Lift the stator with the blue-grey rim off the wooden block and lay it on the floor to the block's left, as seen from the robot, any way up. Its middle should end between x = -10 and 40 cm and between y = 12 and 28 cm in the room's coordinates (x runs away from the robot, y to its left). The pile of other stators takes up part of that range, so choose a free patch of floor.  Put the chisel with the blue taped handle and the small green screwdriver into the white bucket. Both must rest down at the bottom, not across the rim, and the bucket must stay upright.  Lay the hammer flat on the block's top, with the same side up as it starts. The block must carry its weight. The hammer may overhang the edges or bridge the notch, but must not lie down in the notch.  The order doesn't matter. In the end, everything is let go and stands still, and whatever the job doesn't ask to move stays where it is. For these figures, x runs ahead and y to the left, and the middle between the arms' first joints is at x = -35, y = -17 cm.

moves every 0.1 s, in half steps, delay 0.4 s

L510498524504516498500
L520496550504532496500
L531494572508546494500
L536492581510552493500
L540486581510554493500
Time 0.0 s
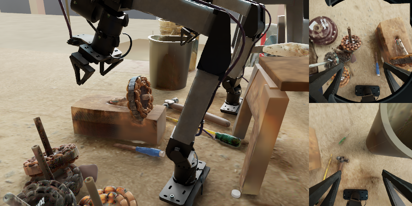C523 R540556572458588522546500589090 L457554419459588523548500588090

L543484582510556493500
L544486583512556492500
L544488581512556492500
L546490580512556492500
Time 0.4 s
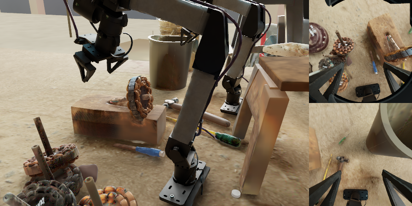C523 R540556572458588522546500589090 L460555428467589532564496577090

L547488582513558494500
L549490581514558493500
L548490579514558493500
L548492579514556493500
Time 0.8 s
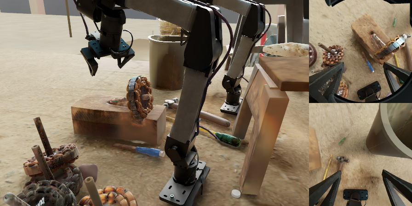C523 R540556572458588522546500589090 L464555441480588543582491557090

L548492579516556492500
L551496575516558492500
L550498574516558492500
L540496549514542493500
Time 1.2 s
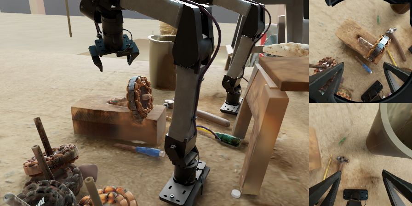C523 R540556572458588522546500589090 L469555454495587550594487532090

L539498543514540493500
L537500538513536496500
L537504542513538494500
L529500532511528495500
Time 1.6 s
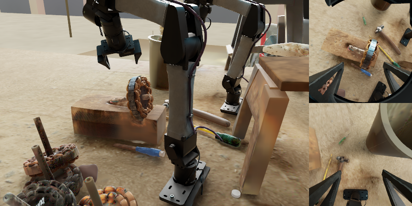C523 R540556572458588522546500589090 L474557466511584553598483507090

L524498526511524495500
L521496521512522496500
L522498522512522496500
L522502522511522495500
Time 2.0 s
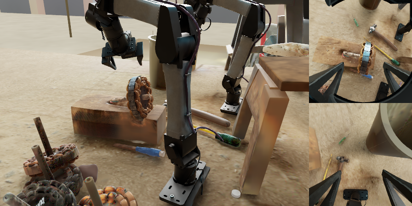C523 R540556572458588522546500589090 L478560471521582553598481491090

L521502521510520493500
L522504518508520494500
L521506516508518494500
L521504514508516494500
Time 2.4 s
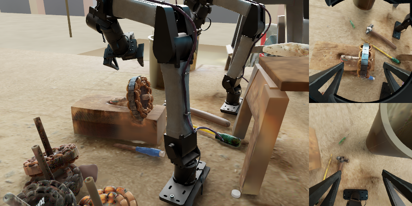C523 R540556572458588522546500589090 L480561474525581553597482482090

L519502511507512492500
L517502507505510491500
L516502505503508492500
L516500505503508492500
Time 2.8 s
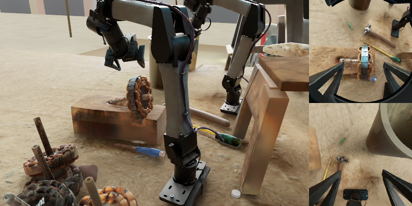C523 R540556572458588522546500589090 L481562476529580553595482475090

L515500504503506492500
L514500502503504492500
L511498499502502495500
L508500498
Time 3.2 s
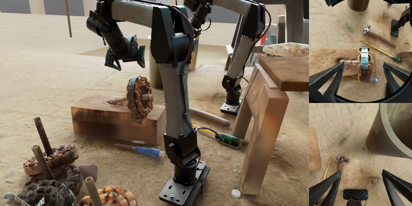C523 R540556572458588522546500589090 L481562476530579553595483473090

L505500497
L504500498
hold
hold
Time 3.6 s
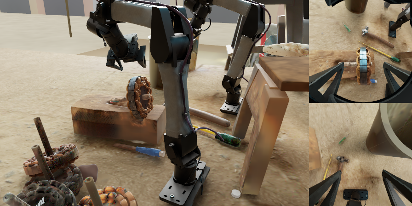C523 R540556572458588522546500589090 L482562477533577554594481470090

hold
hold
hold
hold
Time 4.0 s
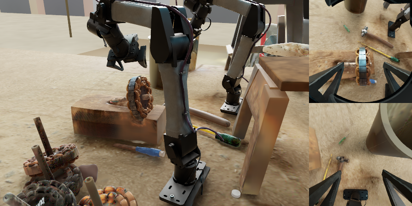C523 R540556572458588522546500589090 L483563477534577554593480470090

L507526496500500500495
L513554496500500500495
L516566496501500502494
L509554505505498506500
L501536511510498511500
L496530511510496511500
L492520511510496511500
L489512510509496509500
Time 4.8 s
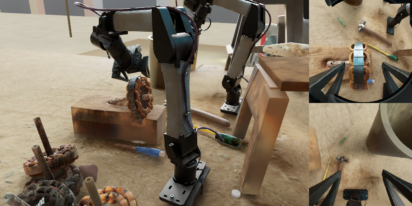C523 R540556572458588522546500589090 L487573475538578550592474470083

L489502510509498509500
L491496509506498508500
L492492506506498508460
L494490505505498506460
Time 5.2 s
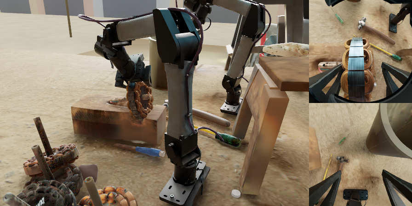C523 R540556572458588522546500589090 L489580474537578551592475470082

L493490504503498505460
L495490503503498505460
L498490501504498503467
L498490501504498503468
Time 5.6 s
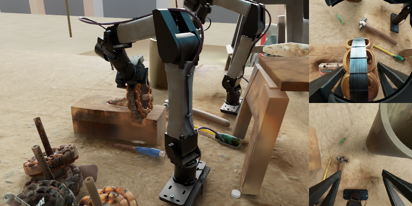C523 R540556572458588522546500589090 L488582475536577552592477469053

L498490501504498503468
L498490501501498502468
L496472500
L494456501
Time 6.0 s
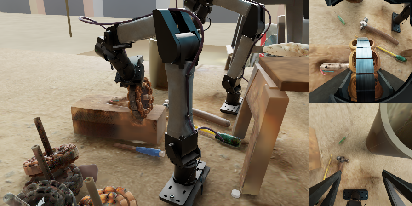C523 R540556572458588522546500589090 L487582476535578553593479469032

L488436504
L490418507
L490406512510498497490
L495400516518500496490
L498404523524502495490
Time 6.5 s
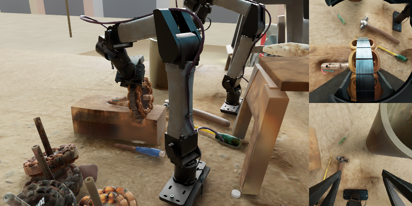C523 R540556572458588522546500589090 L487581475534579551593480470032

L502408530528502493490
L505418533529504495490
L503426534529504495490
L503432534531504496490
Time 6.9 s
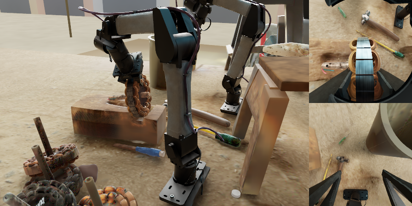C523 R540556572458588522546500589090 L485577472531584543594479474032

L503434537532504497490
L501434538532504497490
L501434538532504497490
L503436537532504497490
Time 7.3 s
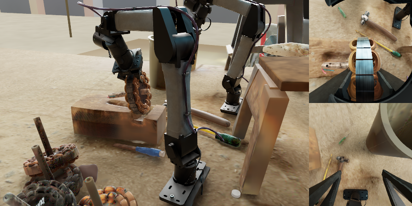C523 R540556572458588522546500589090 L485575472532585542594477474032

L505444533529504495490
L512456528525504492490
L518466522521506489490
L519474520517506489490
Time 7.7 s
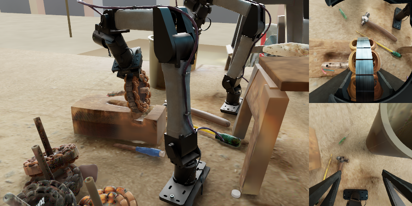C523 R540556572458588522546500589090 L485573473531584544594479474032

L515478517516504492490
L512482514513504494490
L510486511509504496490
L506490508508502498490
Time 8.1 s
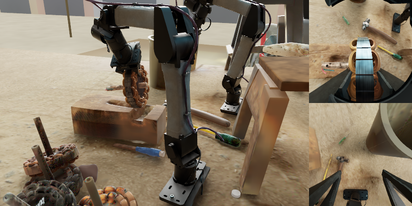C523 R540556572458588522546500589090 L484569474531582549594481473032

L504492504
L504494504
L506494504
L507494501
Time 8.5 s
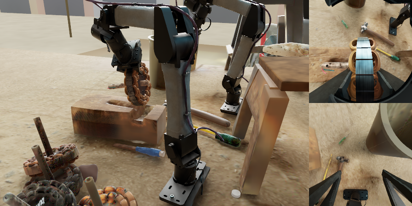C523 R540556572458588522546500589090 L485568476533579551594480471032

L507494501
L507496501
L471470492504486496490
L437446485507470492490
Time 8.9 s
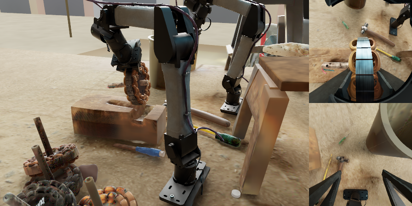C523 R540556572458588522546500589090 L485567476532579552594481471032

L412438476509460491490
L403446479509458491490
L411470486505464488490
L419492489502466481490
L417502490502466481490
L412500490505466482490
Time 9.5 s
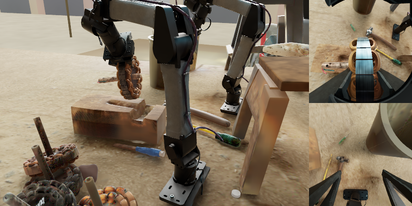C523 R540556572458588522546500589090 L475559472524577560597483483032

L434496497505476488490
L428494500506474490490
L424494500509472491490
L411496497511468490490
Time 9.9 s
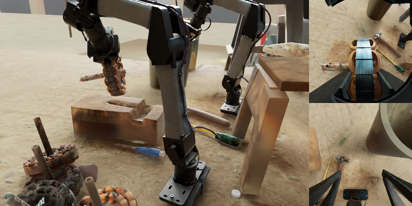C523 R540556572458588522546500589090 L462556468515575564598480501032

L396498493512464492490
L384500491512462496490
L384498495513462498490
L385498497512462501490
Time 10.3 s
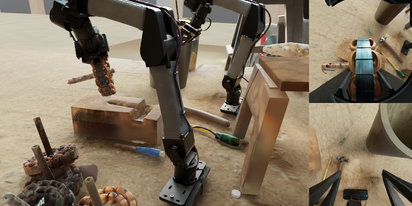C523 R540556572458588522546500589090 L453555465509574566596476514032

L386498499512462501490
L385498497513462503490
L377500496511460504490
L372502494512460505490
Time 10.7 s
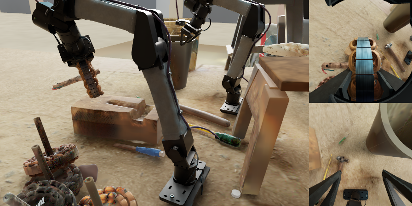C523 R540556572458588522546500589090 L439556461500573569591472531032

L371502492511460508490
L369506493510458511490
L367508492510456511490
L368506494509454513490
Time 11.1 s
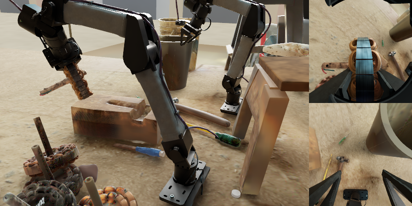C523 R540556572458588522546500589090 L427558459492571570583466544032

L364510496509454513490
L360512498508452516490
L360512498508452516490
L362514501509452518490
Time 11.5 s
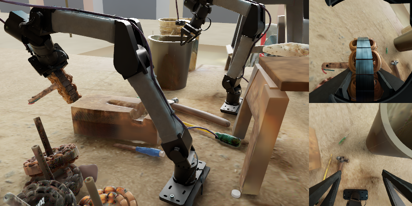C523 R540556572458588522546500589090 L415563458485570570572460556032

L365516502509452518490
L365514502510452520490
L369518505510454520490
L374520507510454520490
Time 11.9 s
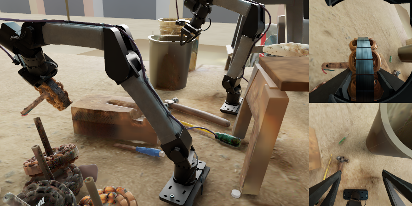C523 R540556572458588522546500589090 L404572458478571567559454567032

L383510507509458522490
L395508505509462522490
L404506505508466521490
L421504503506474521490
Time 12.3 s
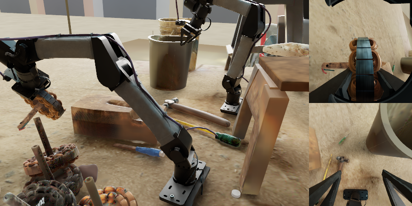C523 R540556572458588522546500589090 L394585459474572564543449575032

L434508502503480519490
L446512500500484518490
L454518498499486516490
L462530496495486513490
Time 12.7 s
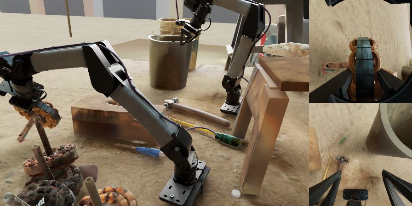C523 R540556572458588522546500589090 L389595459472573562530446578032

L466538495494488510490
L470546488490488507490
L471546486487486506490
L475552486487488504490
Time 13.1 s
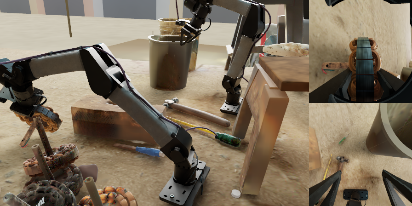C523 R540556572458588522546500589090 L389600459474575561527445579032

L479562481483486502490
L482570478481486498490
L486578476480486496490
L488582475478486495490
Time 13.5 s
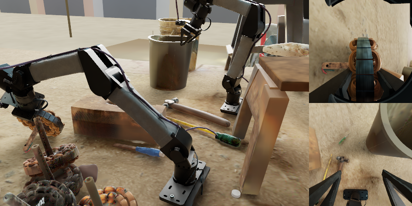C523 R540556572458588522546500589090 L390604458476576561525445579032

L490588471477486494490
L490590471477486494490
L492594470476486492490
L496600469475486490490
L497604466472486489490
L497604468472486489490
L497604466472486489490
L497604466472486489490
L497604466472486489490
L497604466472486489490
L497604468472486489490
L497602466472486489490
L497600468472486489490
L498598470471486490490
L498598470471488490490
L501580457468484489540
L503562443464482491540
L505562442463482489540
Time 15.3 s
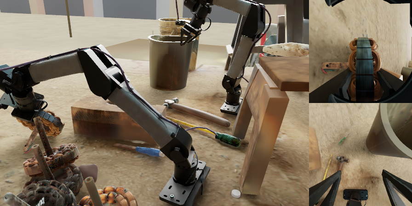C523 R540556572458588522546500589090 L389604458476575561524443579032

L509564437464482486520
L513534422464484486514
L516506407466484486505
L531474409467488487500
L535440409467492492500
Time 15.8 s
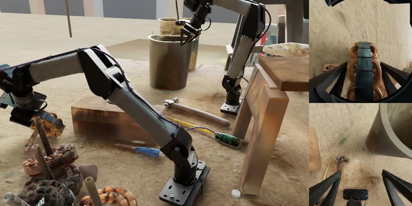C523 R540556572458588522546500589090 L389604458474575561525444579079

L559418435470498497500
L581410460471504501500
L605428482473506500495
L619456501473506495495
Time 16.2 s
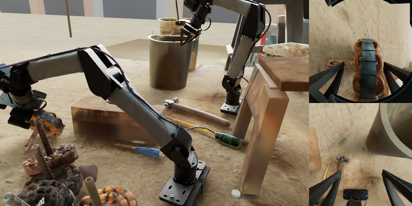C523 R540556572458588522546500589090 L390602455476577559522445580088

L614492510471506492495
L597512507471502492500
L583520497470498493500
L551528477470490493500
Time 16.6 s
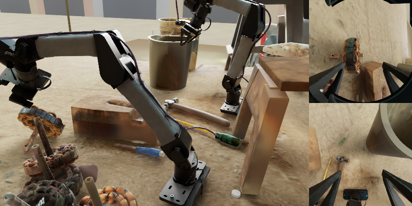C523 R540556572458588522546500589090 L399581454473574562530446578085

L547526477469488495500
L553528480467488496500
L567532487465488497500
L548530480466488499500
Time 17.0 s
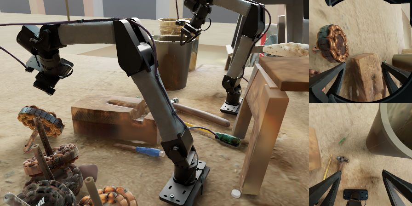C523 R540556572458588522546500589090 L415575464480574564538446575082

L545532478464486500500
L545536478462484501500
L559544480460484500500
L543540474462484499500
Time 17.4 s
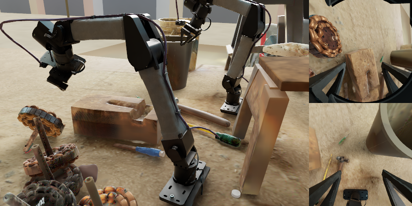C523 R540556572458588522546500589090 L426573470483574565542446573082

L540538473461484502493
L543542474459484503493
L556546477457484503500
L541544471460484504500
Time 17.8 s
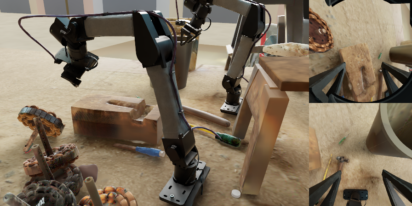C523 R540556572458588522546500589090 L436572476486576564544447573082

L538544468461482506500
L538546468459480507500
L549550473459482507500
L534544470462482508500
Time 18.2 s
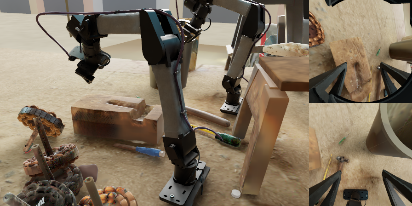C523 R540556572458588522546500589090 L446571483488578562547450573075

L529544468460482509500
L529544468461480511500
L540546473459482511500
L530544465461482511500
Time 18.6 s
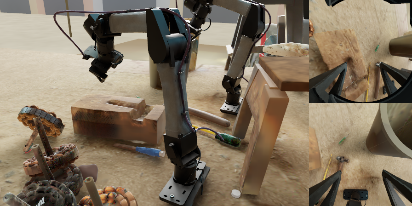C523 R540556572458588522546500589090 L458572488490580559549453573075

L526544463460482513495
L526546463459480516495
L537548466457482517500
L523546462459484516500
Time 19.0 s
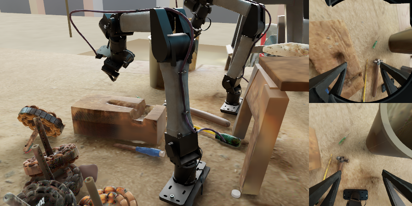C523 R540556572458588522546500589090 L468573494492582557551455573075

L518548460460482518500
L515550463459480520500
L526552471457482521500
L514550469459482520500
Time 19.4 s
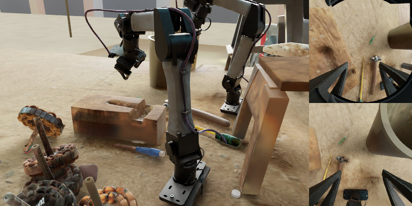C523 R540556572458588522546500589090 L480574499494584554554457572071

L506552472460482522500
L507558474459482525500
L517560480458482528500
L505554473461484526500
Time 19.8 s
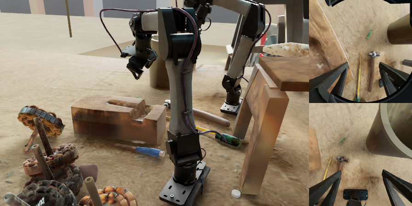C523 R540556572458588522546500589090 L491575502495586551556460572071

L500554473462482528500
L499554476461482530500
L511558486462484532500
L500556478464486531500
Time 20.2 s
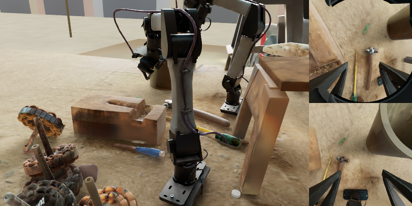C523 R540556572458588522546500589090 L502577507497588548558463573071

L496558473463484534500
L495556476464484536500
L503558487465486537500
L493556477467486537500
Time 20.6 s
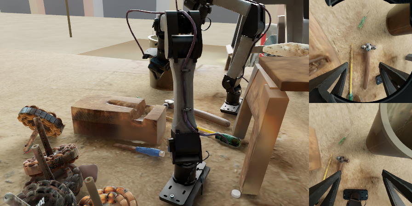C523 R540556572458588522546500589090 L512580511497590544560466573071

L490562476465486537500
L488564477466486539500
L496568488467488541500
L482564478467488541500
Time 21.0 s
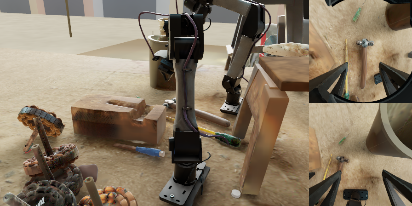C523 R540556572458588522546500589090 L523583515497591541562469572071

L481570476468490543500
L477572476469490545500
L478576482471490546500
L468570476471490546500
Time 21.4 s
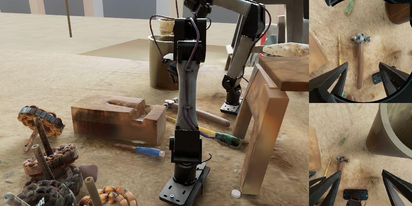C523 R540556572458588522546500589090 L532588520497593537564473572071

L463568471473490545500
L453560472475490544500
L449556474477490543500
L448556472477490543500
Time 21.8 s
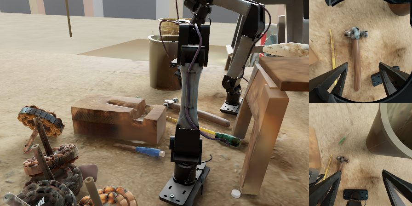C523 R540556572458588522546500589090 L540595523496594533566478572071

L446554469477490543500
L443548466477490545500
L439546468477490545500
L437546467479490544500
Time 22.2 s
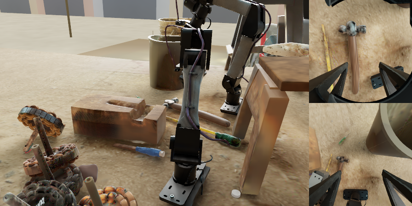C523 R540556572458588522546500589090 L545600524495595531567480571071

L437546467479490544500
L437548467479490544500
L437548467478490542500
L435546468478490542500
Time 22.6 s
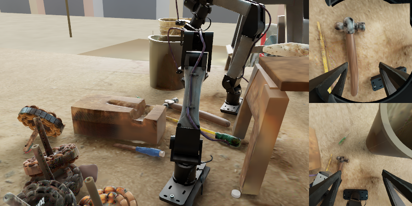C523 R540556572458588522546500589090 L547602525494595530568482571071

L433538468480490541500
L432532467483490542500
L432530467483490542500
L431530465481490543500
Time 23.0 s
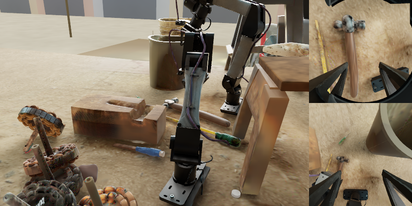C523 R540556572458588522546500589090 L548604525493595529568483571071

L434530466482492540500
L440524469485492537500
L448506477491494531500
L456496484495494525500
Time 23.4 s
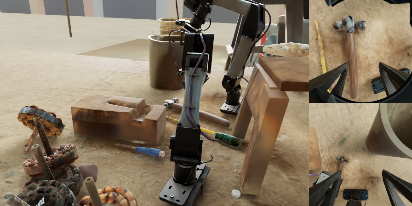C523 R540556572458588522546500589090 L547605525491595529568485572071

L465496488497496521500
L473496495499496516500
L480496501501498511500
L489496501501498506500
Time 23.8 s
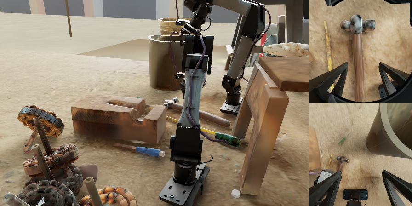C523 R540556572458588522546500589090 L543609522483596522568495573071

L495498503
hold
hold
hold
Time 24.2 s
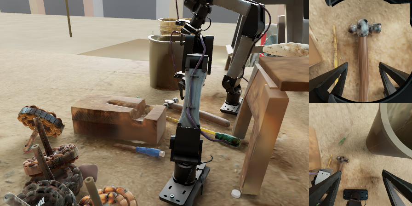C523 R540556572458588522546500589090 L540609521476595520567501574071

L502500504
L504500503
L504500503
L504498503
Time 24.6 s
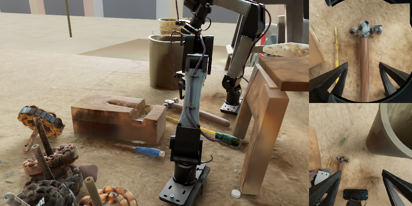C523 R540556572458588522546500589090 L540609521474594520567502575071

L502498504
L502498504
L504498503
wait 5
L503530501
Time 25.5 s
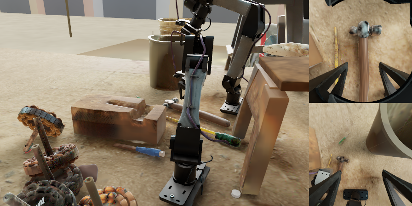C523 R540556572458588522546500589090 L540608521474594521566502575071

L504560504
L504560503
L503572505500498500495
L504574509502498499495
L504574507
L505574506
L504558504
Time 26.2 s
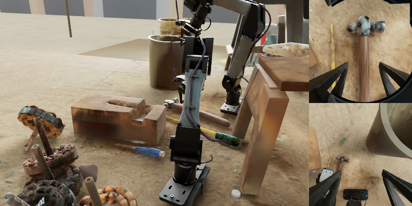C523 R540556572458588522546500589090 L540615521475595519566503575070

L504542504
L504526504
L503520501
L504516498501500502460
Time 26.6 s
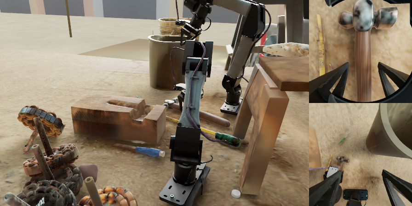C523 R540556572458588522546500589090 L540625522474595519566503575066

L502516495498500501460
L501516493498500501460
L504514496500500500462
L504514496500500500462
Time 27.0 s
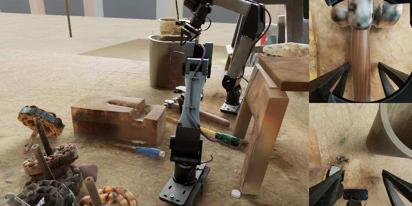C523 R540556572458588522546500589090 L540628523475595521566501576057

L504514496500500500462
L502496499
L498478501
L494458505
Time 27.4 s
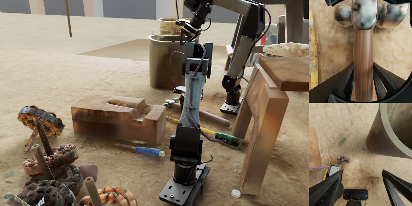C523 R540556572458588522546500589090 L540628523474595520565502576039

L491436509
L488420512
L489408514
L486412516507500501490
L483424515507500501490
L482442509505502502490
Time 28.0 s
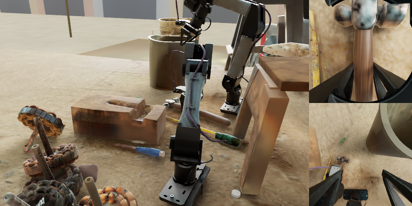C523 R540556572458588522546500589090 L540627523475595518565503576039

L486456507505502502490
L488460508506502504490
L490460512508502503490
L491458513508502503490
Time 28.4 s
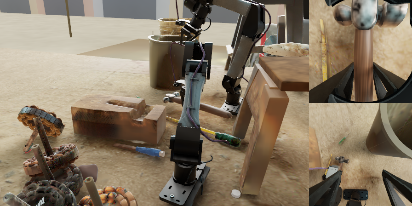C523 R540556572458588522546500589090 L540620524476595518565502576039

L492458515510502502490
L490458516510502502490
L491466513508502503490
L492470511508500503490
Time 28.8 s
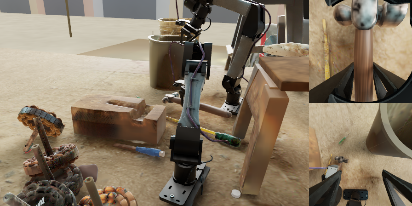C523 R540556572458588522546500589090 L540620523475596516565504576039

L495474507508500503490
L497478504505500502490
L499480503
L498482501
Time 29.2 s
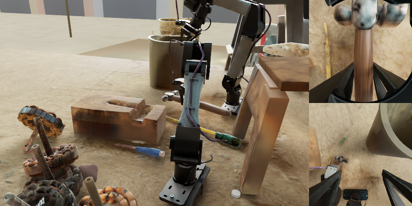C523 R540556572458588522546500589090 L539618524476595518566503575039

L501482502
L501484502
L500492500
hold
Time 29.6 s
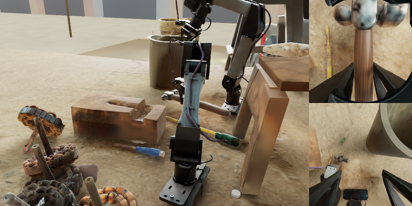C523 R540556572458588522546500589090 L539617525475595518566503575039

L501508497
L501508497
L473476482498494501490
L444444468500488500490
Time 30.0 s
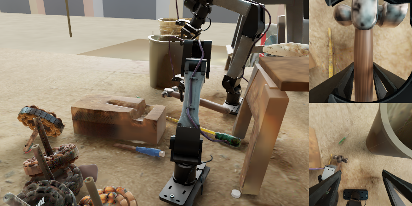C523 R540556572458588522546500589090 L538614525475595521566501575039

L423432458500486500490
L414426458502484499490
L420440459502486499490
L453472472500492500490
L455492469496494500490
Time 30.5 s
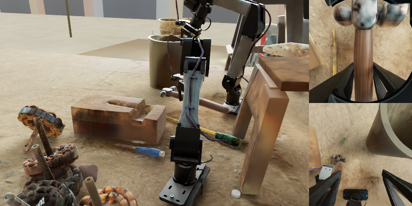C523 R540556572458588522546500589090 L535611522474595519564502577039

L448496468495494498490
L437490462495492498490
L447486475499494498490
L445482474501492497490
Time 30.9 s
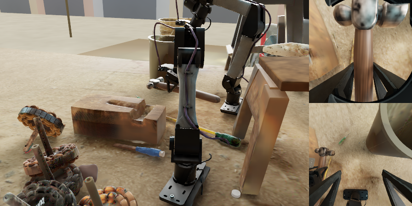C523 R540556572458588522546500589090 L521599517472594519557500582039

L447488470501494497490
L438492464498492496490
L454496476500494496490
L446496477502494495490
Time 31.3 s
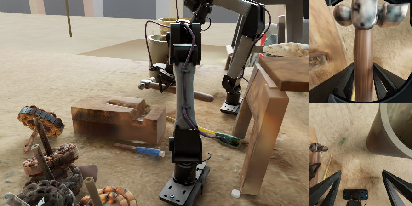C523 R540556572458588522546500589090 L511597511471594516552502585039

L446498473502494495490
L437500468500494496490
L454500478502494495490
L450502480502494495490
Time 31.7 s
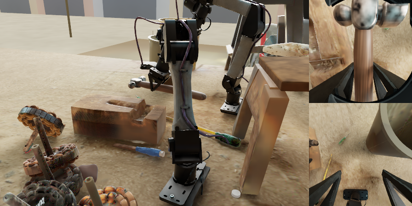C523 R540556572458588522546500589090 L501593506469594514547502588039

L447504479502494495490
L440506474502494495490
L453506481502496495490
L449508478504494496490
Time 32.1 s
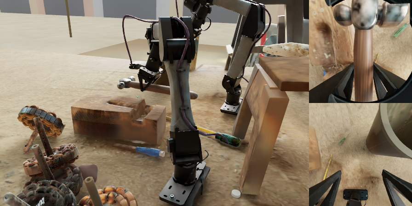C523 R540556572458588522546500589090 L491591500468594512542503591039

L447512479504496496490
L438514475504494494490
L453512486504496496490
L448520486504494496490
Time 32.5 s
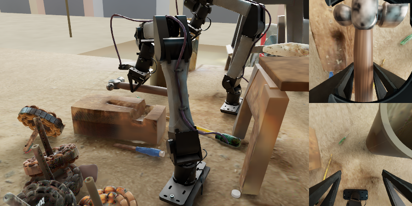C523 R540556572458588522546500589090 L480591494468594509537503593039

L450530485504494496490
L453534486504494496490
L456540488504496496490
L468542494505496497490
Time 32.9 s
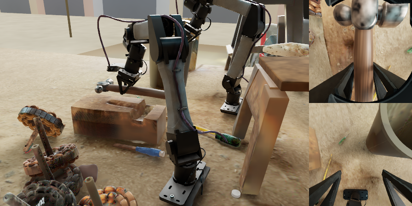C523 R540556572458588522546500589090 L470591488468594507531503595039

L479542502505500497490
L488534508507500496490
L493530512507502496490
L495528513507502496490
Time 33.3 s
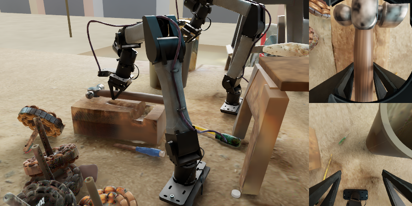C523 R540556572458588522546500589090 L462595483468595505527504596039

L502530513504502496490
L504532512504502494490
L504528512504502494490
L504532509503502492490
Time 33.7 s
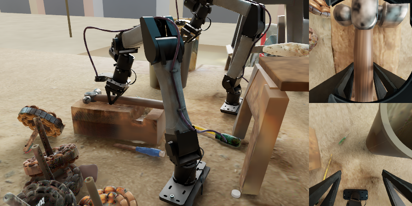C523 R540556572458588522546500589090 L460599482468595504526505597039

L508534507501502493490
L507534505501502493490
L506530508501502493490
L506528508501502493490
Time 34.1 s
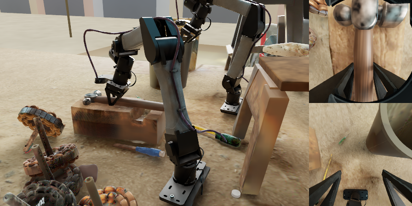C523 R540556572458588522546500589090 L460601481468595504526505596039

L506526508501500493490
L506526508501502493490
L506526508501502493490
L506526508501500493490
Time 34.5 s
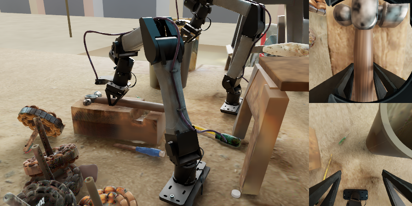C523 R540556572458588522546500589090 L460602481468595504526505596039

L505526506501502493490
L506524504499502494490
L506522504499502494490
L505522502497500495490
R479518488499508498489 L503518496496500496535
R458536478496516497489 L501514493495500498535
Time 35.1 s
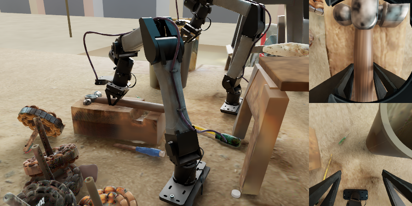C523 R540556572458588522546500589090 L460602482468595505526503597039

R440552469496524496494 L500510487493498499530
R454542483496524497500 L501510479490498498500
R451542491497530499488 L501510479488498499500
R448544490497534499488 L503510479488498499500
R438552484498536496494 L503510479488498499500
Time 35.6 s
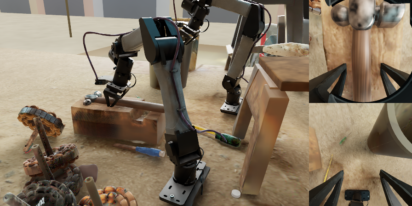C523 R536559568460589521547500588079 L460602483469595507526501596072

R449544487499530498500 L503510479488498499500
R451544491499532498489 L505490478488498499500
R450544489500534500489 L505472478490498498500
R439554481499534498494 L504452480493498499500
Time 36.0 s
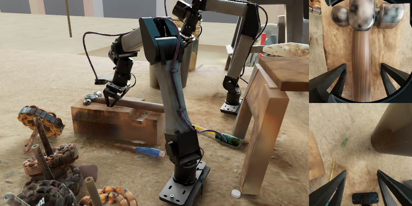C523 R528566564465591522556501583068 L460602483469595508526501597072

R453544486499528498500 L499452489
R454546487499530498493 L499442480498498505500
R451544486499532498493 L500436469498498505500
R440552478499532498500 L499422462499496507500
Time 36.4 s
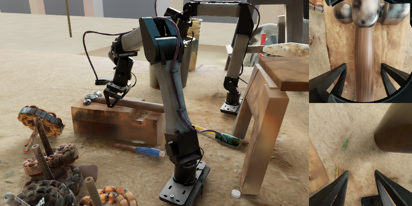C523 R520573560470592525565501576057 L461601481470595504526504596072

R450538485500528500500 L495424471502496508500
R449534487501528502500 L492424462503498510500
R445534489502530504500 L494428447503498510500
R436546483501532502500 L492426435503498510500
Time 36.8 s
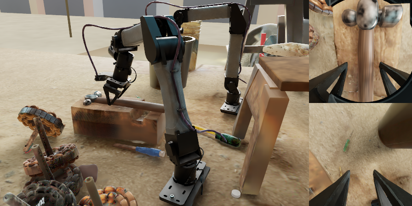C523 R512582556476594525574500568051 L461596479470595503526505597072

R451542486502526499500 L496440442500498509500
R454544489502526499500 L498452436497498508500
R454546492502528499500 L496460428496498506500
R445556489499530498500 L494458416496498506500
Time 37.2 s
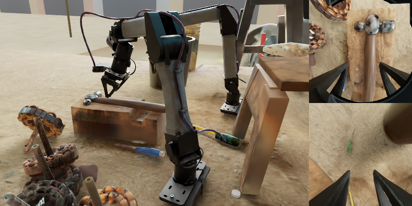C523 R504590553481595526581500559051 L460586475467594506524502597072

R460548491501524497500 L494460434499498507500
R470546493501522497500 L496460433500500509500
R473542495502522499500 L496464428497502508500
R467548496502522499500 L493462414497500508500
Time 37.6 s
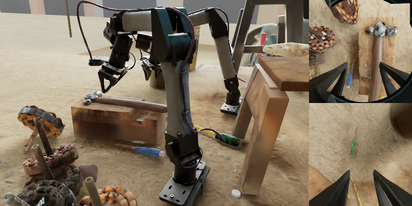C523 R496598550485595526587500549051 L459579466464593507522502597072

R477540498503516496500 L496468437499500507500
R485532501503512496500 L498470438499502507500
R490522503504510498500 L498474432498502505500
R488522504504510498500 L492472417498500505500
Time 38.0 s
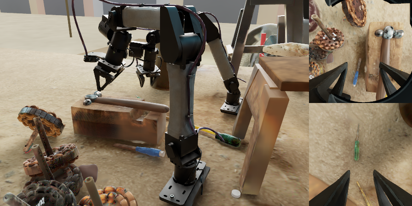C523 R490606549489596526592500540051 L457573455461592507520501598072

R492520502504508498500 L498474438
R496516502504504496500 L501474444502504504500
R499508503 L501478439502506504500
R501506502 L498476423502504504500
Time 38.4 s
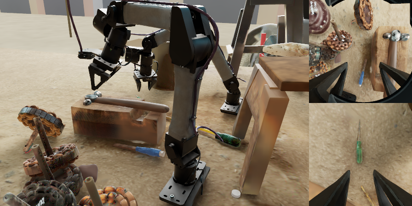C523 R487611548491596525594500534051 L455568444457590506518502598072

R503506501504502496500 L501478444502504504500
R505508502504502496500 L502476450502506504500
R505506502 L500478446502508504500
R505504502 L498476434502506504500
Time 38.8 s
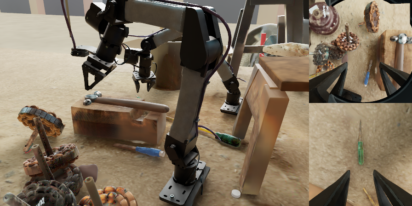C523 R486612549491596525595501532051 L453564432454589506516502599072

R504500503 L502478450503506505500
L505480464502508504500
L502484472502508504500
L499486471502506504500
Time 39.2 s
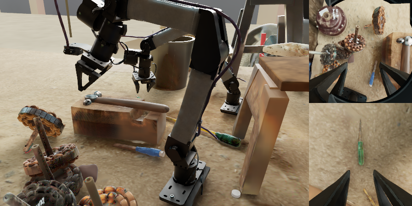C523 R486613548492596527595499532051 L451560421452587506514501599072

L501482475503506505500
L502480481503508505500
L502482490504506504500
L501482493504506504500
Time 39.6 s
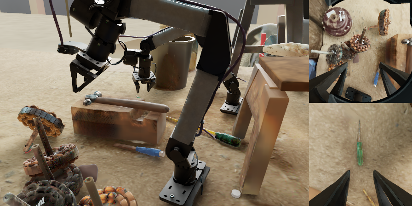C523 R486613549493596527595498531051 L451558413450587505513502599072

L501480493504506504500
L499478489504504507500
L499476489504504507500
L498474496504504507500
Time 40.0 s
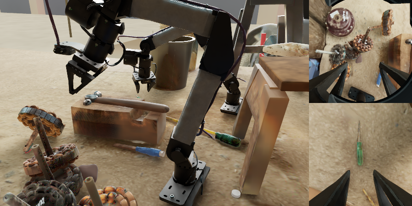C523 R486613549493596528595498531051 L450558408450587505514502599072

L501476502504504507500
L501476506504504507500
L501480506504504507500
L501480506504504507500
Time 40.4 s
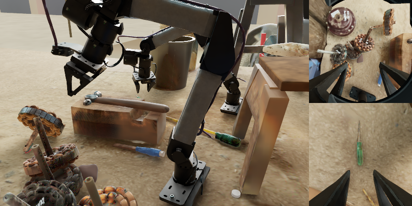C523 R486613549493596528595498531051 L450558405451587505514502599072

L501480506504502507500
L500480504504502507500
L499486503
L499494503
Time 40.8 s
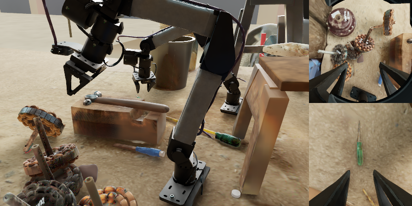C523 R486613549493596528595498531051 L450557405450587505515502599072

hold
hold
hold
R499530498500498500495
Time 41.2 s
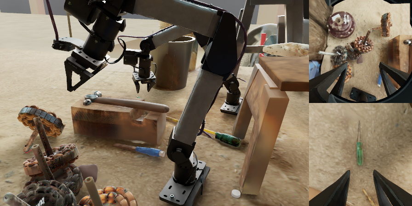C523 R486613549493596528595498531051 L451555406448585507516501599072

R499560498500496500495
R501564497
R499572503
R492566506
R491556509
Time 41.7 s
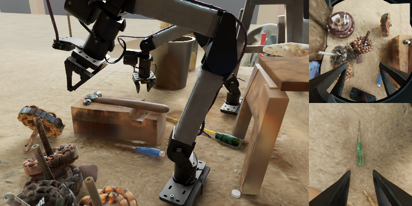C523 R486614549492596528595499532047 L451555406448585508516501599072

R494550510
R495536509
R497524508
R501516506500496500460
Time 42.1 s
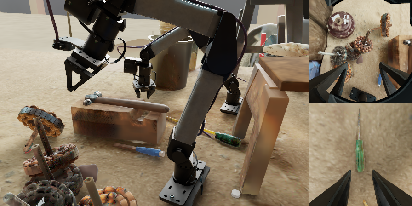C523 R486624549493596527595498532046 L451555406448585508516501599072

R504514504499498498460
R507514505499498498476
R507512505499498498481
R510512506499498498481
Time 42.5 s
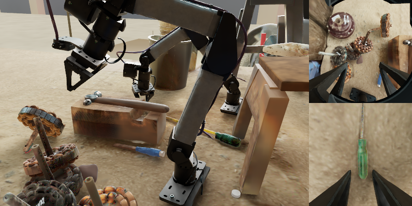C523 R485628549491596528594499533035 L450554406447585508516501599072

R510512506498498496481
R511494504
R513474503
R510452502
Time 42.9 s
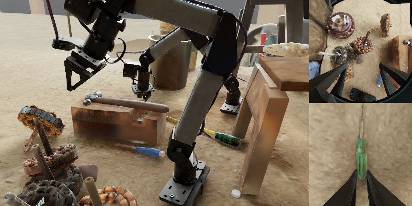C523 R484628549491596528594499534020 L450554406447585508516501599072

R511432499
R505418497
R498406496
R496412497499502507490
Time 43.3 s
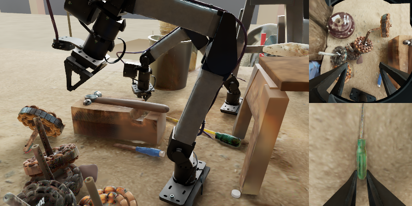C523 R485628549491596528594498535020 L450554406447585508516501599072

R496420497500502509490
R498438496499502507490
R499450498499502507490
R495454498499502507490
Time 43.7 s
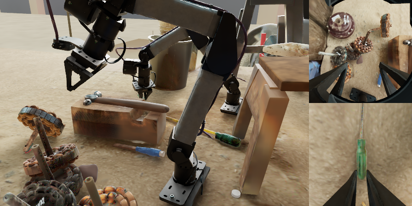C523 R486623549495596527594495535020 L450554406447585508516501599072

R493456499500502509490
R490456498500502509490
R490456498499502512490
R491460500499502512490
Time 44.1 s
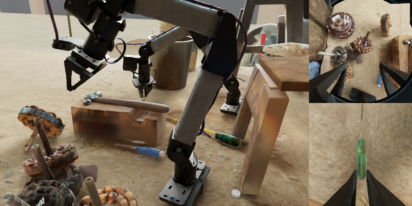C523 R487620549496596527593494535020 L450554406447585508516501599072

R493470499499502507490
R497488499
R499504498
R504512500
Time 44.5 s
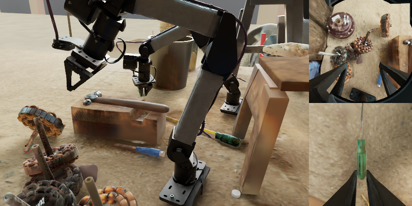C523 R487617549494596527594496535020 L450554406447585508516501599072

R504512498
R502512499
R502510499
R503510501
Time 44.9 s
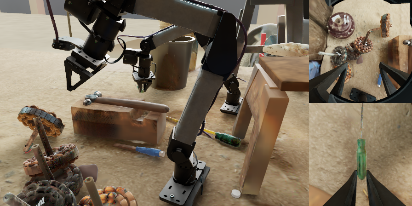C523 R486613549491596527594499534020 L450554406447585508516501599072

R503510501
R503510501
R502510499
R502510499
R502510499
R501506502
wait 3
R510456511504494500490
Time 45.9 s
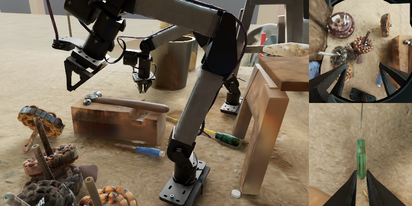C523 R486614548492596527594498534020 L450555406447585508516501599072

R519412524511488499490
R529372541515482499490
R533334557520478504490
R528358551517484507490
R539366556520482504490
R549376558521478498490
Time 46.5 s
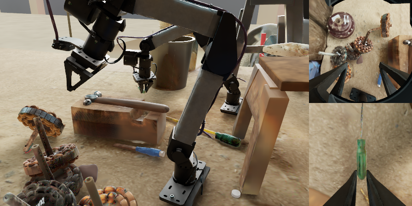C523 R488612549495596527593495537020 L450555406448585508516501599072

R559366574522474496490
R562348585525474501490
R547378564521480503490
R552384564521478501490
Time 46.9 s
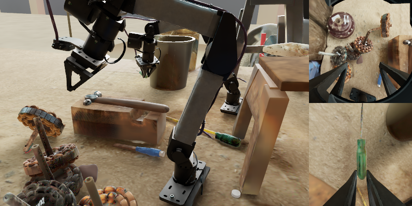C523 R491594556491594532590494544020 L450555406448585508516501599072

R556390568521474496490
R565382582522470496490
R575368597524470499490
R579370601526468498490
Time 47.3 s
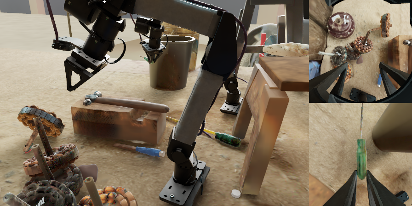C523 R498578567489592539585489551020 L450555406448585508516501599072

R578380600525464497490
R571408590521466494490
R561428577516466492490
R551440566513466494490
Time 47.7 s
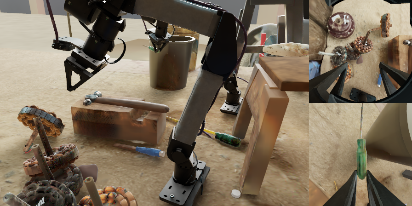C523 R507565579487589543579483559020 L450555406448585508516501599072

R531450540511472499490
R528464542508474498490
R528474551507474496490
R533474566509472496490
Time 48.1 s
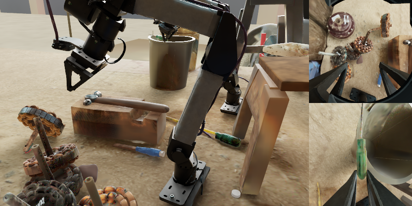C523 R518555595486586549571474566020 L450555406448585508516501599072

R523478556509480500490
R516494555507478496490
R511506559504474496490
R515516571504472494490
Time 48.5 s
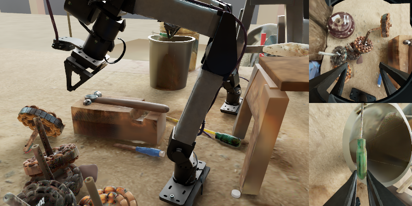C523 R525552603485586548562470572020 L450555406448585508516501599072

R512508561505480497490
R506512557504478496490
R503518555504476496490
R507532564503474492490
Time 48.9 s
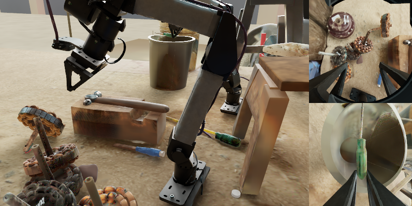C523 R530554612486587547554467577020 L450555406448585508516501599072

R506520553503480496490
R505532547501480493490
R501542542497476490490
R503552546495476489490
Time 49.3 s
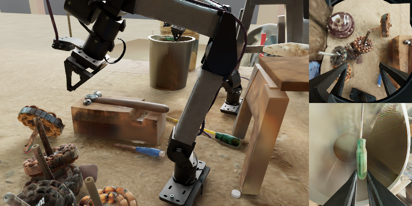C523 R534560621488589544546466582020 L450555406448585508516501599072

R501568538488474486490
R502572530486474485490
R495560521489476487490
R492558506485476487490
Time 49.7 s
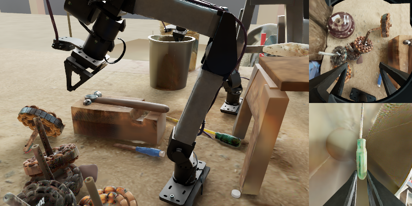C523 R537568627492592539536466587020 L450555406448585508516501599072

R491560495482478487490
R490556489483480488490
R490562476479480488490
R491564469476480487490
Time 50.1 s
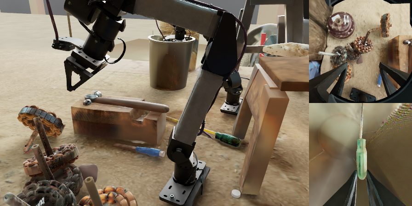C523 R538582631499596529523472593020 L450555406448585508516501599072

R487568460473480486490
R483580453471480487490
R486578449474482488490
R488568453478484491490
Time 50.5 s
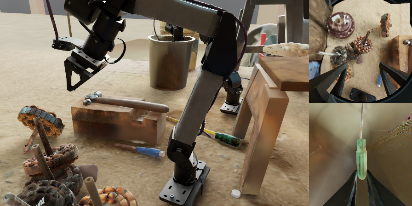C523 R538593631504598521514479597020 L450555406448585508516501599072

R488544470485488496490
R488536479489490501490
R489534483492492502490
R490534480492494502490
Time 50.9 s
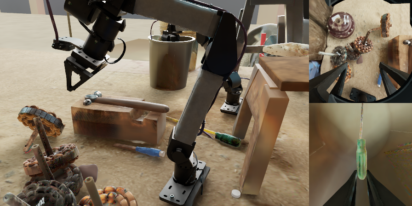C523 R537605625512599508505491600020 L450555406448585508516501599072

R488528484492494502490
R486524485495494503490
R489522487495494503490
R488528486495494503490
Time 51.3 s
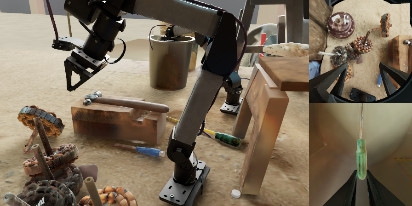C523 R537612622514599503502497600020 L450555406448585508516501599072

R488532486495494503490
R487528487495494503490
R484526486493494504490
R482524487494494505490
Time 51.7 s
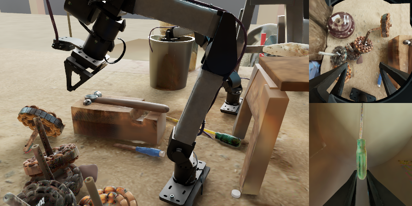C523 R537614621515599502501497600020 L450555406448585508516501599072

R484522486493494504518
R484520486493494504518
R486518485493494504516
R489512487495496503500
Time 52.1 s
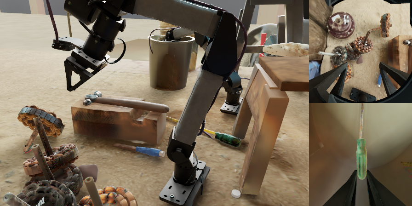C523 R538616621515599502501497600020 L450555406448585508516501599072

R494508487495496503500
R494504492
R496502493
R498500496
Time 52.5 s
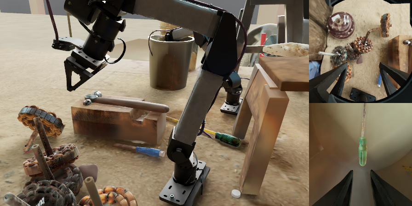C523 R536618621514599502500498600037 L450555406448585508516501599072

hold
hold
hold
R499460507503502505500
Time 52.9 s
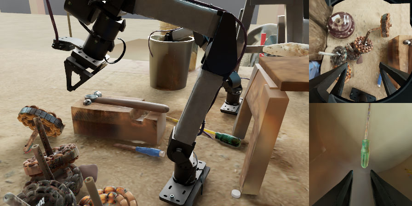C523 R535618620513599500498500600037 L450555406448585508516501599072

R495420518506504513500
R489382532514508524500
R486360540519510533500
R492352538523512538500
R489340537527514545500
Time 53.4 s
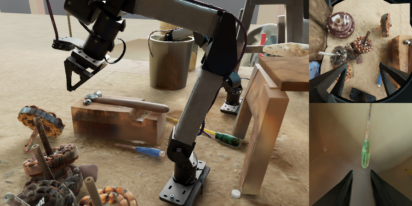C523 R535617620512599500498500600037 L450555406448585508516501599072

R483330524530514548500
R477328516532514551500
R473326500532514551500
R473326491531516549500
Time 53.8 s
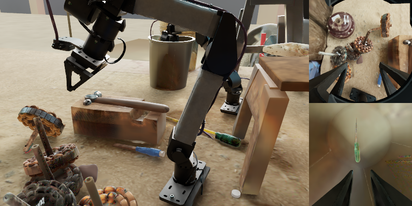C523 R532603625499600507502493600037 L450555406448585508516501599072

R478330469526518547500
R480336450521518543500
R482350424517518539500
R482364402510516533500
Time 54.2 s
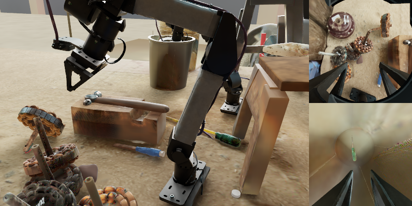C523 R529582625479596519509483598037 L450555406448585508516501599072

R489394396504514527500
R496418406502514521500
R502438414500514518500
R504452445502514513500
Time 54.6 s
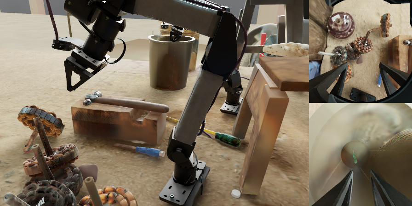C523 R527561617465589529519477595037 L450555406448585508516501599072

R504456445504514512500
R505460437504514512500
R505460420504514512500
R508454440506514513500
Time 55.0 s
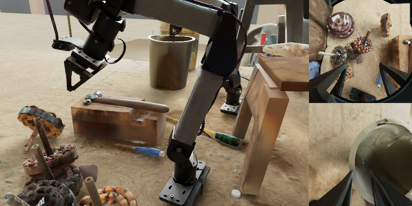C523 R525551601459587528522479595037 L450555406448585508516501599072

R509456442507516514500
R508468440504516513500
R506476428504516512500
R503468447504514513500
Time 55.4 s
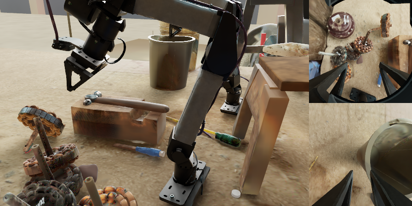C523 R523549589458587526523482596037 L450555406448585508516501599072

R505468451505516515500
R505474446504516513500
R506482430504516512500
R503476447504514513500
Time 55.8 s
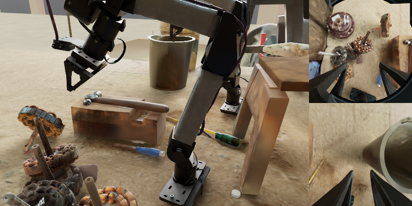C523 R523549576458587525524485596037 L450555406448585508516501599072

R506478453504518513500
R506482448503520514500
R505488433503518514500
R505482451503516514500
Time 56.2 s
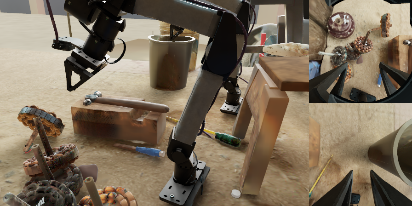C523 R523549564458588524525486596037 L450555406448585508516501599072

R506480457501520515500
R503484452501520515500
R502492437500518513500
R504488454501516515500
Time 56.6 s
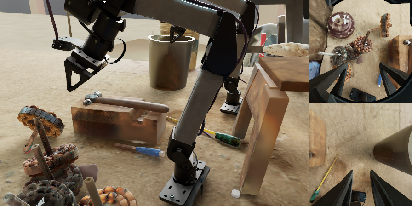C523 R522551552458588523526487596037 L450555406448585508516501599072

R505488460501520515500
R502488454499520516500
R500492437499518516500
R500490455499518516500
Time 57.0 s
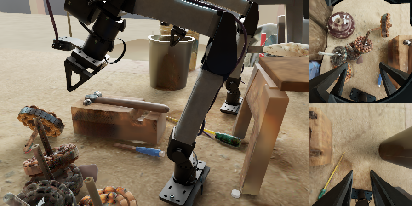C523 R522553540459589522526489596037 L450555406448585508516501599072

R498494461498520514500
R494498456498520514500
R491504442497520513500
R490504453498518510500
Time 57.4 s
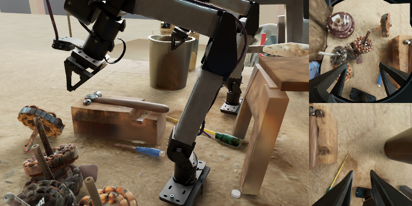C523 R522555529458589521528491596037 L450555406448585508516501599072

R488506457496520511500
R488504453497518513500
R487506437495516513500
R488502453495514513500
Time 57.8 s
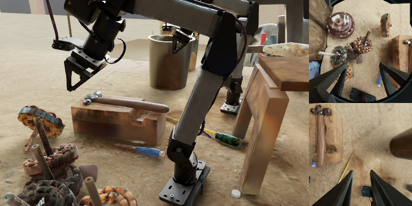C523 R523557518458589520530493595037 L450555406448585508516501599072

R482502455496518515500
R480500450495518516500
R477506431495516516500
R476498447493514517500
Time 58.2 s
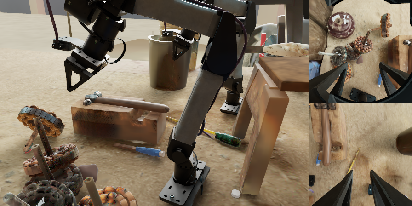C523 R523561507460590519531494595037 L450555406448585508516501599072

R473494446492516520500
R472492443490516521500
R471498427490514521500
R473496442491512518500
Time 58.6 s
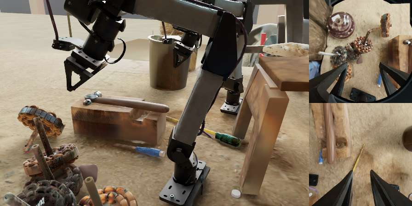C523 R523567497463591519533493594037 L450555406448585508516501599072

R472498444491514518500
R469498442489514519500
R468504427489512519500
R472502443491512518500
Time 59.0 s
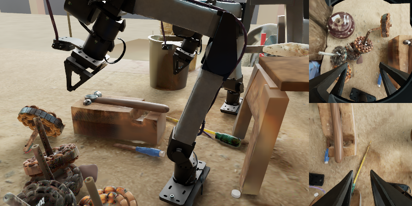C523 R522571486463591518535496594037 L450555406448585508516501599072

R470502444488512517500
R468502440488512517500
R465508426487512518500
R470506439490510516500
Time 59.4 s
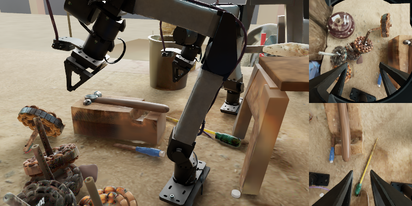C523 R521575476463591517537498593037 L450555406448585508516501599072

R471512441490510516500
R466512441487510515500
R463518429486510516500
R466510441487510515500
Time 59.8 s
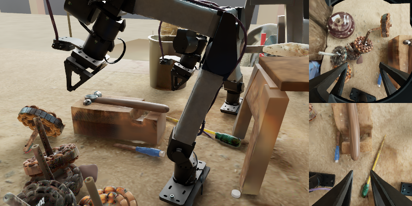C523 R519580466462591515538500592037 L450555406448585508516501599072

R466516441487510515505
R465518439487510513505
R462528432487510513500
R466520445488508512500
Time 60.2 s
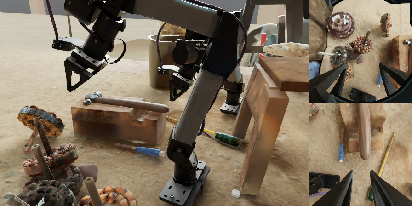C523 R517587457462591514540502592037 L450555406448585508516501599072

R466526450488508512500
R462528450486508512500
R457536445484508512500
R463528452486506512500
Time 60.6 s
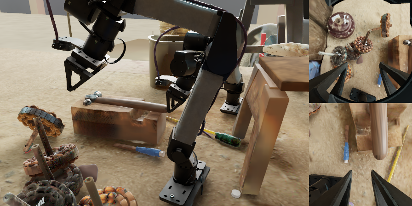C523 R514594448462591513541505591042 L450555406448585508516501599072

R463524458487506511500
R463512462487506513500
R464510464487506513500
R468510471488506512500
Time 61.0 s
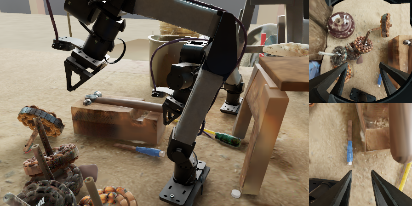C523 R511603443462592512543506590042 L450555406448585508516501599072

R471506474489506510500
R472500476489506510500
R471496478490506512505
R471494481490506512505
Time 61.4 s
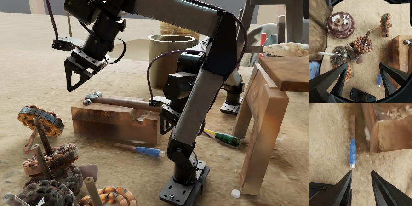C523 R509609439461592510543509590042 L450555406448585508516501599072

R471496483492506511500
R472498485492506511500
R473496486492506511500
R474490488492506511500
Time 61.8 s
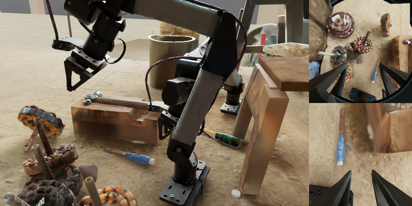C523 R508613437461592509543510590045 L450555406448585508516501599072

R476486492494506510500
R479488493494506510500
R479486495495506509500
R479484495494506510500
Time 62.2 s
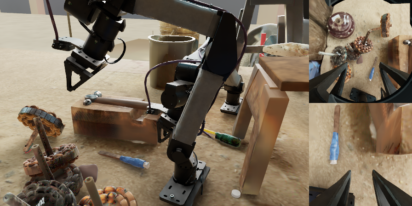C523 R507614436461592508543511590046 L450555406448585508516501599072

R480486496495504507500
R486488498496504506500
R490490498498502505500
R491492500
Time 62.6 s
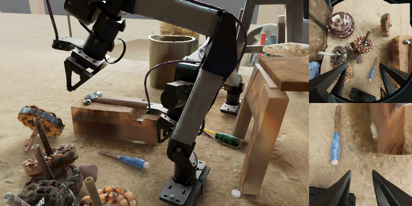C523 R507614435460591507544512589046 L450555406448585508516501599072

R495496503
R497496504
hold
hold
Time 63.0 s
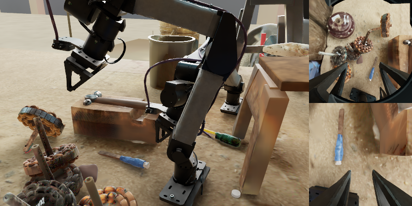C523 R505613434458591506544515588046 L450555406448585508516501599072

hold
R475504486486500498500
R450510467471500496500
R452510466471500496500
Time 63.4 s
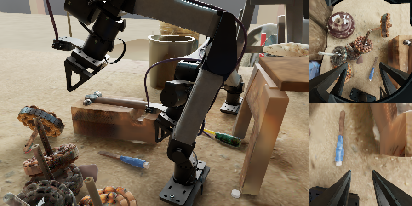C523 R505613434457590506544515588046 L450555406448585508516501599072

R448524454465498493500
R452534443462494490500
R464530446467492492500
R467538447470490493500
R465542448471492495500
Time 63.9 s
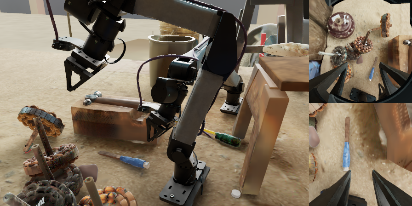C523 R497612433456590498547525585046 L450555406448585508516501599072

R464548446473492495500
R468554453480492496500
R480546463487492495500
R489534470489492496500
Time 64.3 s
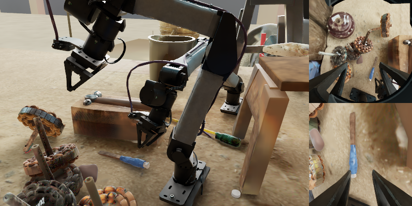C523 R490617428458590485548535580046 L450555406448585508516501599072

R497522475492492497500
R499514480493492499500
R497518481495494498483
R498524483495494498483
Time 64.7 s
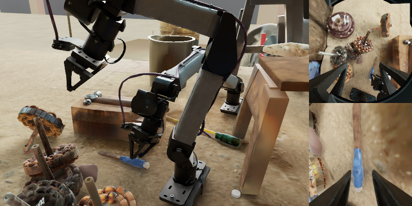C523 R485625423459589479548541577046 L450555406448585508516501599072

R502526486496494497461
R505522488498494496470
R507520492498494496474
R507520492498494496475
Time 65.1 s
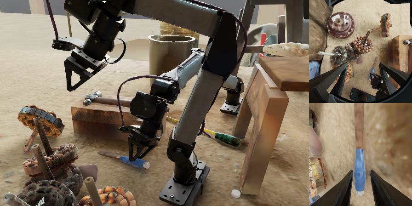C523 R484626422459588477548543577035 L450555406448585508516501599072

R507520492498494496475
R509504496498494496490
R513488500498494496490
R518468505498496496490
R522446509498496496490
R528420515500496496490
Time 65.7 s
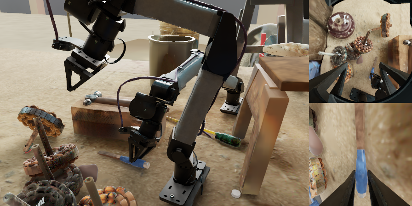C523 R483626421458588476547543577026 L450555406448585508516501599072

R530394521
R527378518
R521368514493498504490
R516380510492498506490
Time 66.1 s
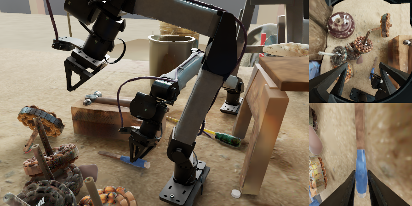C523 R484626422460588476547543577026 L450555406448585508516501599072

R513402509494498505490
R512428505495498503490
R508442503495498503490
R506444499496498504490
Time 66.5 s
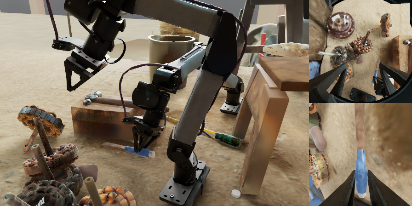C523 R487617425462590477548540578026 L450555406448585508516501599072

R503442496492498506490
R500440496492498506490
R500440496492498506490
R500444496492498506490
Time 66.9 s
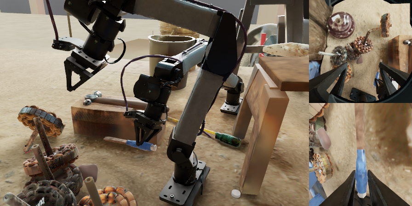C523 R489613426463590478548539578026 L450555406448585508516501599072

R497452495492498506490
R498470496496498504490
R499494498
R499510498
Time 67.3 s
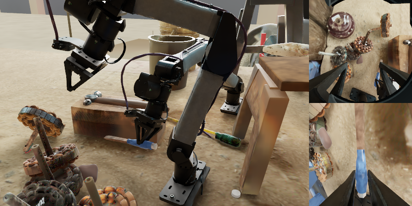C523 R489611426463590477548539578026 L450555406448585508516501599072

R499514498
R499514498
R499514498
R499514498
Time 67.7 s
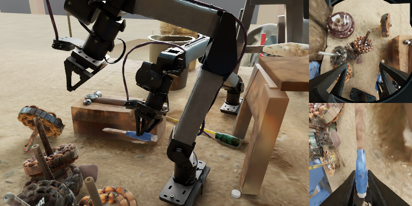C523 R489604426460588474546543577026 L450555406448585508516501599072

R497512499
R500512500
R500516500
R501520502
R501518502
R501512502
hold
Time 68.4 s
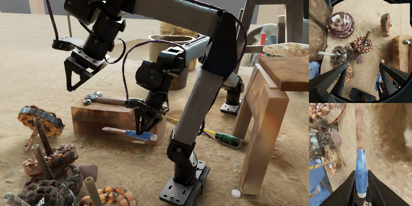C523 R489603425460588473546544577026 L450555406448585508516501599072

hold
hold
R512458523507500505490
R522420545512498512490
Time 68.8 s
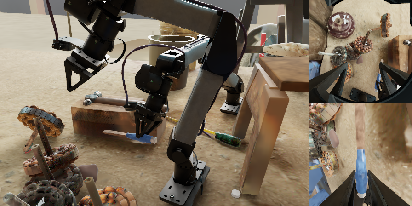C523 R489606425461588475546543578026 L450555406448585508516501599072

R534386573521496514490
R537350589525496519490
R522366567516498519490
R524382580522498513490
R530404597531498509490
R537406620538496505490
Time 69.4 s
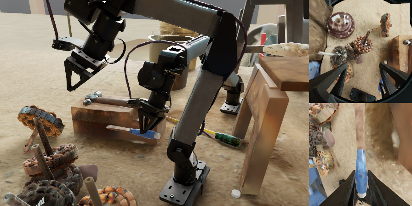C523 R492602431461590481544537582026 L450555406448585508516501599072

R539388637541496506490
R526400610529498508490
R523416600526498507490
R524432593525498505490
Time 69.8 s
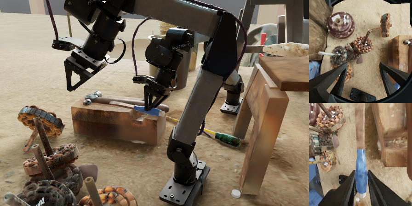C523 R496587440457590489540530587026 L450555406448585508516501599073

R527436598529496504490
R523444582522498505490
R524444589522498505490
R527448594524498504490
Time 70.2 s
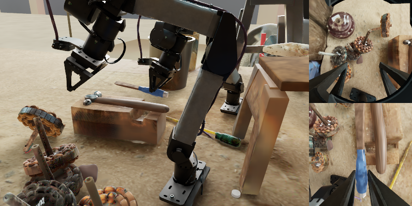C523 R499576454456590500538519591026 L450555406448585508516501599073

R527448605526496503490
R522452585521498505490
R523452587521498505490
R525456590522496505490
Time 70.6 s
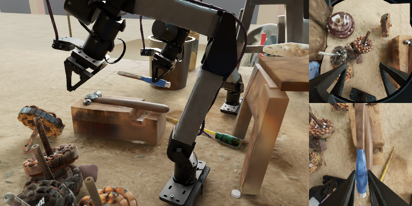C523 R501570464456590507535510593026 L450555406448585508516501599073

R529456604524494504490
R523460587521498505490
R523456587519496506490
R526460588521494505490
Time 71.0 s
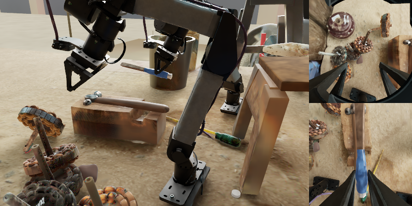C523 R504566475456589513533502594026 L450555406448585508516501599073

R530462601523494502490
R524464584518496505490
R524462584519496506490
R529466586520494504490
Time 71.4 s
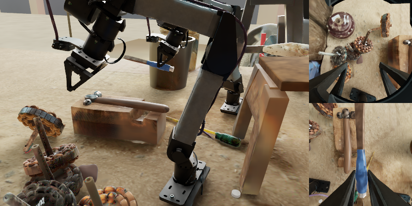C523 R506562486456588519531495595026 L450555406448585508516501599073

R530466597521494503490
R523468578518496505490
R525466577520496504490
R527470582521494501490
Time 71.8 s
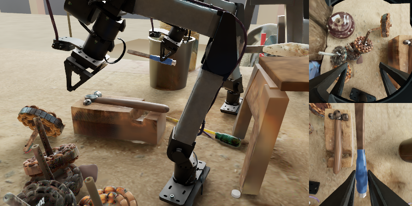C523 R509559497456587524528488595026 L450555406448585508516501599073

R534470595522494500490
R529472581519496502490
R531468576519496502490
R530470579520494499490
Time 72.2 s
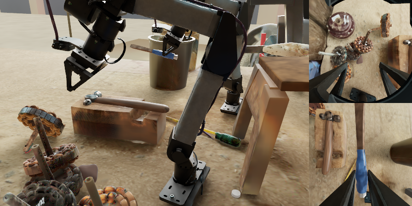C523 R512556508455585528525482595026 L450555406448585508516501599073

R534472590521494496490
R530476574519496497490
R533474571519494497490
R536474576520494495490
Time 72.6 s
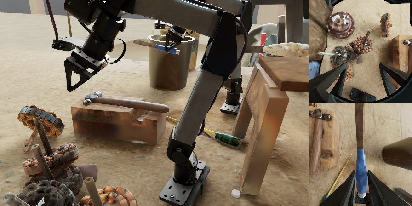C523 R515553520455583533523476594026 L450555406448585508516501599073

R539474588519494493490
R535476570516496496490
R536476563515494495490
R535478565516492492490
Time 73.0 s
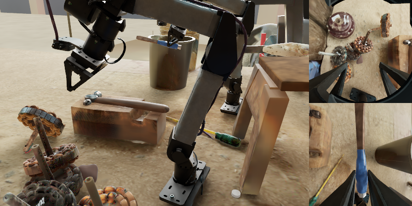C523 R518550531456582538521469593026 L450555406448585508516501599073

R537476580517494489490
R533478562513496494490
R531472554511492495490
R534466559511492495490
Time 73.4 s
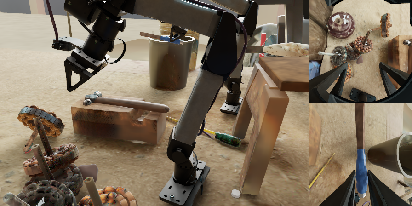C523 R521547543458580543519461590026 L450555406448585508516501599073

R536460573513492494490
R531466554512494496490
R528470548513490494490
R529472555512490492490
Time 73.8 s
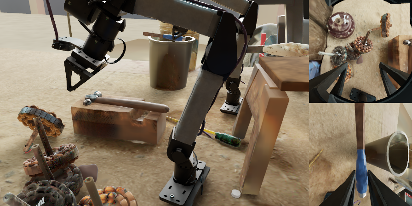C523 R525546554464580548515454588026 L450555406448585508516501599073

R534468573513494491490
R525472555511496495490
R517480552509492491490
R515484557509492487490
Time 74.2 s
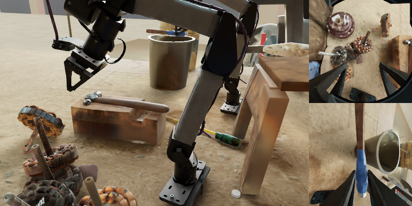C523 R529543565467579552512449585026 L450555406448585508516501599073

R521482574511494486490
R516484555508494489490
R515488553508492489490
R514488560507492488490
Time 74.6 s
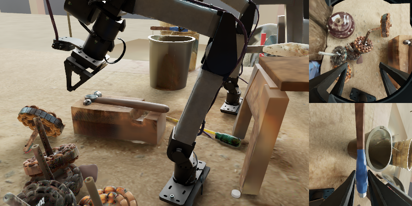C523 R534539576471577556509444582026 L450555406448585508516501599073

R518490576508494485490
R511490559506496490490
R508498556505494488490
R508502561505492488490
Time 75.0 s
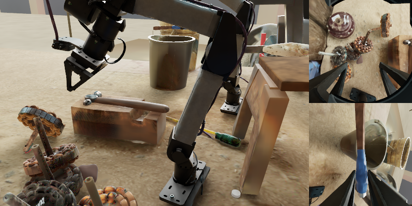C523 R537538587477577559503440580026 L450555406448585508516501599073

R509504576506494486490
R507502559506496490490
R499510556505496491490
R498516559504496489490
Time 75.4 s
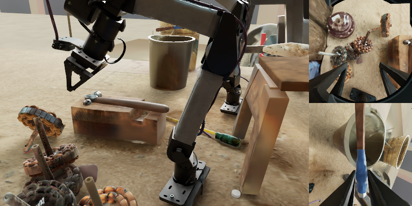C523 R541538598483578561497438579026 L450555406448585508516501599073

R499524574503498487490
R499540579499498485490
R494550570497498486490
R491552563496498487490
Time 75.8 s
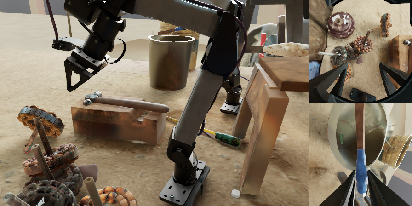C523 R543542608490579560491439579026 L450555406448585508516501599073

R487556555495500489490
R487562551492500488490
R489568546490502489490
R493542530495502494490
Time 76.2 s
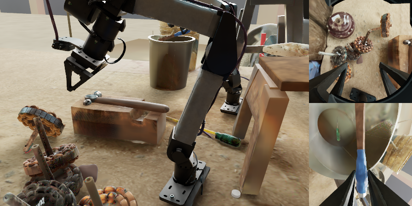C523 R543551619497582557484443581026 L450555406448585508516501599073

R494544523493504495490
R494550519489504496490
R493568521484504495490
R495558516487504495490
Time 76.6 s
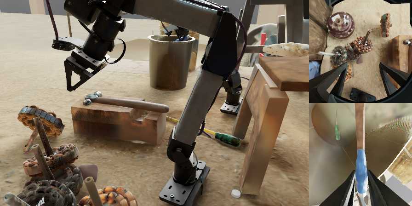C523 R541563626504586551480451585026 L450555406448585508516501599073

R495562509482504500490
R496564500480506501490
R496576500474508502490
R496564497479506502490
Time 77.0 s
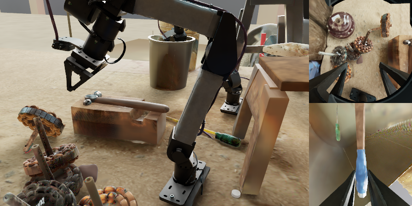C523 R540572630508589545478457588026 L450555406448585508516501599073

R496570493475508503490
R499568485473510504490
R497584481470512506490
R500570482473510504490
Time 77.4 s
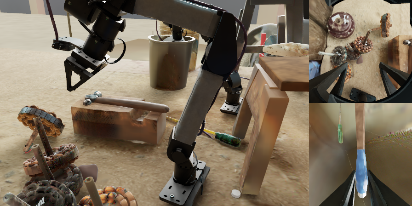C523 R539583632510593536479466592026 L450555406448585508516501599073

R499574480471510505490
R498572479471510505490
R498576479470510506490
R501562479476510505490
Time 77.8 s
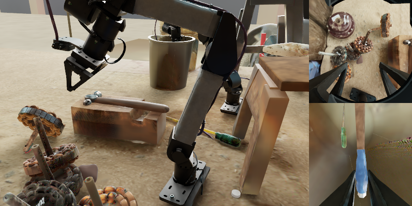C523 R538593632510596526481476595026 L450555406448585508516501599073

R501550479478508504490
R501540479482508504490
R501542479482508504490
R502542481484508504490
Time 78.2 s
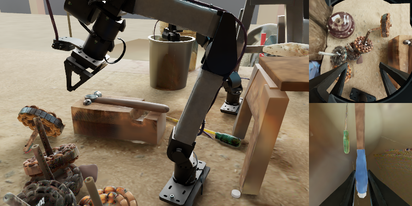C523 R537603632508598516485486598026 L450555406448585508516501599073

R504538480483506502490
R504534480485506501490
R504532480487506500490
R505530479488506499490
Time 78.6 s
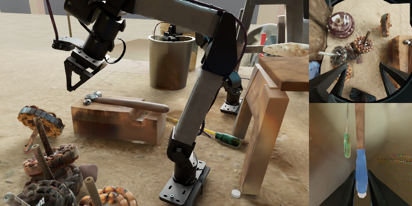C523 R537608632506599511486490599026 L450555406448585508516501599073

R507526479488506499490
R507524479488506499490
R506520481491504500490
R506518481490504498517
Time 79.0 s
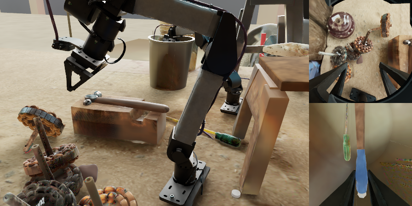C523 R537612632505599509487492599026 L450555406448585508516501599073

R506516481490504498517
R504512480490504498515
R505512479490504498500
R505512479490504498500
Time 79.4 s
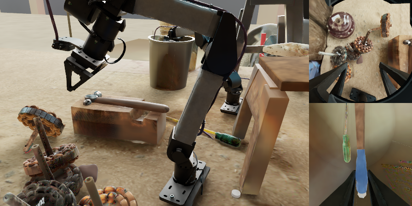C523 R537614632505600508488493599026 L450555406448585508516501599073

R507512479491504495500
R507512479491502495500
R506510481492502497500
R505506487493502499500
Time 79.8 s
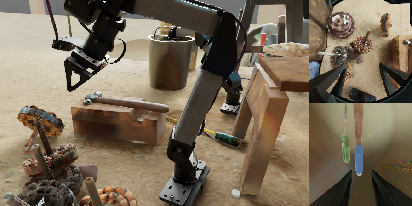C523 R537614632504600508488493599042 L450555406448585508516501599073

R503502492
R500500496
hold
hold
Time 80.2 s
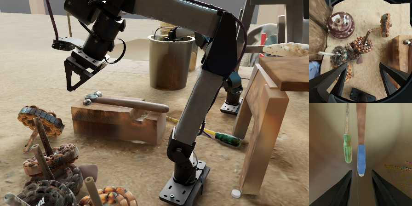C523 R538615631506600505490495599042 L450555406448585508516501599073

hold
hold
R496462504506500504500
R494424505512498507500
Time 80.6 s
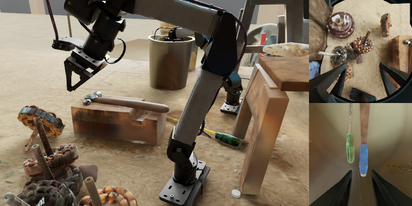C523 R538615629506600503490497599042 L450555406448585508516501599073

R488386508521498514500
R485356510528498520500
R480330510536498527500
R482360509531498522500
R480364505532498524500
R479368502535498525500
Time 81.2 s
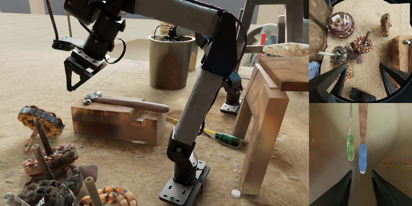C523 R537610630504600505490495599042 L450555406448585508516501599073

R476352501538498528500
R479330495543498532500
R483324493545498536500
R489326487545498536500
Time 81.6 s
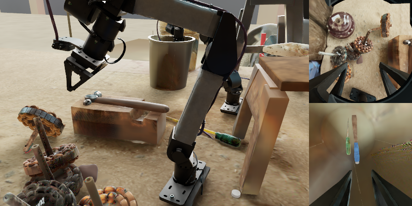C523 R536592631494598518491481598042 L450555406448585508516501599073

R494330483544498534500
R496350482538498532500
R497368481534498528500
R496396487529498523500
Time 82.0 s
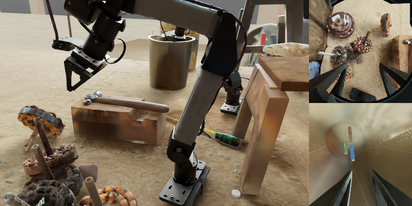C523 R535573629483593533493466594042 L450555406448585508516501599073

R496412491526498521500
R492430497521500516500
R493446499518500513500
R492456502514500511500
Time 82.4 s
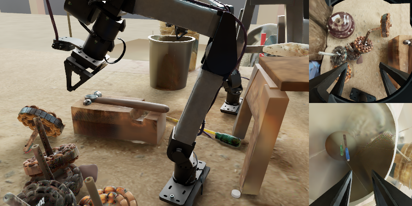C523 R536555625472585545497452588042 L450555406448585508516501599073

R493456504514500511500
R493456504514500511500
R493456504514500511500
R493458504514500511500
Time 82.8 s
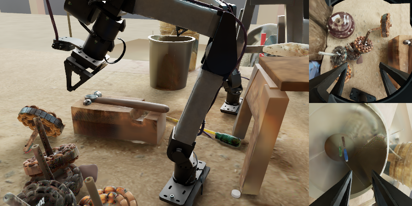C523 R536550624469582548499449586042 L450555406448585508516501599073

R496464500511500508500
R497474499510500506500
R498488501
hold
R501514502
R501520502494500496500
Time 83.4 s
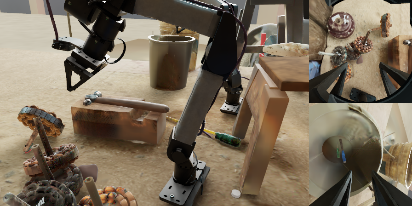C523 R535546625466578553501445583042 L450555406448585508516501599073

R501516502496500496500
R501512502
R501512502
R501512502
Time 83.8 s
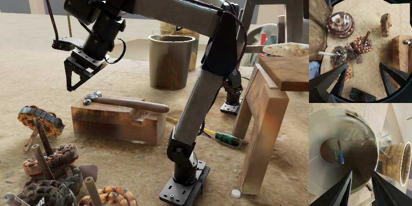C523 R535543625465576555502442582042 L450555406448585508516501599073

R501512502
R501510502
R501508502
R501504502
hold
R500496500
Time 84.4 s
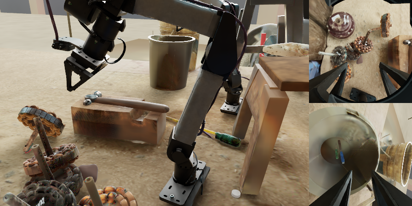C523 R535544624465577554502443582042 L450555406448585508516501599073

R500494500
R500494500
R500496500
hold
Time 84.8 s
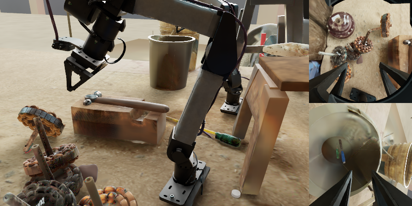C523 R535546624466578553501444583042 L450555406448585508516501599073

hold
hold
hold
hold
hold
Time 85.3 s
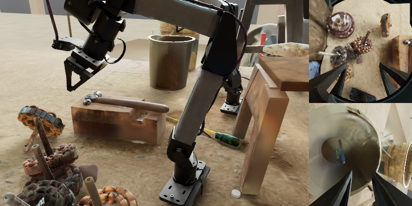C523 R535545624466578553501444583042 L450555406448585508516501599073

hold
hold
hold
hold
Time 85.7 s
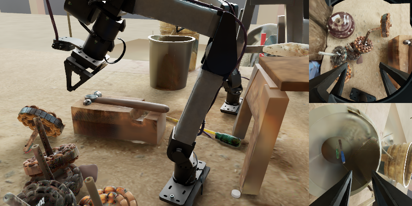C523 R535545624466578553501444583042 L450555406448585508516501599073

done
